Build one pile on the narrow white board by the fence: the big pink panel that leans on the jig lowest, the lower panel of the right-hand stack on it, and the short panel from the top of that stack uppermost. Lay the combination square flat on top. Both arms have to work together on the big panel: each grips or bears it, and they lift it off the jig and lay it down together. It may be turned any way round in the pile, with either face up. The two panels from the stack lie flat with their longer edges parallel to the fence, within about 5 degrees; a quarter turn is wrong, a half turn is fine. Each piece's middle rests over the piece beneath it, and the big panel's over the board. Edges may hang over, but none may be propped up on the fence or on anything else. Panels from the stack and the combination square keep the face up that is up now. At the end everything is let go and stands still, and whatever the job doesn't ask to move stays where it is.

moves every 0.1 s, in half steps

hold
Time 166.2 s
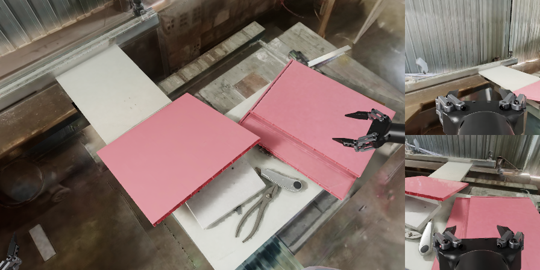C561 R592683356434558547556498583090e629656234 L379679284481524595598502519090e436692138

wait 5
R488502496507498497495 L516504500501504508460
R477504493513496492495 L532508503502510516460
R458506486522492487494e494498459 L558518504502516525461e512458461
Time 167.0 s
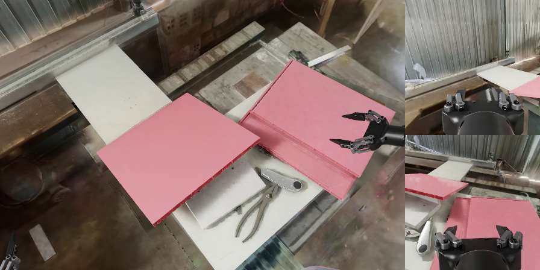C561 R589684356435557550555490583086e628658231 L383679284483521596598511514054e438690136

R446506484531488484494e491498450 L570522504501520533480e514454458
R433512474535484481494 L588532505500526538491
R423514473539484479494 L596530506504528543500
R415510471542484478494 L600534505502528543500
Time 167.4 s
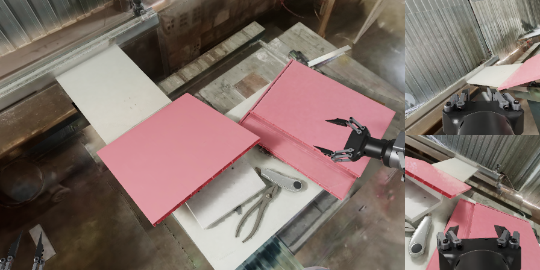C561 R577686352438552559543460581079e624661219 L400684285495515599591542498040e440682129

R415508471542482478494 L600532507502528543500
R415508471541482480494 L600530507504530543500
R417508474541482480494 L598530506504530543500
R421510476539480479494 L596530506504528543500
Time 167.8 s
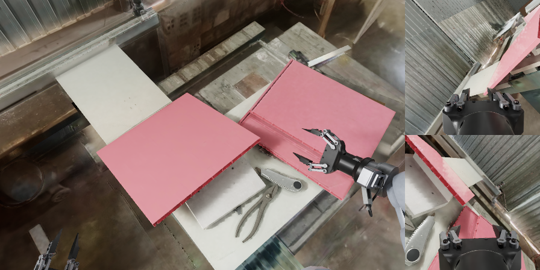C561 R562688347439543566524431568071e618667210 L419690287511514598569570482040e440679127

R424512481539478479494 L596528506504528543500
R433514488537472481494 L596526506504528543500
R440516493533470483494 L592522505506526541500
R459518504529470484494 L581518510505524535500
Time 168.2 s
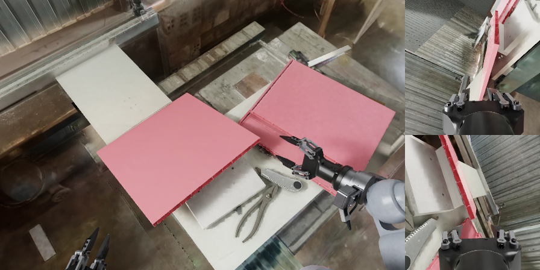C561 R549691345431536564501413549064e615672209 L438697288525517595539588474040e439680128

R467520507526470488494 L571516512504520529500
R476518511522474487494 L563516527503516523500
R478518509518476488494 L560520543503514519500
R483510508515482492494 L540516546503508510500
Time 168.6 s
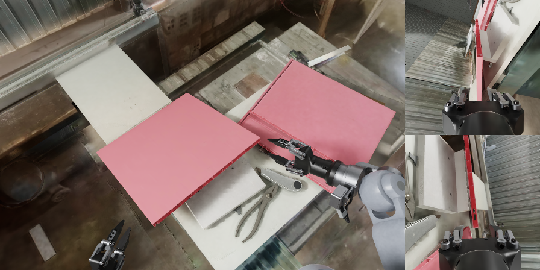C561 R544695346423533555484407534057e616676216 L450701294532520593521594472040e435686133

R489508506511488496494e515490520 L524514540
R493504503504494499494e514482512 L511506522
R500508500498498498494 L503502507
R502504500500500500494
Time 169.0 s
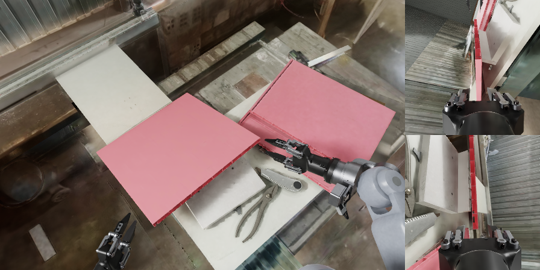C561 R543695347422532553482406530049e618675219 L452702297532520592521594472040e434690137

R500502500500500500494
R500502498500500500494
R500500500500500500494
hold
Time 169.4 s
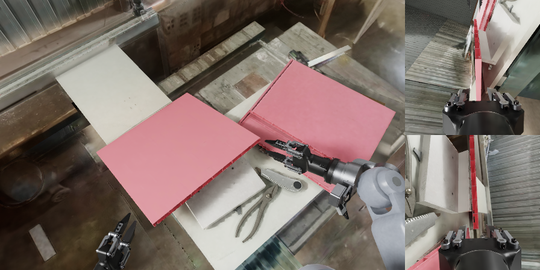C561 R543696347422532553482406530042e618675219 L452702297532520592521594472040e434691137

hold
hold
hold
R494504501500494500500 L506504515
R487506504500488500500 L512506530
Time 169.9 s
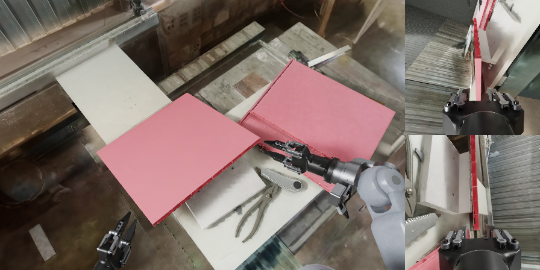C561 R542696347420532551480406529041e619674221 L452702299532520593521594472040e434693140

R476510513500486500500 L519508549
R467512519500486500500e532472559 L524512560
R458516522500492500500e530470555 L525512562
R459524520 L526512558
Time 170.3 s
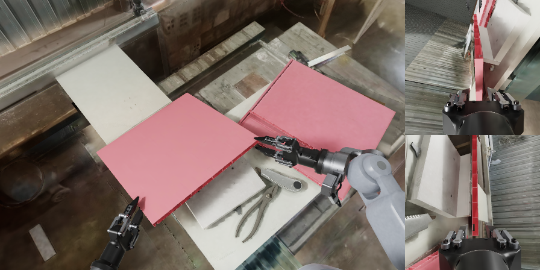C561 R535699351417532545478406527041e623671231 L456705311532520593521594472040e434702150

R465518515 L520508545
R472508514 L515506535
R487504508e512482518 L508504517
R496502501e511480510 L503502505
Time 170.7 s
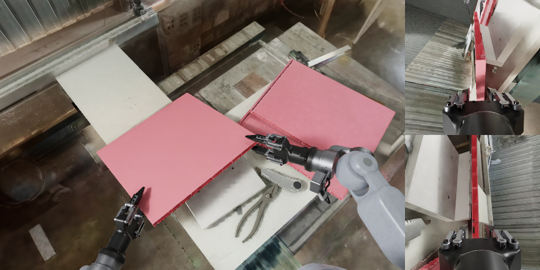C561 R530700353416532545479406527041e624670235 L459706317532520593521594472040e435707157

R502506498
hold
hold
hold
R502500500500500500495 L500500500500500500460
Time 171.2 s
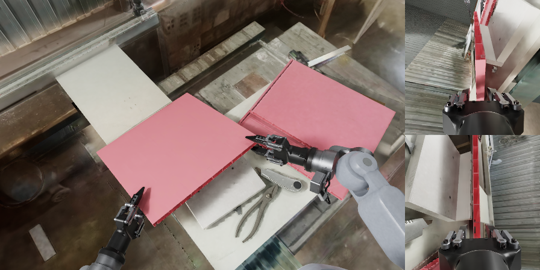C561 R530700353417532545478406528040e625669235 L458706317532520593521594472034e435707157

R502500500500500500495 L500500500500500500460
R500500500500500500494 L500500500500500500473
R500500500500500500494 L500498500500500500486
R500500500500500500494 L500498500500500500486
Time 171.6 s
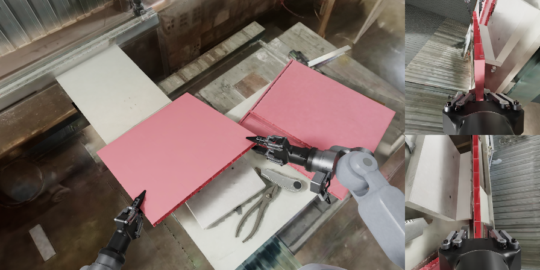C561 R530700353417532545478406528033e625669235 L458707317532521592521594472015e435707157

R500500500500500500494 L500498500500500500486
R500500500500500500494
R500500500500500500494
R500500500500500500494
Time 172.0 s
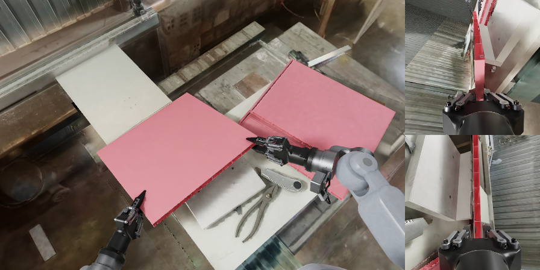C561 R530700353417532545478406528026e625669235 L458707316532521592521594472015e435707157

R500500500500500500494
R500500500500500500494
R500500500500500500494
R500500500500500500494
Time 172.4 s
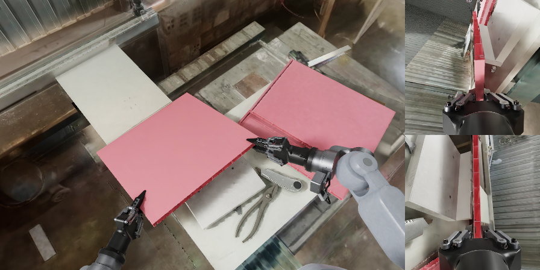C561 R530700353417532545478406528018e625669235 L458707316532521592521594472015e435707157

R500500500500500500494
R500500500500500500494
R500500500500500500494
R500500500500500500495
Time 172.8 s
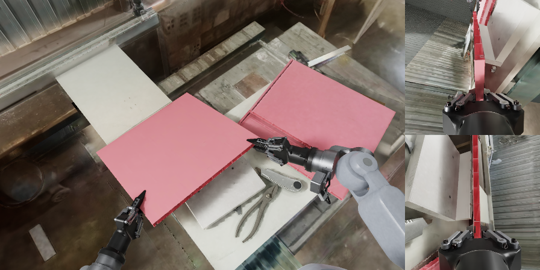C561 R530700353417532545479406527015e625669235 L458707316532521592521594472015e435707157

R500500500500500500495
R500500500500500500495
R500480498500500500507 L502478498
R503458496 L505456497
R498446502 L498446502
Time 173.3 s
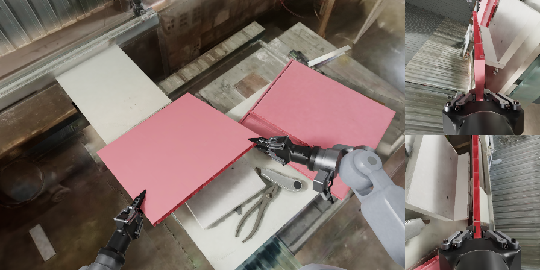C561 R531697352417533545478407529015e626667235 L459703316532522592521593470015e434707158

R489444508e516466516 L491444509
R474468523e517468537 L474466525506500501490
R463490533 L463488535506500503490
R446508549502500500500 L446506555506500503490
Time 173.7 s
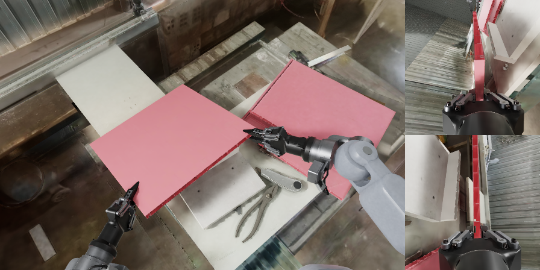C561 R526692358417533545478406528015e628662244 L454699321532520592521594472015e430709165

R434514561504500499500 L431512569508502503490
R419518571 L415516583510502503490
R412524578502500498500 L406518589508500503490
R414522562502498500500 L402518593508500503490
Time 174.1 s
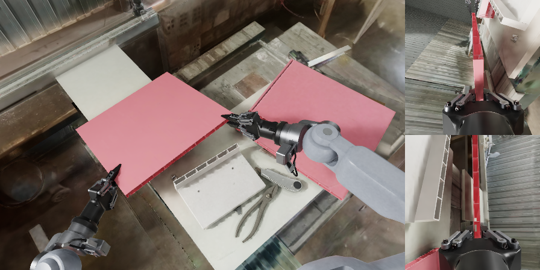C561 R509696373418532547478406526015e628654269 L437703337533517593518595476015e423712179

R447518545502498498500 L439508558506500503490
R459524545501498494500e470558542 L437512557506500503490
R460514539e470612512 L458506540
R435506559504502503500 L435502559506498501490
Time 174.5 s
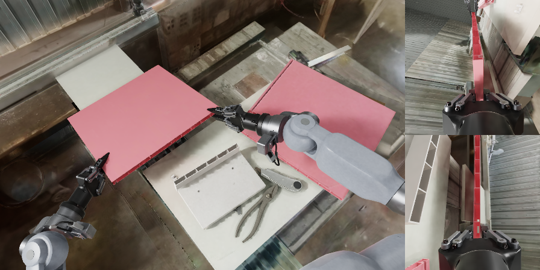C561 R500701382418534547475406525016e620659282 L427707347534516593516596478015e417711190

R420512577 L415506581508500501490
R408518588502502500500 L401512597510500503490
R410518590505502497507 L403514597510500501490e445468597
R415530587503500494500 L407522594510500501490e444460595
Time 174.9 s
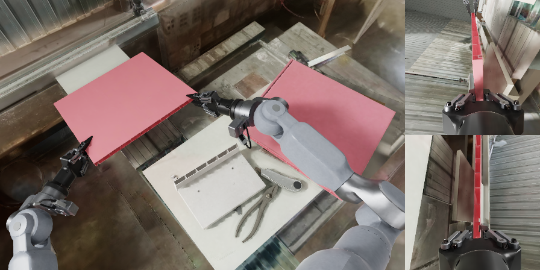C561 R482705399419534548474406522017e602680293 L409712365534511593514598483016e410708208

R419542583501500494500e386556562 L410528590509500505490
R442550568499500494500e405540545 L433534573509500505490
R460554555499500494507 L449538557508498503490
R479554535499500492500 L470540538510498503490e477466549
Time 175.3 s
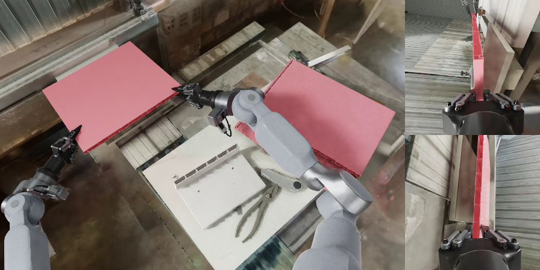C561 R471714411421537548470407522020e584688302 L397719378534506594509599490015e405701224

R489554521499500492500 L480538523509498505490e473468534
R497554506499500492507 L491538509509500509490
R502558500499500490500 L496538501511500510490
R504548499499500490507 L500534500509500505490
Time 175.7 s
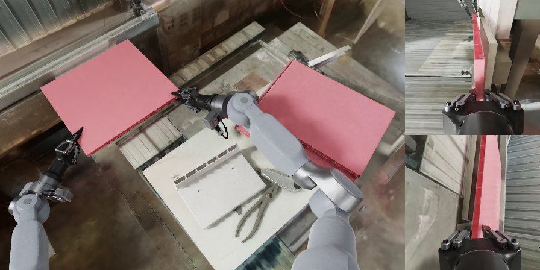C561 R470725412423542548464409522024e581689304 L396727380534501594503600498015e402697229

R504538499499500492500 L500528502507500505490
R502522500 L498514502e492488511
R502510500500500498507 L498504502e490492503
R500506498
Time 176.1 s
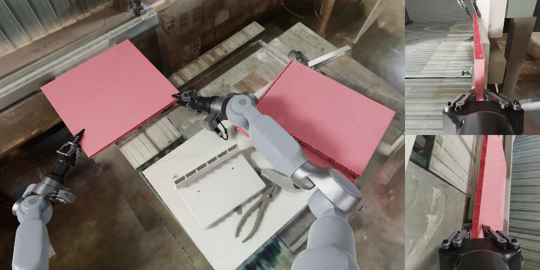C561 R470728413424543548462410522025e580689304 L396729380534499594502600500015e402696231

R500506498
R500506498
R502506498
R500506498
R500506498
R500506498
R500506498
R502506498
R502506498
R500506498
R500506498
R502506498
R502506498
R500506498
R500506498
R500504498
R500504498
R502506498498500500514 L500502500500498500526
R502506498 L500502500500498500526
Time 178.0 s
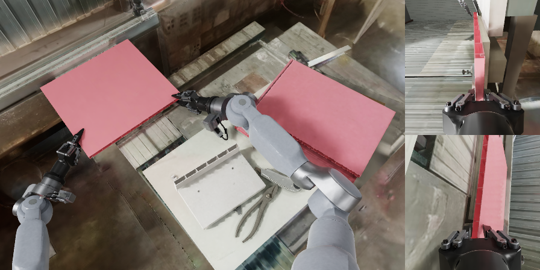C561 R470728413424544548462410522031e580689304 L395729380533499594502600501026e402696231

L504502501500502500521
R498498500500500500494 L504502501498502500506
R498498500500500500494 L506502501
R498496500500500500494 L506498499
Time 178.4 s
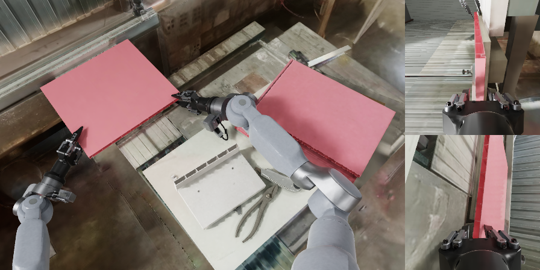C561 R470728413424544548462410522033e580689304 L395729380533499594502600501039e402696231

R498498500500500500494 L504502499
R498500500500500500495 L502504498
R500500498 L502504498
L502504498
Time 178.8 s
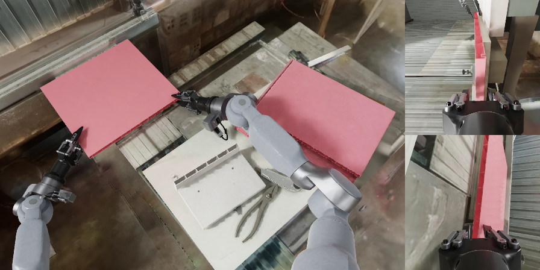C561 R470728413424543548462410522029e581689303 L395729380533499594502600501039e402696231

L502502498
L504502499
R516494488 L500502488
R531484478 L495504477
R546470487 L487504462
R549460495500502500500 L487502454
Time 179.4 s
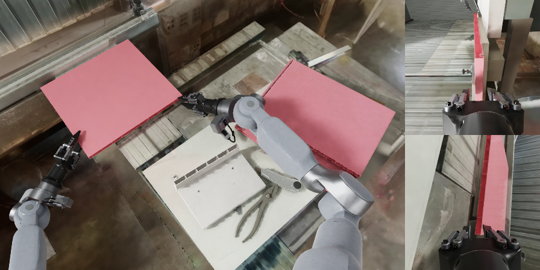C561 R477726409425545548461411523028e587687301 L393729375533499595502600500039e400697226

R552446516498506500500 L486502445e468492445
R556440532498510500500 L486502441e464488444
R572424549498514500500 L492506446
R585414557496516499500 L497502453
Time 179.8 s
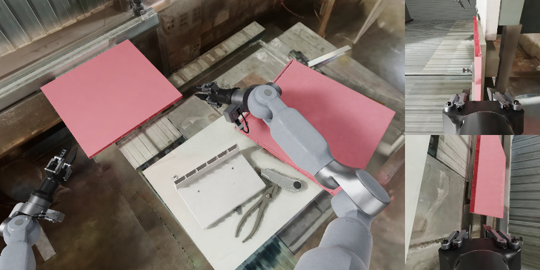C561 R491717415429549551461413530028e593682301 L389729364533499594502600500039e394695215

R601416553494520499500 L502488462
R610424546494522497500e531472494 L503478466e472480457
R619440532492526497500e537476483 L513466478502504502500e471476465
R623452518490528497500 L524466485500506502500
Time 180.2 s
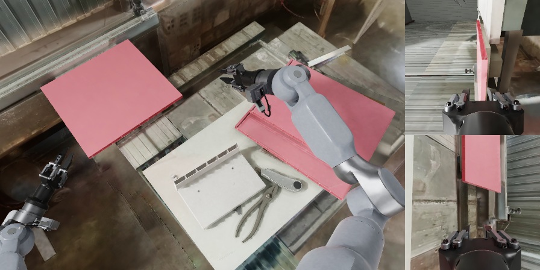C561 R515705422441555559465417543028e601675299 L389724358533499594502600501039e389692207

R628466507489528494500 L529452492
R627470500491528495500 L528446490500504502500
R630478497489530494500 L532432487e472470468
R628480496489530494500 L535424485500506500500e470466467
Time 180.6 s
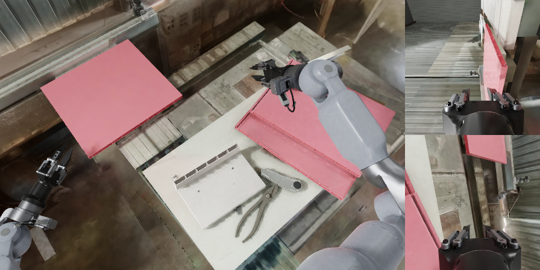C561 R542702422457564564472423557028e611667294 L393713356534499594502600500039e386688201

R628478498489528494500e534468475 L551426481500508502500
R630478499489528494500e528470478 L555424482502508502500
R631478501489530494500 L562432477502508502500
R634478499489530494500 L565438473500508502500
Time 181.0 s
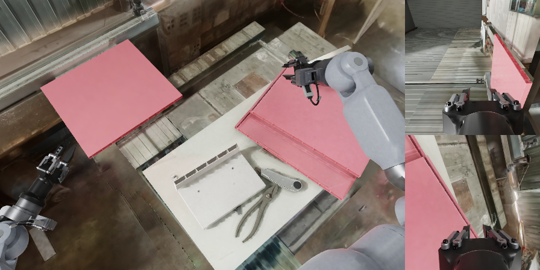C561 R569699421474572564481431570028e617659289 L403699353538499593501600500039e382684194

R632480499489530494500 L575448469500510500500
R634480499489532494500 L580454467502510502500
R634480499489532494500 L584468466500510502500
R633480501489530494500 L584474464500512502500
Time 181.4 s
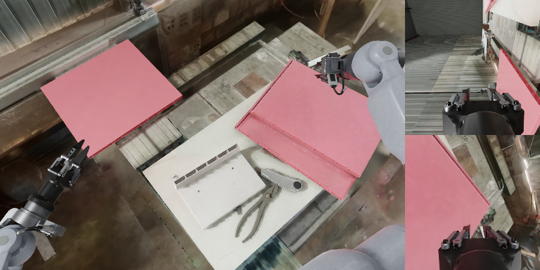C561 R596697419491579560494439579028e620652288 L418690347543499590501600500039e381681189

R627484502491528495500 L578480465500510502500
R619488503493528495500 L569486470500508502500
R601508503492524497500 L560490474500508500500
R588522507494520497500 L550492477500508500500
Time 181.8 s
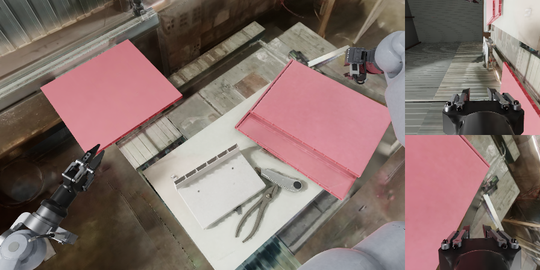C561 R619698419505583555506445583028e620650290 L430687341548499588501600501039e380680186

R562528507494514499500 L537496483
R542522506498508500500 L528498486
R517506507 L518502490
R505498505 L509504495
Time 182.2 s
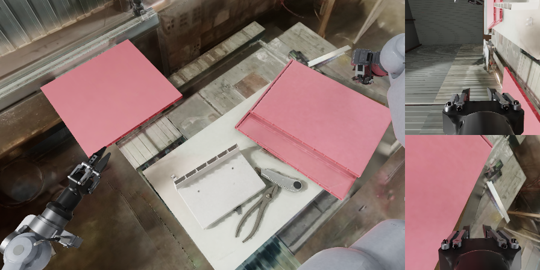C561 R627702419509585552510447584028e618652292 L434686339549499587501600501039e380679185

R499494506 L504504499
R499494506 L504504499
R499494506 L504504499
R499494506 L505504497
R497494506 L504502499
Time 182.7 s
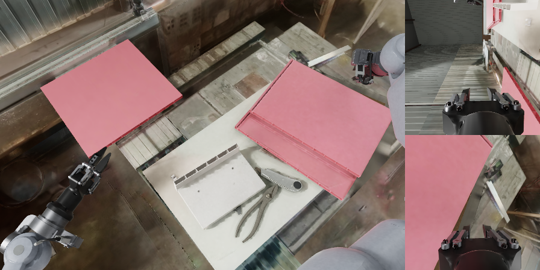C561 R627702419509585552510447584028e618652292 L434686339549499587500600501039e380679185

R497494504
R498496502
R497496504
R497496504
R500496502
hold
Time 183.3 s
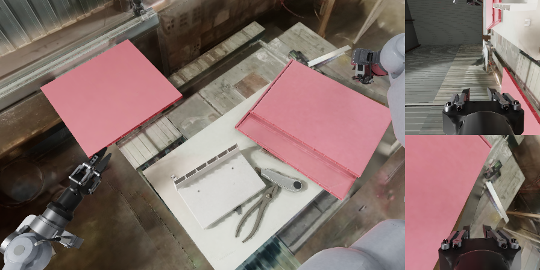C561 R627702420509584553510447584028e618652292 L434686339549499587500600501039e380679185

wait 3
R498516502
R498534502
R495542495
R495540493
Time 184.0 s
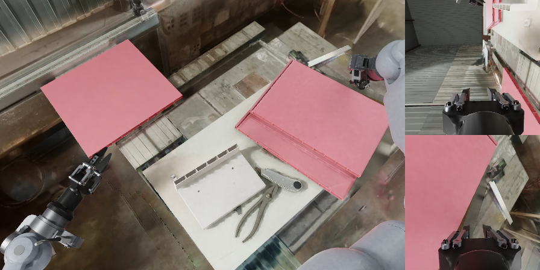C561 R627708419509584553510446584028e619653290 L434686339549499587500600501039e381679185

R488522484
R479508477
R479498475
R478500472
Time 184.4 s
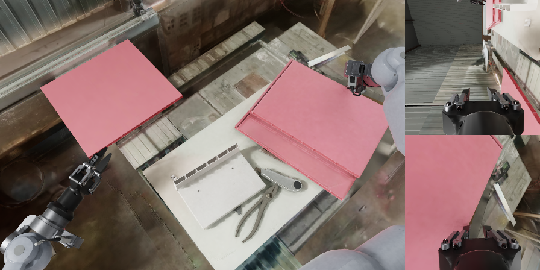C561 R624709416509584554511446583027e622650286 L434686339549499587500600501039e381679185

R478506472
R477508474
R478510472
R478510472
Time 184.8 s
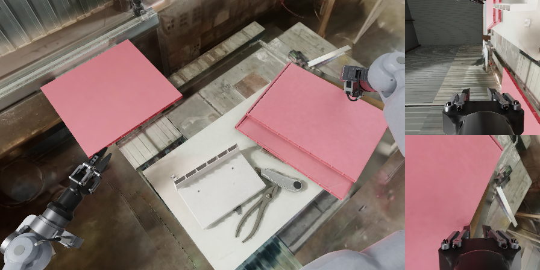C561 R620709411509584554510445583026e624647282 L434686339549499587500600501039e381679185

R476512470
R475512466
R466514457
R459514450e505536468
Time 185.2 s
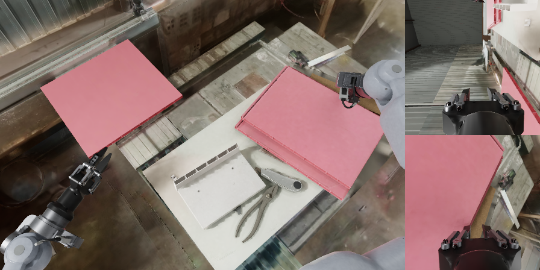C561 R616709406510583555510445583026e625652277 L434686339549499587500600501039e381679185

R448514438
R447516432
R452516442
R462514454
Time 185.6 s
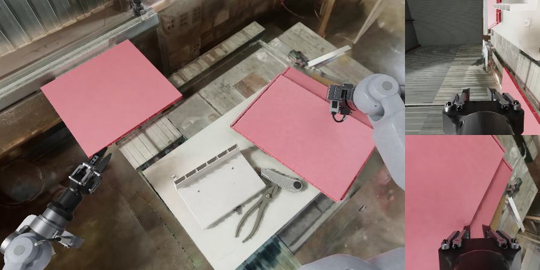C561 R607709396509583555510445583026e626659270 L434686339549499587500600501039e381679185

R478514471
R490512482e503494494
R497510492e504490499
R499510492
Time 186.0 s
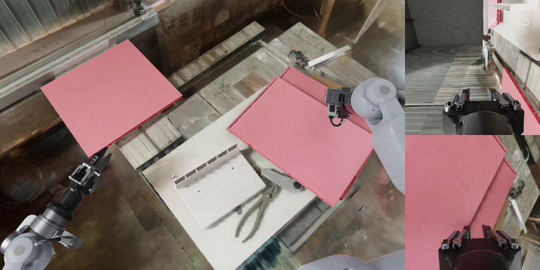C561 R606710394509584554510445583026e626659269 L434686339549499587500600501039e381679185

R497508493
R497508493
R497508493
R497508493
R497508493
R497508493
R501488496
R501466496
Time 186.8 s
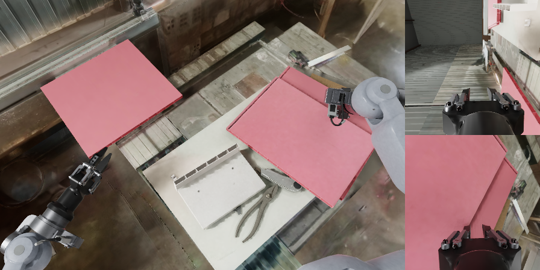C561 R606709392509585552510447584026e626659268 L434686339549499587500600501039e381679185

R500454488506500501500
R495450477514498500500
R485472451518496499500e501546423
R479480438525494498500e495554396
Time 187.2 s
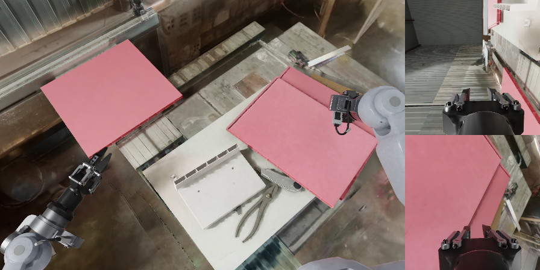C561 R604703385508579560509439579026e625666257 L434686339549499587500600501039e381679185

R473488409533494499500
R466486390541492498500
R459484377543490498500
R458482375543492498500
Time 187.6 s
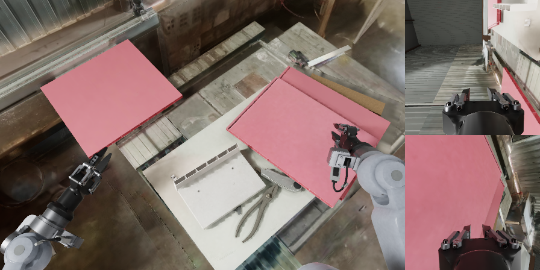C561 R598701363505560580504420559026e612681219 L434686339549499587500600501039e381679185

R462484371543492498500
R461486369543492498500
R466490372541494498500e347408304
R466496376536494499500e417324346
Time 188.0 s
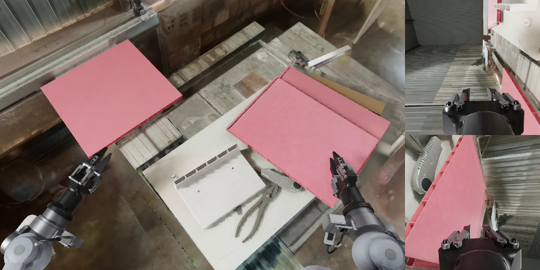C561 R590697338500530595500405530026e584673179 L434686339549499587500600501039e381679185

R473504395527494498500
R475510407520496499500e513336455
R484514433514498500500e517392482
R489516452510496499500
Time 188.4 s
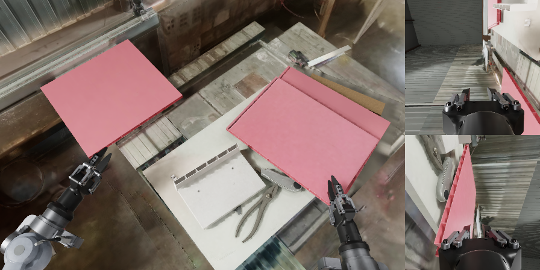C561 R585697322497515599499401515026e583644168 L434686339549499587500600501039e381679185

R493510463510496499500
R496512461510498499500e514466502
R494520459510498497500e523470507
R492532458508498497500
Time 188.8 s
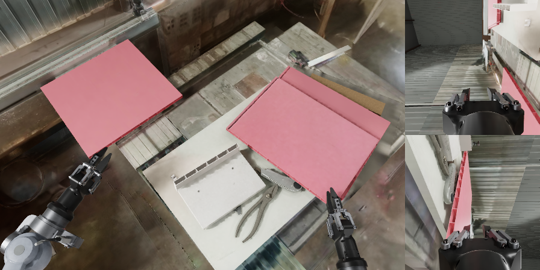C561 R584700314495507600498400506026e585639168 L434686339549499587500600501039e381679185

R496548457508498499500
R498556457510498499500e532516519
R503556468508500501500e553512528
R499550478
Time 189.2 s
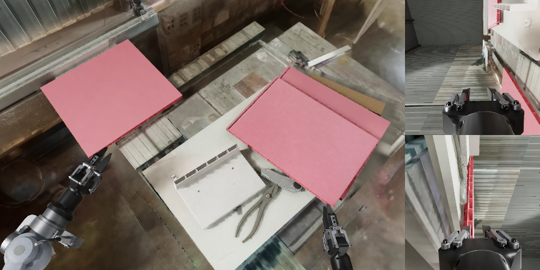C561 R584710307495501600498400501026e589641170 L434686339549499587500600501039e381679185

R499526490
R500508498e515504508
Re515500508
hold
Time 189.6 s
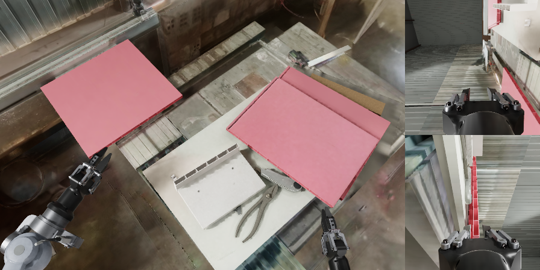C561 R584712306495501600499400501026e591642172 L434686339549499587500600501039e381679185

hold
hold
hold
hold
R499498522
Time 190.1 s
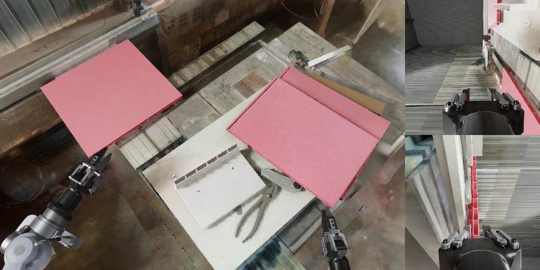C561 R584712306495501600498400501026e592643173 L434686339549499587500600501039e381679185

R496498544
R492494566504500501500e560530547
R491492575e572532559
R485496564
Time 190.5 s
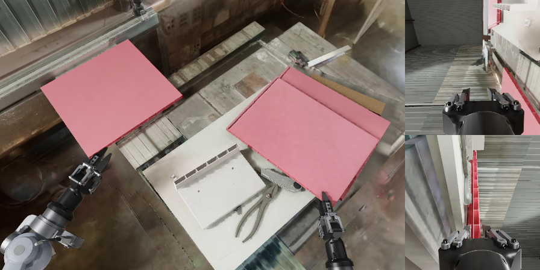C561 R583712318495500600498400500026e601648180 L434686339549499587500600501039e381679185

R490496551
R496496528e521512523
R496494512e516502514
R496500501
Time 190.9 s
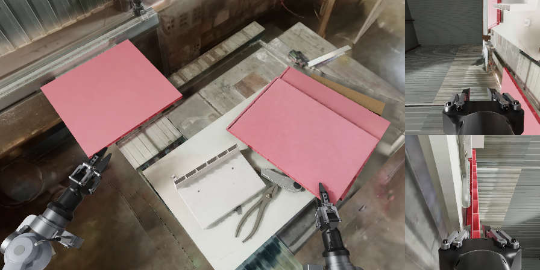C561 R583712323495500600498400499026e605651184 L434687339549499587500600501039e381679185

hold
hold
R500500500500500500474
R500500500500500500474
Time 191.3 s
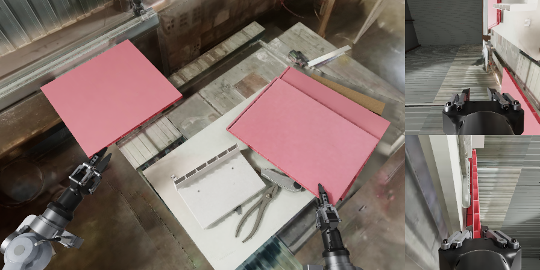C561 R583712323495500600498400500016e605651184 L434687339549499587500600501039e381679185

R498498500500500500484
R498496500500500500486
R498496500500500500486
R498498502502500500486
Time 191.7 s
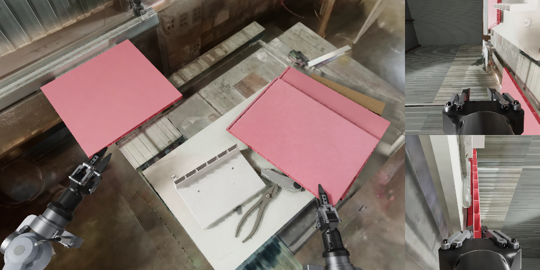C561 R583712323495500600498400500014e605650183 L434687339549499587500600501039e381679185

R500474502
R500450502
R491422509502496500490
R479404517504492501490e525428512
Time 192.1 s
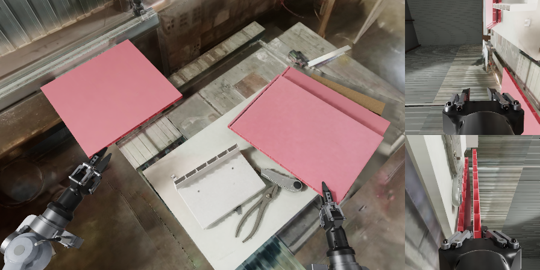C561 R583704324495502600498400502014e606644184 L434687339549499587500600501039e381679185

R454416536504480501490e541448534
R434438551504470499490
R417458567504462501490
R410466578504458501490
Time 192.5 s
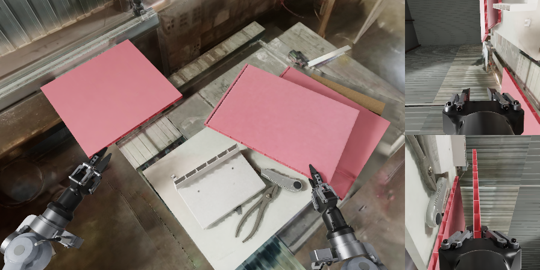C561 R569696334473503596498400502015e616639195 L434687339549499587500600501039e381679185

R400470588506452501490
R397470594506450501490
R395470596504448501490
R395470596504448501490
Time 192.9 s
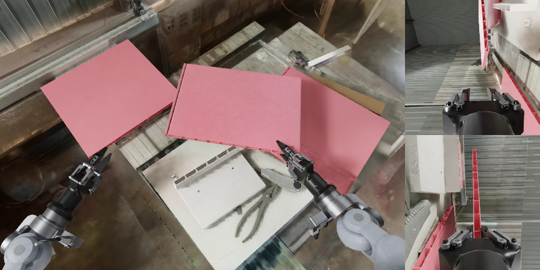C561 R548693352440503580498400502015e629644223 L434687339549499587500600501039e381679185

R397470598506450501490
R399472598506450503490
R399474598504450503490
R401474597502450500490
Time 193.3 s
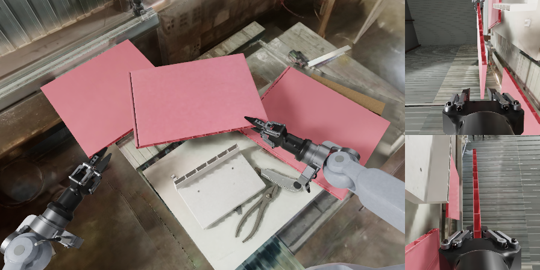C561 R525690370414501552499400501015e629641264 L434687339549499587500600501039e381679185

R414476591502456500490
R427480582504462501490
R449490561502472498490
R463498543500480498490
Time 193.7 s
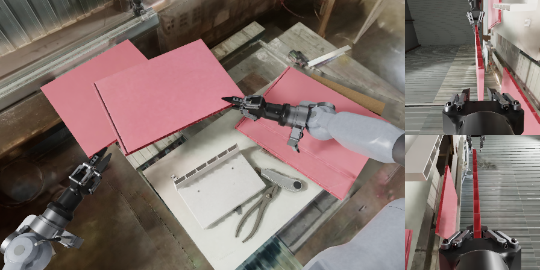C561 R511688382404502528498400500015e613624301 L434687339549499587500600501039e381679185

R486494524500492502490
R496484516
R501484506
R499484506
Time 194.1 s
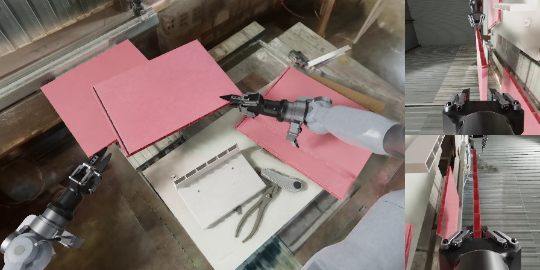C561 R510689384403503525497400501015e609623306 L434687339549499587500600501039e381680185

R497482504
R497482504
R497480504
R497480506
R495480505
R495482505
R497482506
R497480504
R497480504
R495480505
R495480505
R495480505
R495482503
R495482503
R495480505
R495480505
R495482505
R495482503
R497482504
R497482506
R497482506
R497482504 L510506512
R495480503 L523512524
R495480503 L528508541
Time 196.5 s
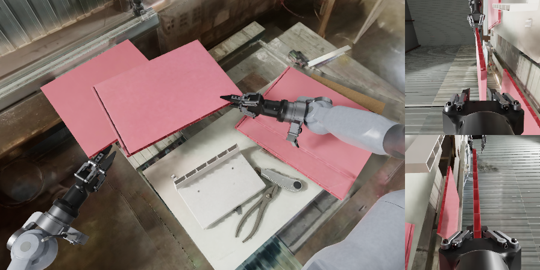C561 R510689384403503526497400501015e609623306 L438688342550500587500600500039e382682188

R495480503 L529504553
R497480506 L529498561
R495482503 L533500561
R487484492 L535500548
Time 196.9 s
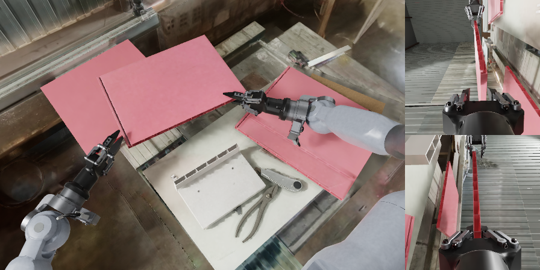C561 R513688387404502529497400499015e610623305 L440688354547500588499600501039e385688199

R482486485 L540500532
R476486482499494504490 L536500513
R474486482499494504490 L536500499498506498500
R473486480499492504490 L535500493498506498500
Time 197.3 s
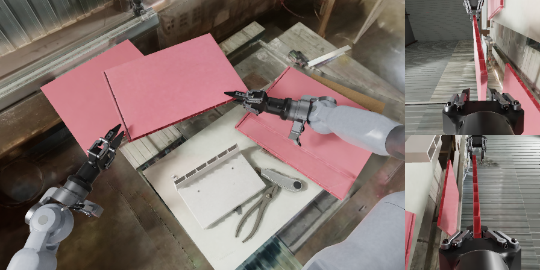C561 R514689388405503530497400499015e610624305 L440689358546501589499600500039e387690203

R473484480499492504490 L536496491501508496500
R475484480499492504490 L536496491501508496500
R475486480499492504490 L536496491501508496500
R475486480499492504490 L538496491500508498500
R475486480499492504490 L538498491500508498500
R475486480497492504490 L536498491500508498460
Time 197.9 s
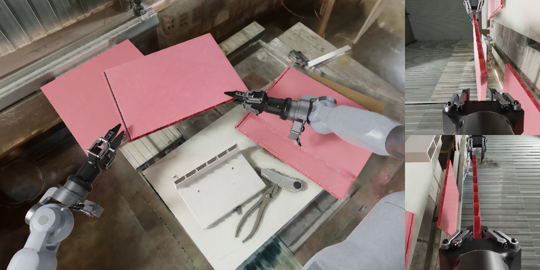C561 R514688388405502530497400499015e610624305 L440689358545501589499600499034e387690203

R475486480497492504490 L536496491500508498460
R475486480499494504490 L538494491503508496473
R477492480500494502490 L538492491503508496492
R476492482500494502490 L538492491503508496500
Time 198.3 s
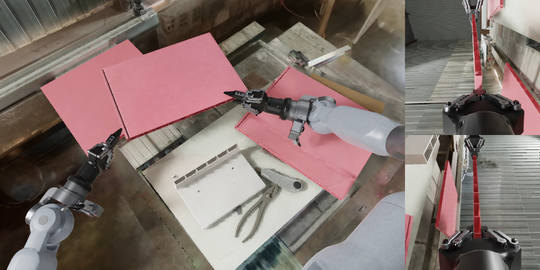C561 R513687387404501529498400499015e610623305 L440689359545501589499600500000e387690203

R478492485500494502490 L538494491500508498500
R478492485500494502490 L538494491500508498500
R476492482500494502490 L538492491503508496500
R476492482500494502490 L538492491503508496500
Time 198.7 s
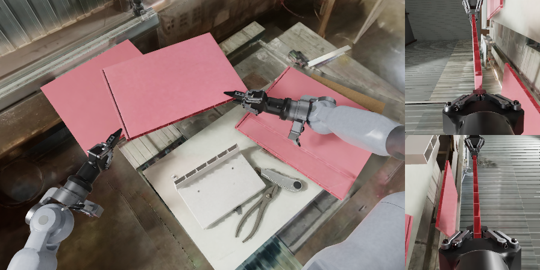C561 R513687387404501530498400499015e610623305 L440689359545501589499600499000e387690203

R478492485500494502490 L538492491502508498500
R478492485500494502490 L538492491500508498500
R478492483500494502490 L538492489501508496500
R478492483500492502490 L538492489503508496500
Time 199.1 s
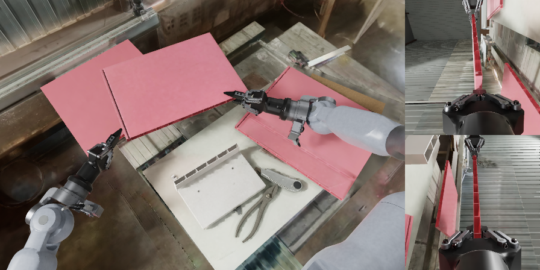C561 R513688387404501530498400499015e610624305 L440689359545501589499600499000e387690203

R478492485500492502490 L538492491502508498500
R478492485498494502490 L538492491502508498500
R478492483498494502490 L538492491500508498500
R478492483500494502490 L538492491500508498500
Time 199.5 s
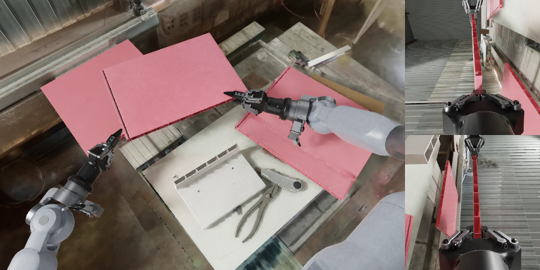C561 R513688387404502529498400500015e610624305 L440689358545501589499600499000e387690203

R478490483500494502490 L538490491503508496500
R476490482500494502490 L538490491503508496500
R476492482500494502490 L538490491502508498500
R478492483500494502490 L538492491502508498500
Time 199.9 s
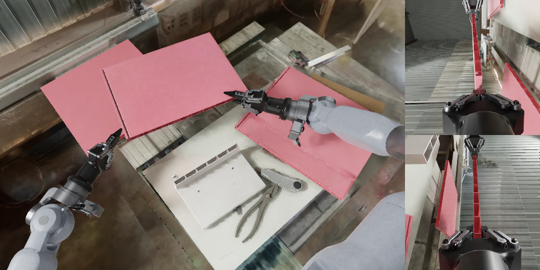C561 R513687387404501530498400499015e610624304 L440689359545501589499600499000e387690202

R478492483500494502490 L538492489500508498500
R478492483500494502490 L528494474501510496540
R478492483500494502490 L519496456503510496540
R478490487500494502490 L505502438502508498540
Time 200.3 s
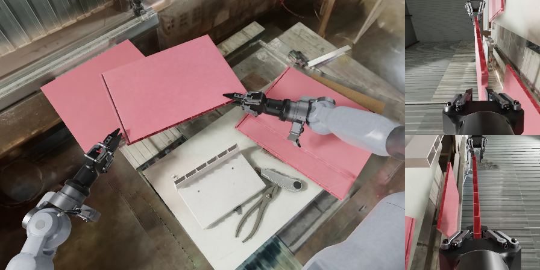C561 R512689386404503528497400500015e610623305 L440688354547499588500600501033e385688199

R481486491499496504490 L494508428500506500520
R488484496 L486508441498504500508
R498488502 L478504458
R499488504 L489500480
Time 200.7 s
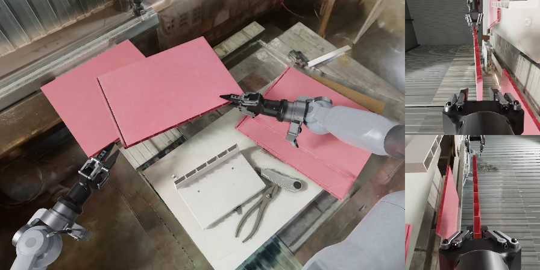C561 R510688384403503526497400500015e610623305 L438690343549500587500600500047e383684189

R499488504 L495502493
R499488504
R499488504
R499490504
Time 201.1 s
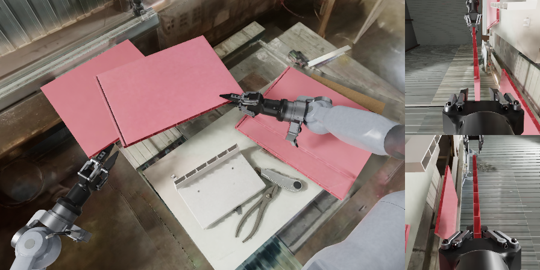C561 R510687385403502526498400500015e610623305 L438690343549500587500600500047e382683189

R500494502
R500496502
hold
hold
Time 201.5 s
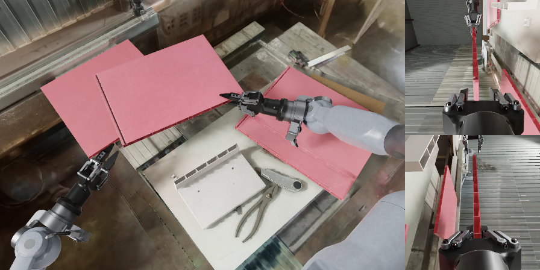C561 R510687385404501526499400500015e610623305 L438690343549500587500600500047e383684189

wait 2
L506498515
L511498532500502500500
L518494553502506500500
L521496566502506500500
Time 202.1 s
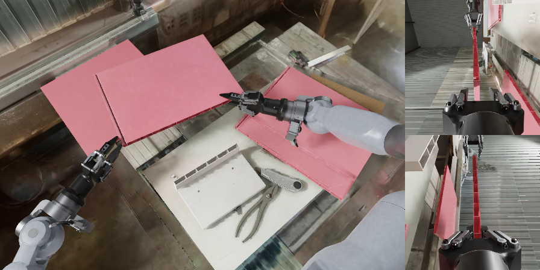C561 R510687385404501526499400500015e610623305 L440689350552499586501600501047e384686196

L520494570500504500500
L521496566500506500500
L515496551
L508500540
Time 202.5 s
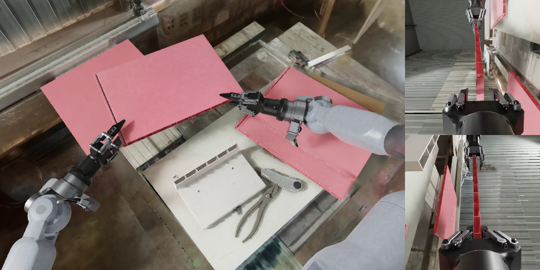C561 R510687385404501526499400500015e610623305 L444688361554498584501600501047e387690208

L505502519
L505500507
hold
hold
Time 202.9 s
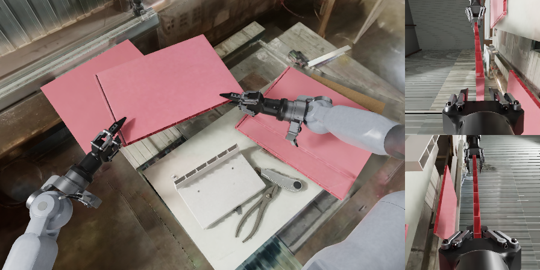C561 R510687385404501526499400500015e610623305 L444688363554499584501600501047e388690210

L502502500500502500460
L500500502500502500460
L500500502500500500464
L502498500500500500483
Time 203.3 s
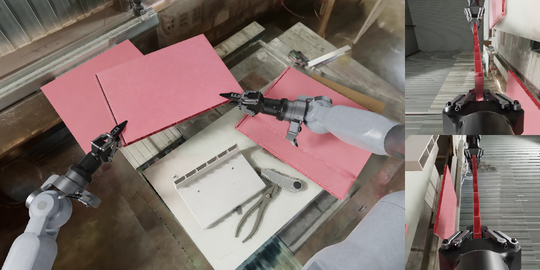C561 R510687385404501526499400500015e610623305 L444688363555499584501600501015e388690211

L502498500500500500486
L502498500500500500486
L502498500500500500486
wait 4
R500500500500500500514
R500500500500500500511
R500502498500500500509
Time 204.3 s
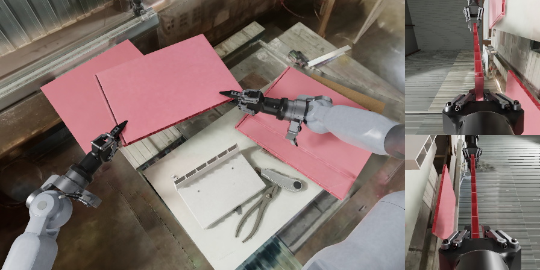C561 R510686385404500527500400499024e610623305 L444688363554500584501600500015e388690211

R500506498
R500506498
R500508498
R500508498
R507518495 L500490500
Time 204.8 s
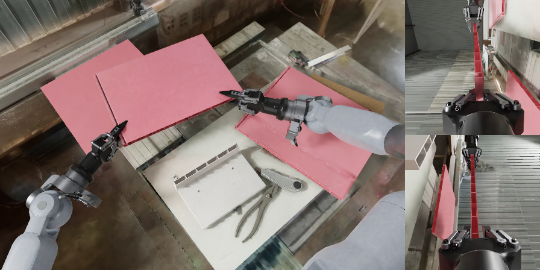C561 R510685385404499527500400499025e610623305 L444688363554500584501600500015e388690211

R513528494 L500484500
R536526489 L500478500
R555522484 L498472502
R579520473499504496500 L494468501
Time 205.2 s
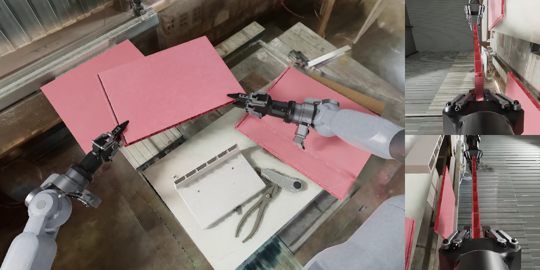C561 R518687383404498527501400498025e614627299 L445687363556501583500600499015e387689211

R590518465499508496500 L492468503
R589522442497522495500 L482474499
R579524427496532497500 L477478495
R574512408500540502500 L464482487502496498490
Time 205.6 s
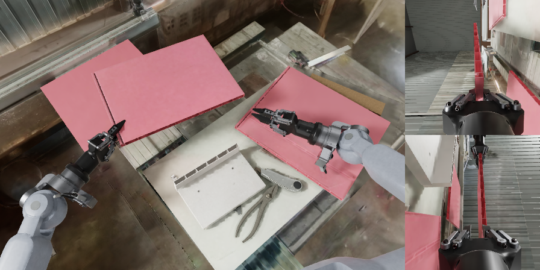C561 R537691372410501544499400500025e629642266 L443685361555501583499600499015e386688209

R577504404502546500500e517582256 L457484479502494498490
R582512395500548500500 L442484469502494498490
R579520390498546498500 L433482464503492496490
R580524392498546498500 L420482456504492499490
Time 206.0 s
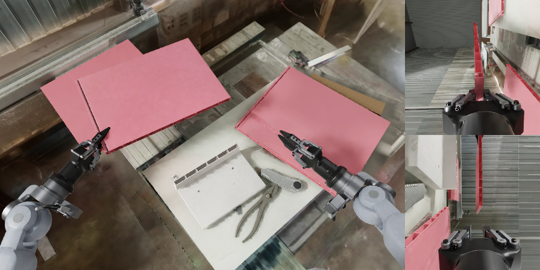C561 R555691353432499573499400498025e627651220 L432685354552501585500600499015e382684200

R580524394496548497500 L414484451502492498490
R580524394496548499500 L410484450502490498490
R580524394496546499500 L410484450502490498490e487468437
R582526395496548499500 L411484449502492498490
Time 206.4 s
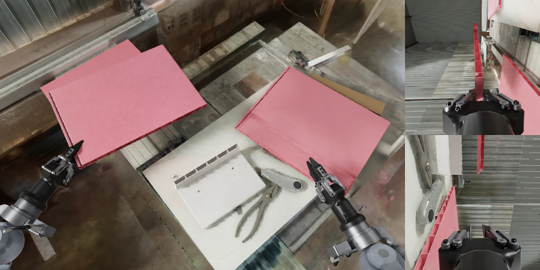C561 R574694333462498592498400497025e611645189 L415684344548501588500600499015e378677187

R584526395496548499500 L409484448502490498490
R575526404496544499500 L406484450502490498490
R567526415496540499500e455440461 L408488450502490500490
R555540431496532501500e489454490 L412488453502490500490
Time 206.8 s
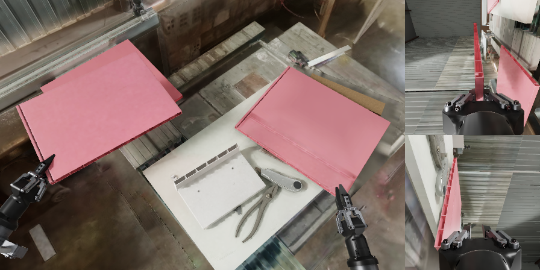C561 R590696315492497600498400497025e596637174 L398683333543501590499600499015e376667177

R543562442492526501500 L414488455502492500490
R530580464494518499500 L429486463502494498490
R512590486496508499500e534544527 L437488473502492498490
R503580496e554532542 L452486481502494498490
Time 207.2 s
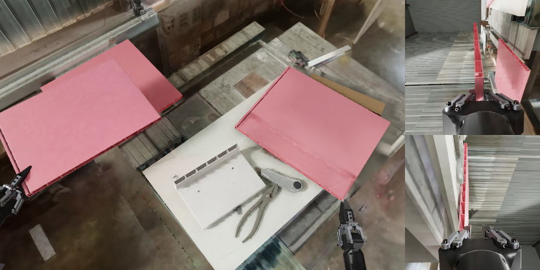C561 R596709310503497600497400497025e597641176 L386683326540502592499600499015e375660171

R496566499494498501500 L464486485
R496540497 L477486493
R497520495e511502510 L484486500
R495512495e509496507 L492486503e496490499
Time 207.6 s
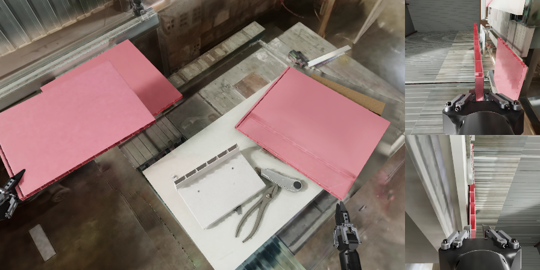C561 R596714310503498600498400498025e601644179 L384683324540502592499600498015e375658170

R495512495 L492484503e496490499
R497512493 L492484503
R497512493 L492484503
R497512493 L492486503
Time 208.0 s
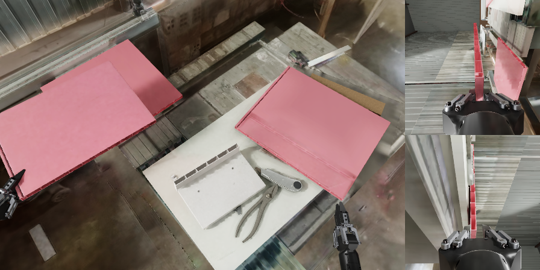C561 R596714310503499600498400499025e602644179 L384683324540502592499600498015e374657170

R499510496 L492486503
R498506498 L492486503
R498504498 L492486503
L492486503
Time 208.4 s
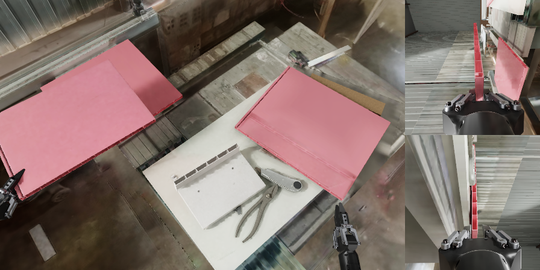C561 R596715310503499600498400499025e602644179 L383683324540501592500600499015e374657170

L493488503
L494490501
L496494501
L498494502
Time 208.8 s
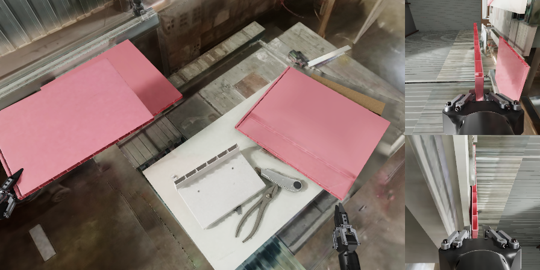C561 R595715310503500600498400500025e602644180 L383682324539501592500600499015e374657170

L498496502
L498496502
L498496502
L498496502
L500496502
L500496500
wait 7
R501500520
R500500538
R500492555
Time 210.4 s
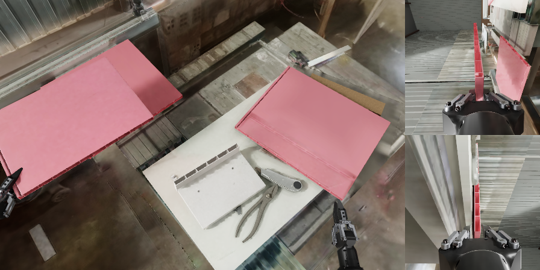C561 R596717314503501600497400501025e604646182 L383682324539500592500600500015e374657170

R502490559e537522540
R501490563e538524542
R497494562
R498492552
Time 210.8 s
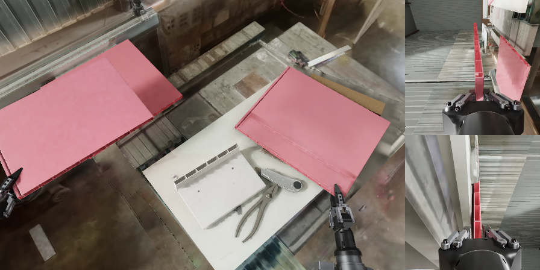C561 R596716325503501600497400501025e609650188 L383682324539500592500600500015e374657170

R500492544
R500494526
R501494510
R502498502
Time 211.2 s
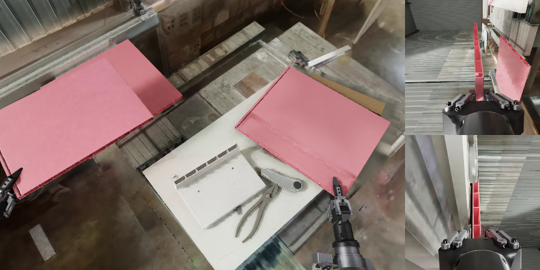C561 R596715329503500600497400500025e611653190 L383682324539500592500600500015e374657170

R502498502
R502496502
R502496502
R502496502
R500496502
R500496502
R501496504
R502496502
R500496502
R500496502
R500496502
R500498502
R500498502
R500498502
R500496502
R500496502
R500498502502500500475
R500498502502500500475
R500498502500500500485
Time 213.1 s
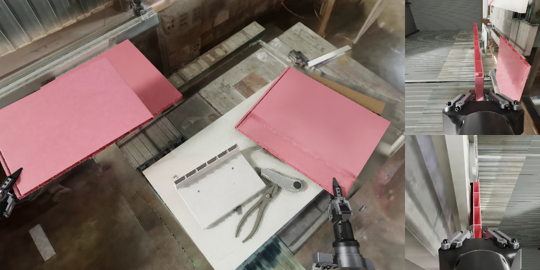C561 R596716330503500600498400500015e611652190 L383682324539500592500600500015e374657170

R500496502500500500486
R500496502500500500486
R500498500500500500486
R500476500
R500452500
R497428504
R493406507
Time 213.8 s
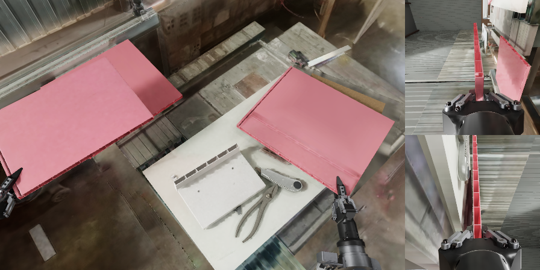C561 R597709329504503600498400504015e611646189 L383682324539500592500600500015e374657170

R470402524506488499490
R452412537506480501490
R432442553504472501490
R421462559502470500490
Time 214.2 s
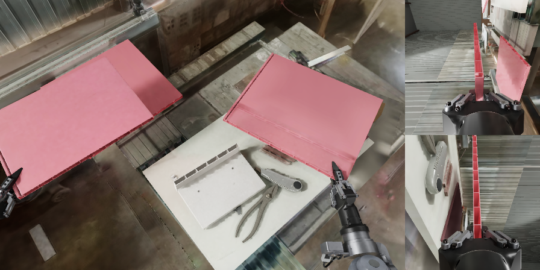C561 R587698336490504599497400504014e616639194 L383682324539500592500600500015e374657170

R409478568500464500490
R402478577502460500490
R397478582502458500490
R403480581500460500490
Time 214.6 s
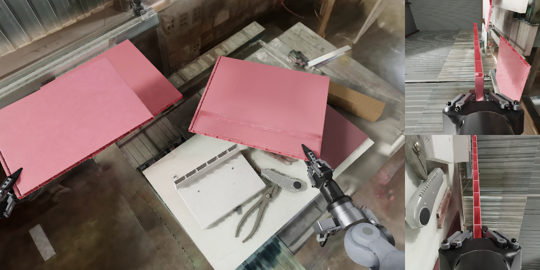C561 R568698351462509592496400507015e626641213 L383682324539500592500600500015e374657170

R402480579502460500490
R400478578502462502490
R400480574500464502490
R400480572502464502490
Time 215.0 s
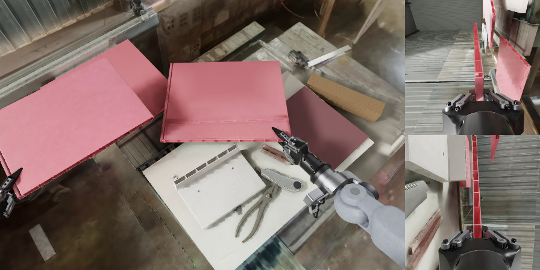C561 R547699365439511578493401509015e632644238 L383682324539500592500600500015e374657170

R397480570502466502490
R395482568500468502490
R392484563498470502490
R390482561500470502490
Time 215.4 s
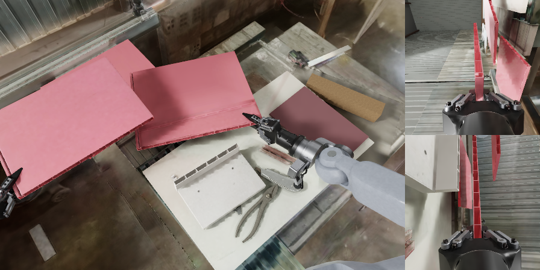C561 R526699377422514562491401511015e629638270 L383682324539500592500600500015e374657170

R390482559500472502490
R389484555500474502490
R387488552498476502490
R388490548498476502490
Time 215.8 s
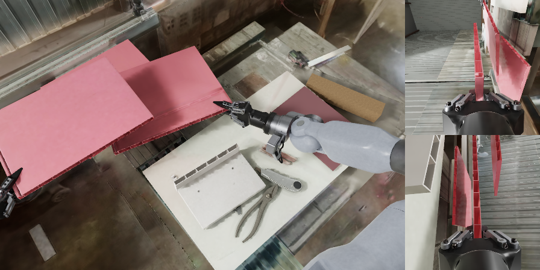C561 R503699387412516545488402512015e612625302 L383682324539500592500600500015e374657170

R388488548498476502490
R387482554497478504490
R393484553499480504490
R404486551499482506490
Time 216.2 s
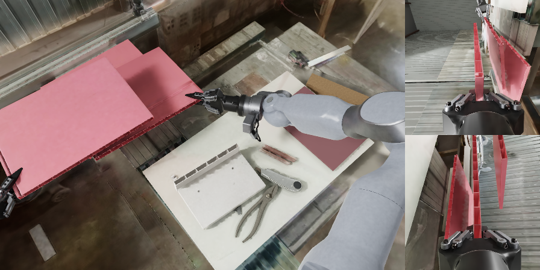C561 R481700395406519529485402514015e591623320 L383682324539500592500600500015e374657170

R424506548497488504490
R436524547498492502490
R460528537
R478520529499500504490
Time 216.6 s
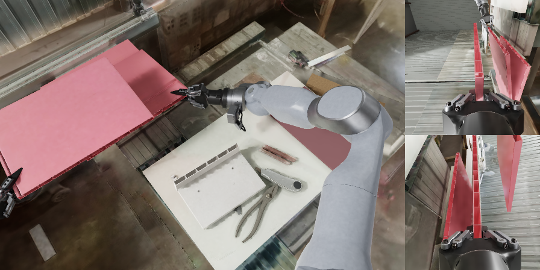C561 R470706402405519523484402515014e576629328 L383682324539500592500600500015e374657170

R493510517
R499502510
R499498504
R501498504
R501498504
R501498504
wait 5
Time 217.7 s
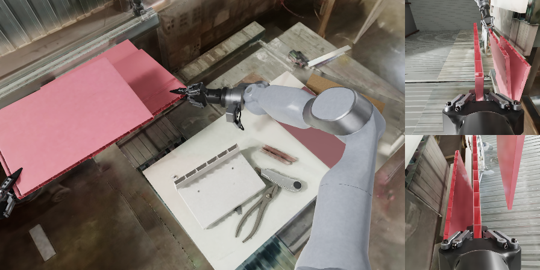C561 R470707403405519523485402516014e574630329 L383682324539500592500600500015e374657170

R498508500499500490538
R498520498499498480538
R497524493498496471531
R495528493499496467512
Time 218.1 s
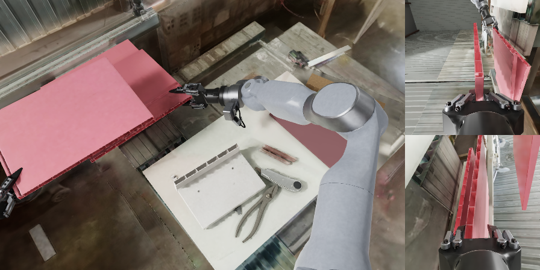C561 R470713403409535523468407517050e573626329 L383682324539500592500600500015e374657170

R501530490499496467500
R508538487501496468500
R520538487502496470500
R526536486502496474500
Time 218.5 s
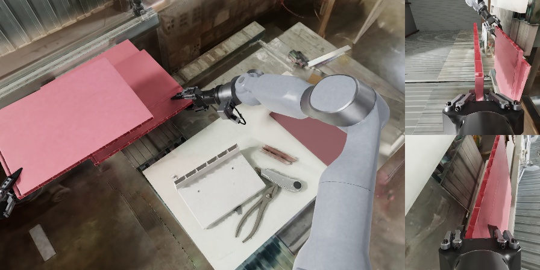C561 R474722402419555521447416515051e571620329 L383682324539500592500600500015e374657170

R537514485501498482500
R541492484500500488500e537478483
R540478486501500492500e543478480
R535478483
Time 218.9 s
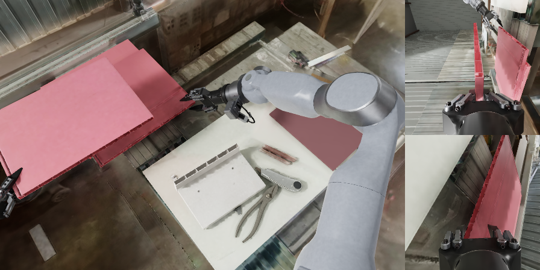C561 R482720400424561522441421515051e576616326 L383682324539500592500600500015e374657170

R518488486
R508500489
R499504490
R499504492
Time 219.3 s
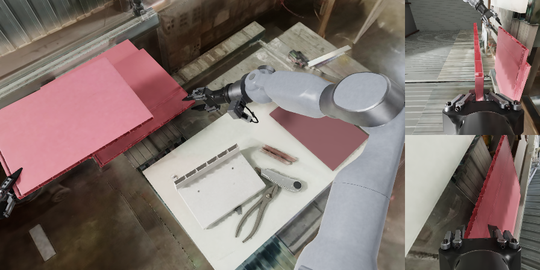C561 R483719399424561522441421515051e578615325 L383682324539500592500600500015e374657170

R501504492
R501504492
R501504494
R501504494
R501504494
R501504494
R501504492
R501502494
R501502496
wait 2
R512484502496502501500
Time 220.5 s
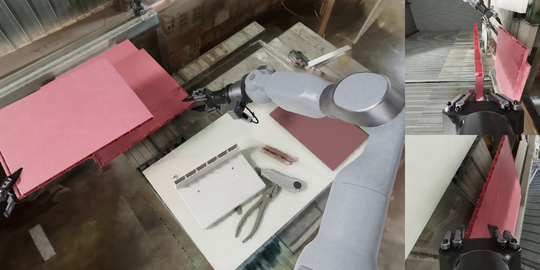C561 R484719399424562521440421515051e580614324 L383682324539500592500600500015e374657170

R525466508495506503500
R549440523493516509500
R563428525488520514500
R577438529483530522500 L501506510
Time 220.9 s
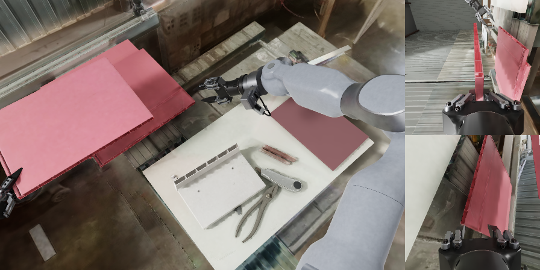C561 R495707403422557526450418528051e589612319 L383682324539500592500600500015e374658171

R583454528478538527500 L503512521
R580478520474538528500e575532456 L508522531500498500490e500526526
R570490516472538528500e567538459 L509530538e501530533
R566494516471540530500 L509536548
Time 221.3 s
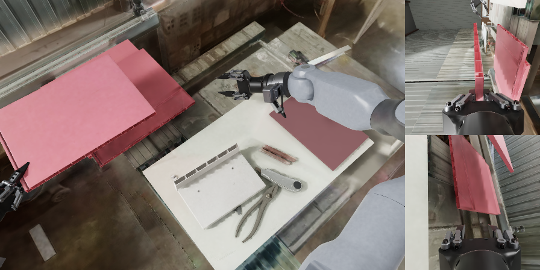C561 R511702409421547539479419555051e602617311 L384686331538500592500600500015e375664176

R569496514473538530500 L508538554
R571500514474538528500 L508538556500498498490
R570500516472538528500 L508538556
R567498514471538530500 L510540556
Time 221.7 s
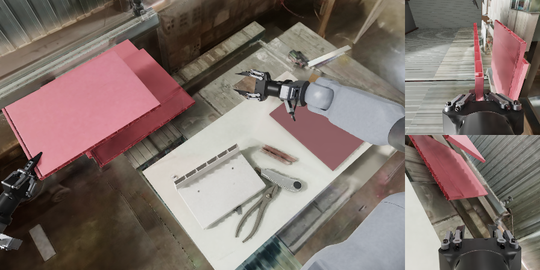C561 R526702412425540553514431571051e611622303 L386694342538499593500600500015e377674186

R566494516474540528500 L510538556
R566494516474540528500e539528455 L510538556498498498490e508526556
R564492515473538530500 L510538556e508520558
R570496516473538530500 L509538552
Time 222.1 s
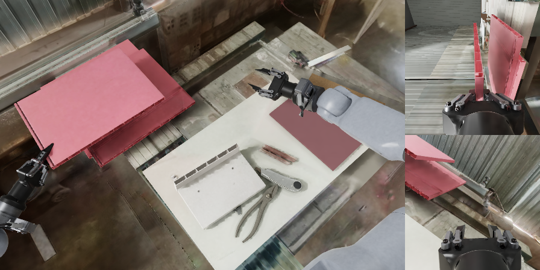C561 R541701416435536566549453574051e618627295 L388701353537500593501600500015e379680197

R574500517474540528500 L509536548
R582502520476542527500 L507540537
R586502523478542525500 L506544531
R598510524477546521500 L503546521
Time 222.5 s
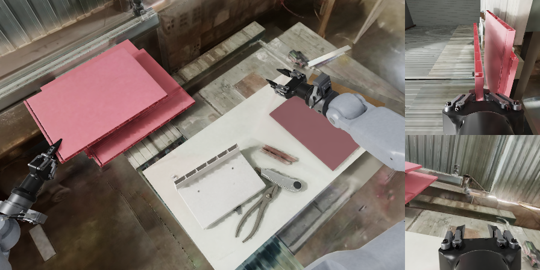C561 R560703421451539578577478560051e623630288 L389709360536500593501600500015e383684205

R605512527477548519500 L503546510
R609514528479548517500 L501542504e501500518
R617520531482548514500 L502538502e500496516
R609520528484542510500 L502534502
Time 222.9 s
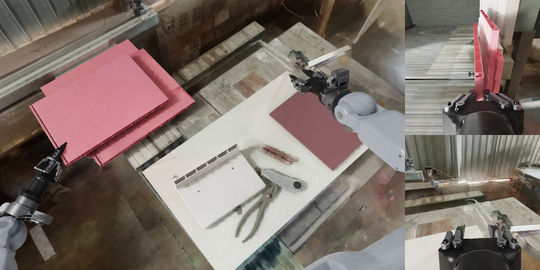C561 R583707426474547584595495532051e624632285 L389717360537500593502600500015e384685209

R598520524485536506500 L502532502
R570516518489526504500 L502526502
R549512513492518503500 L502518502
R525510506496510501500 L504508503
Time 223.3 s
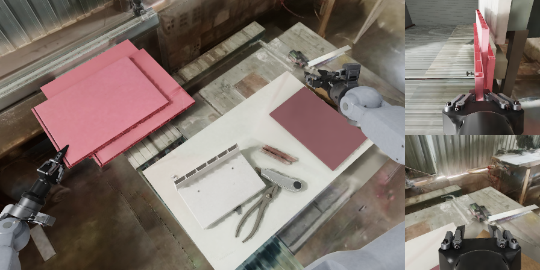C561 R596710430487552584599500515051e623631287 L389721361536499593502600500015e385686211

R508504501 L504506501e493492503
R500504498 L504504501e493492503
L502504500
hold
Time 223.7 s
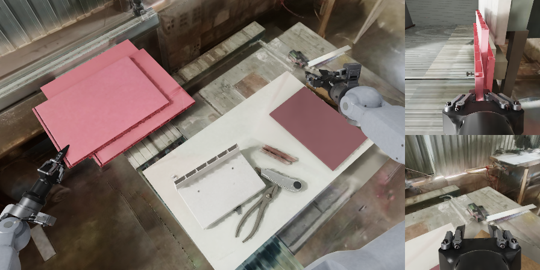C561 R596710430488552584599500514051e622630288 L389722361537499593502600500015e384686211

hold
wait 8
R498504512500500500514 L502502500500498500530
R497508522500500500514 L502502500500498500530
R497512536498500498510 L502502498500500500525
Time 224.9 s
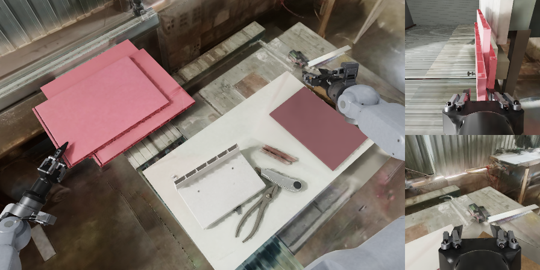C561 R595711433488553584599500514063e620629292 L390720361536498593502600501040e384686211

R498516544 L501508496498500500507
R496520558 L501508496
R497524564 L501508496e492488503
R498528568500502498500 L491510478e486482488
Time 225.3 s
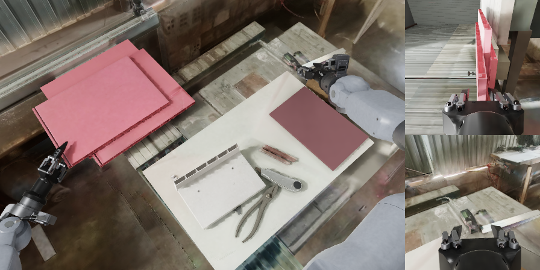C561 R593716445488553584599501514065e609627306 L390720361536498593503600501043e383684210

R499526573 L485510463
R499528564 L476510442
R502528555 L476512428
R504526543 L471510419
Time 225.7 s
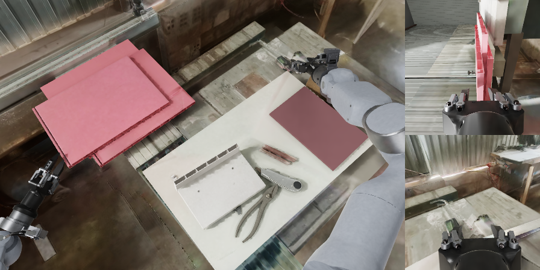C561 R591722456488553584599500513065e596633318 L385721349536499593502600501043e380680202

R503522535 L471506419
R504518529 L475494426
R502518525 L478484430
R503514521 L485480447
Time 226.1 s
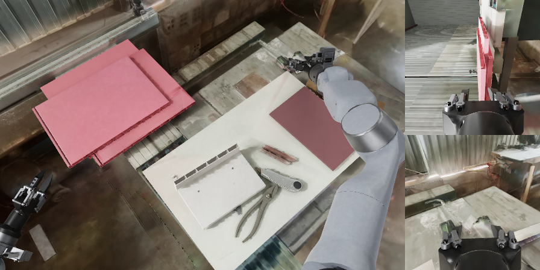C561 R591726462489553584599500513065e589640322 L379717335536499593502600501043e377674191

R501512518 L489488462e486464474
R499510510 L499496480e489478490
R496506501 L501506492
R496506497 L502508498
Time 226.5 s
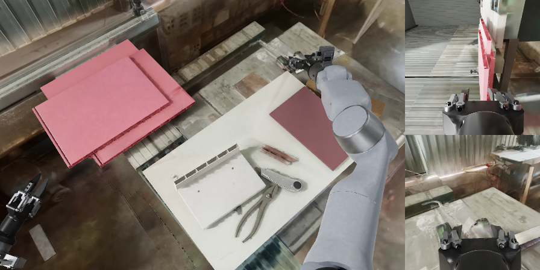C561 R592727464489552585599500513065e586644323 L378715332536499593502600501043e375671188

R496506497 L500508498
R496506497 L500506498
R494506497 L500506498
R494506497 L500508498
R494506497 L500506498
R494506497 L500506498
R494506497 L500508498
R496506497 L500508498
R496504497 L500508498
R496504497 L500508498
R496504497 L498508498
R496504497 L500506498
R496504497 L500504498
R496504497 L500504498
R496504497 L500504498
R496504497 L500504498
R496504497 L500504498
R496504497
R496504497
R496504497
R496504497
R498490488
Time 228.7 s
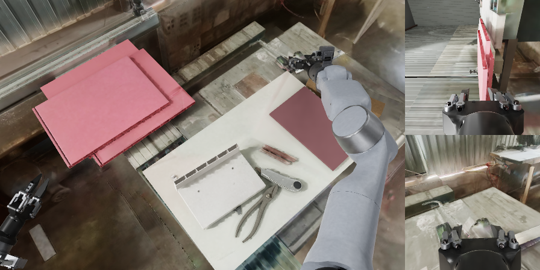C561 R592727464489553584599500513065e587643323 L378716332536499593502600500043e375671188

R499474480
R502464472
R504454470
R504452458
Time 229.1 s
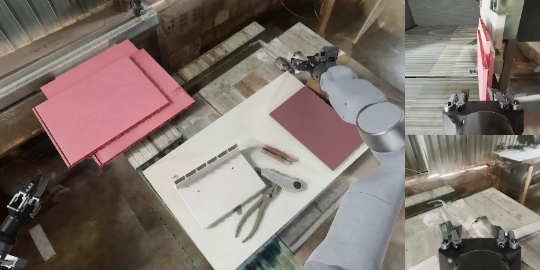C561 R593721457489554584599499513065e596633318 L378716332536499593502600500043e375671188

R503448452
R500456460
R496464469
R498478484
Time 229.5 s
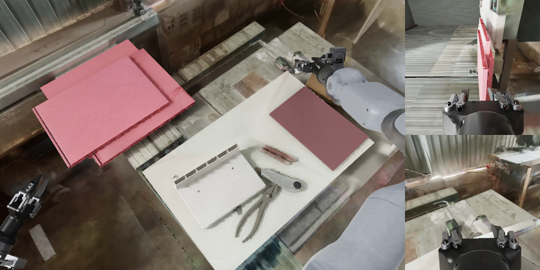C561 R593715449489554584599500513065e605627310 L378716332536499593502600500043e375671188

R501488496
R504494503
R505492505
R505492505
R506492503
R506492503
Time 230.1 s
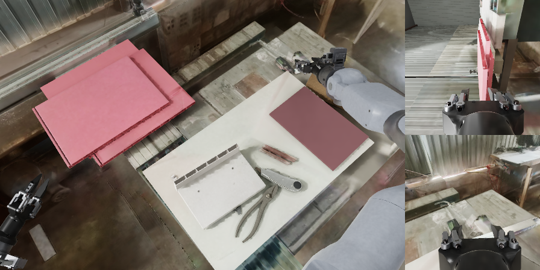C561 R592714449489554584599500514065e606626309 L378716332536499593502600500043e375671188

R506494503
R506496503
R504496503
R506496503
R506496503
R504496503
R502496502
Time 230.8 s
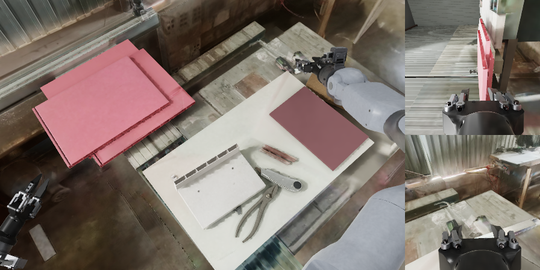C561 R593714449489553584599500513065e606626309 L378716332536499593502600500043e375671188

R502496500
R504496501
R504496503
R504496503
R504496503
R504496503
R504496503
R504496503
R504496501
R504496501
hold
R486500498492498499495
R470504496484494498495
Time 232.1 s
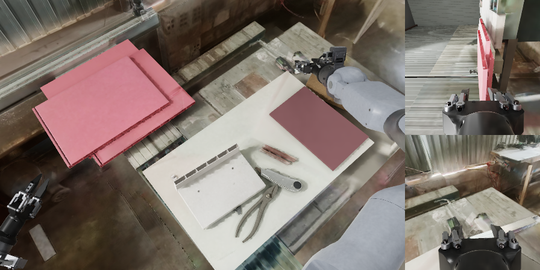C561 R591715448488557581599500514063e605626310 L378716332536499593502600500043e375671188

R450502499477486495500
R442506496471484494500
R450514509475488494500
R459524520480490495500
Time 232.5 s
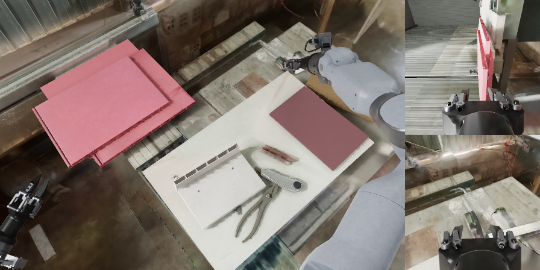C561 R579718448483572567597501525061e597624317 L378716332536499593502600500043e375671188

R480540525490496497500
R497542534
R502542529
R500534526
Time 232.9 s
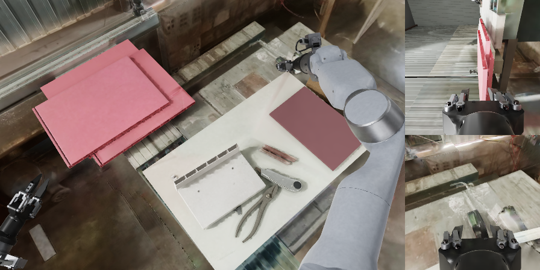C561 R577727453483574564597500526061e587631323 L378716332536499593502600500043e375671188

R502516516
R505504507
R503496505
hold
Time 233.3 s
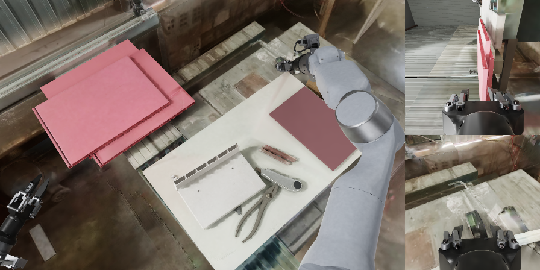C561 R577728454483574565597500525061e584633325 L378716332536499593502600500043e375671188

hold
hold
hold
R498498502500500500460
R498498500500498500460
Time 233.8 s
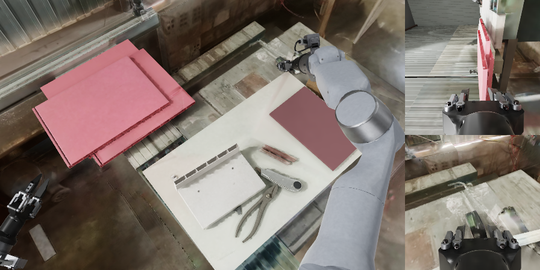C561 R577728454483574565597500526042e584633325 L378716332536499593502600500043e375671188

R498500500500498500460
R502500500500500500466
R504500501500500500468
R504500501500500500468
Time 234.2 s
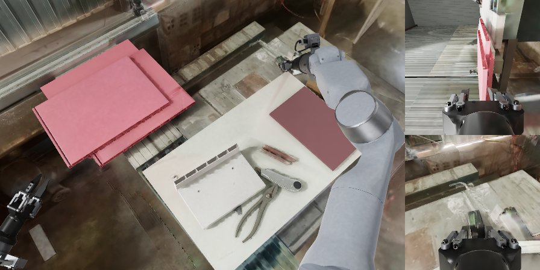C561 R577728454482574565596501526033e584634325 L378716332536499593502600500043e375671188

R502500500500502498468
hold
hold
hold
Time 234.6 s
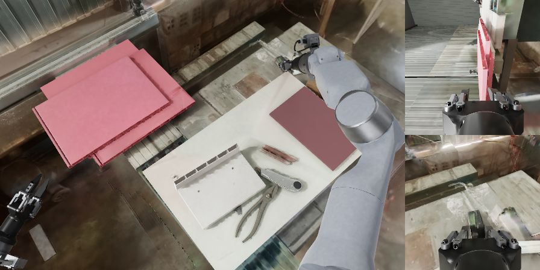C561 R577728454483574565597500526033e584634325 L378716332536499593502600500043e375671188

hold
R500492512
R502482525
R503460523
R506440515
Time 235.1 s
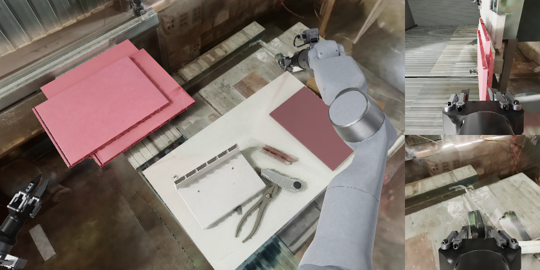C561 R576724457483575564597500526033e582633326 L378716332536499593502600500043e375671188

R503416508
R499406504502498500490
R474410496502494502490
R452424485502490502490
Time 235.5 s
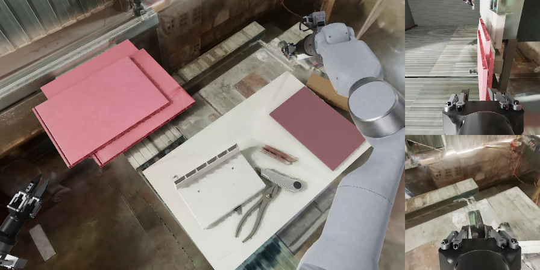C561 R574708456482575564596500528033e586623323 L378716332536499593502600500043e375671188

R427456473500486500490
R412478465500482500490
R395492454500478500490
R386490451502478502490
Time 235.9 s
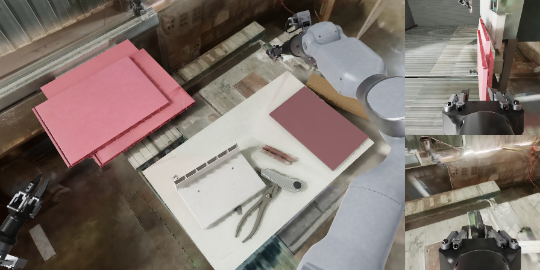C561 R556705448474575561592499540033e590616320 L378716332536499593502600500043e375671188

R378490450502476502490
R376490448502474500490e492470497
R376488450502474500490e486470500
R378490450500476500490
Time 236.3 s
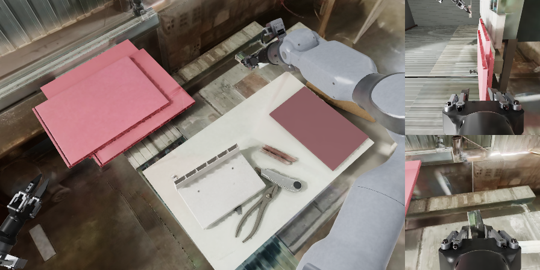C561 R532705437464575555583500555033e589611319 L378716332536499593502600500043e375671188

R380492450502476500490
R378488450502476500490
R376488450502476502490
R376488450502476502490
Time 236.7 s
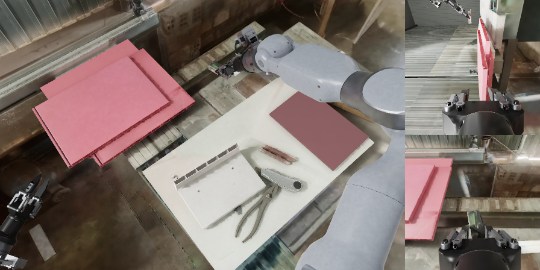C561 R508704426455575548573500568033e584608320 L378716332536499593502600500043e375671188

R378490450502478500490
R376492450502480500490
R376494448502482500490
R378496448500484500490
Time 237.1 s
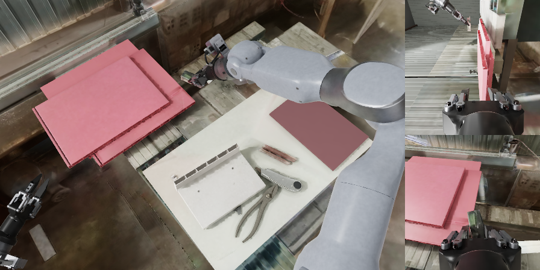C561 R484704415450575542563499578033e576606324 L378716332536499593502600500043e375671188

R378496448500484502490
R378496450502486502490
R380498450502488500490
R377496446500488500490
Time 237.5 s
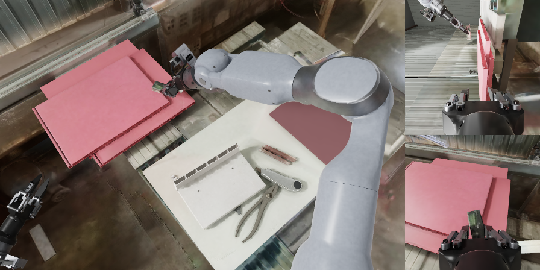C561 R460704404446575537555499583033e564606327 L378716332536499593502600500043e375671188

R379496446500488500490
R382498450502490500490e433512513
R382498452502490502490e432514512
R380498450500490502490
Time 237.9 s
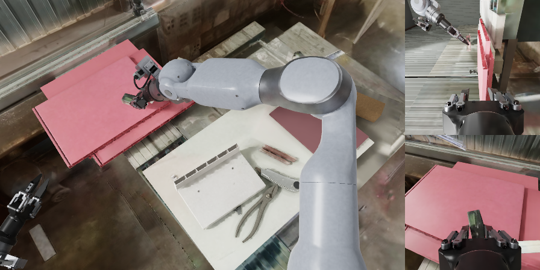C561 R436705392443576532549499587033e549607329 L378716332536499593502600500043e375671188

R382496452500490500490
R381496454502490502490
R394496462502492502490
R408496466502492502490
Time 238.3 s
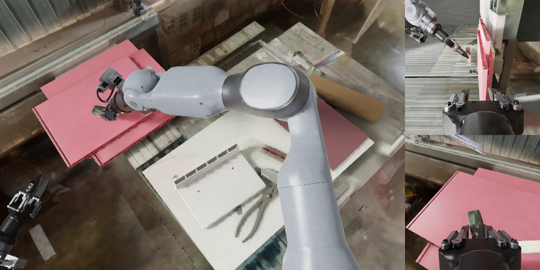C561 R414706382441576528542499591033e533610329 L378716332536499593502600500043e375671188

R427504477
R438516481500496500490
R465538491
R484550500
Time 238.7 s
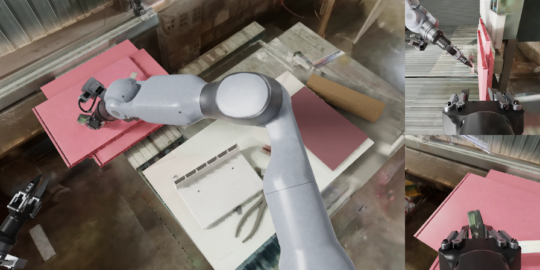C561 R404712378440576526539499592033e524614329 L378716332536499593502600500043e375671188

R497546508e499544508
R499536506e503540508
R495512505
R501508504
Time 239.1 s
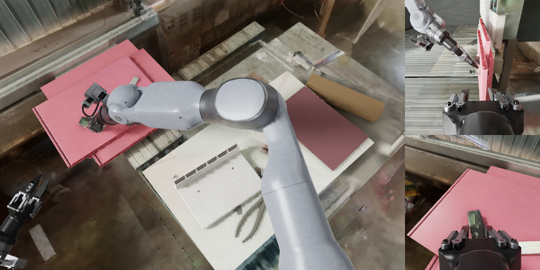C561 R403716378440575527540499592033e524620330 L378716332536499593502600500043e375671188

R504508503
R504508501
R504508501
R504508503
R504508503
R504508501
R504508501500500500522
R506508503500500500522
R504508501500500498519
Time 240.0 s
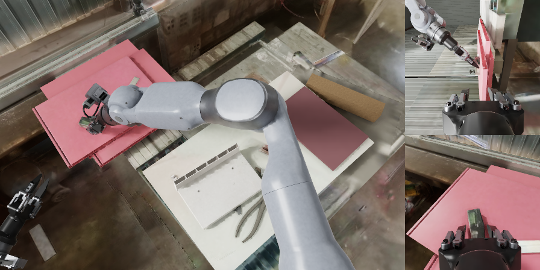C561 R403717378440575527540499592050e524620330 L378716332536499593502600500043e375671188

R502502502500500500506
hold
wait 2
R510484497
R519466493
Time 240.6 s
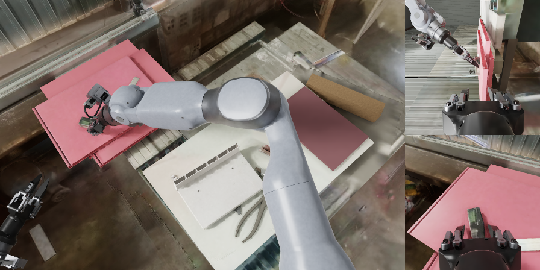C561 R405716378440575526540499592053e527618330 L378716332536499593502600500043e375671188

R532434487
R542416478
R544414476
R543420472
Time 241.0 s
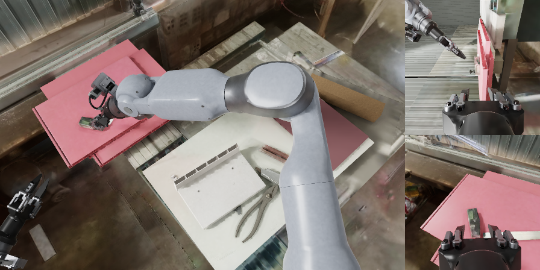C561 R414701375440575527540499592053e537608329 L378716332536499593502600500043e375671188

R534440477
R522454485
R512480490e507474491
R503490496e497482493
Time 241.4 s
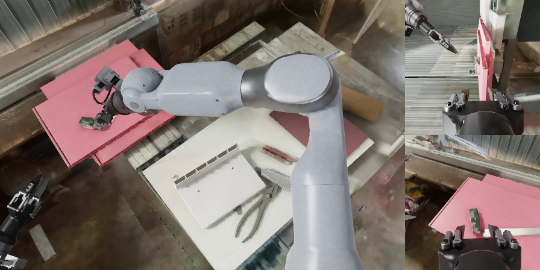C561 R418693372440575527540499592053e543602328 L378716332536499593502600500043e375671188

hold
hold
hold
hold
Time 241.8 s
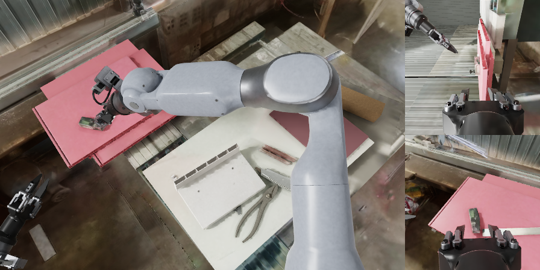C561 R418693372440575527540499592053e543602328 L378716332536499593502600500043e375671188

hold
hold
hold
hold
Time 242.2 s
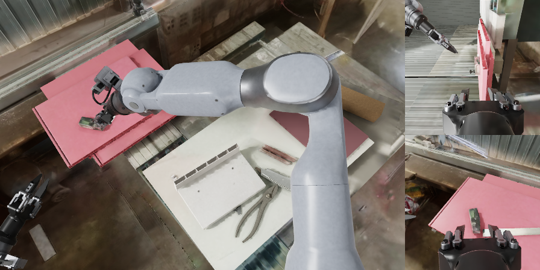C561 R418693372440575527540499592053e543602327 L378716332536499593502600500043e375671188

hold
hold
hold
hold
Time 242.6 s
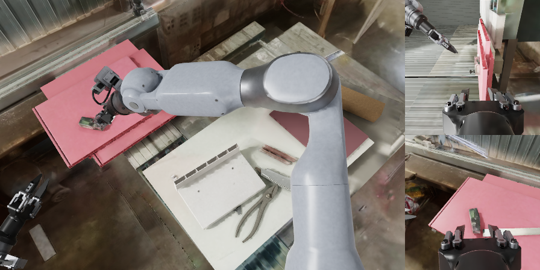C561 R418693372440575527540499592053e543602327 L378716332536499593502600500043e375671188

done
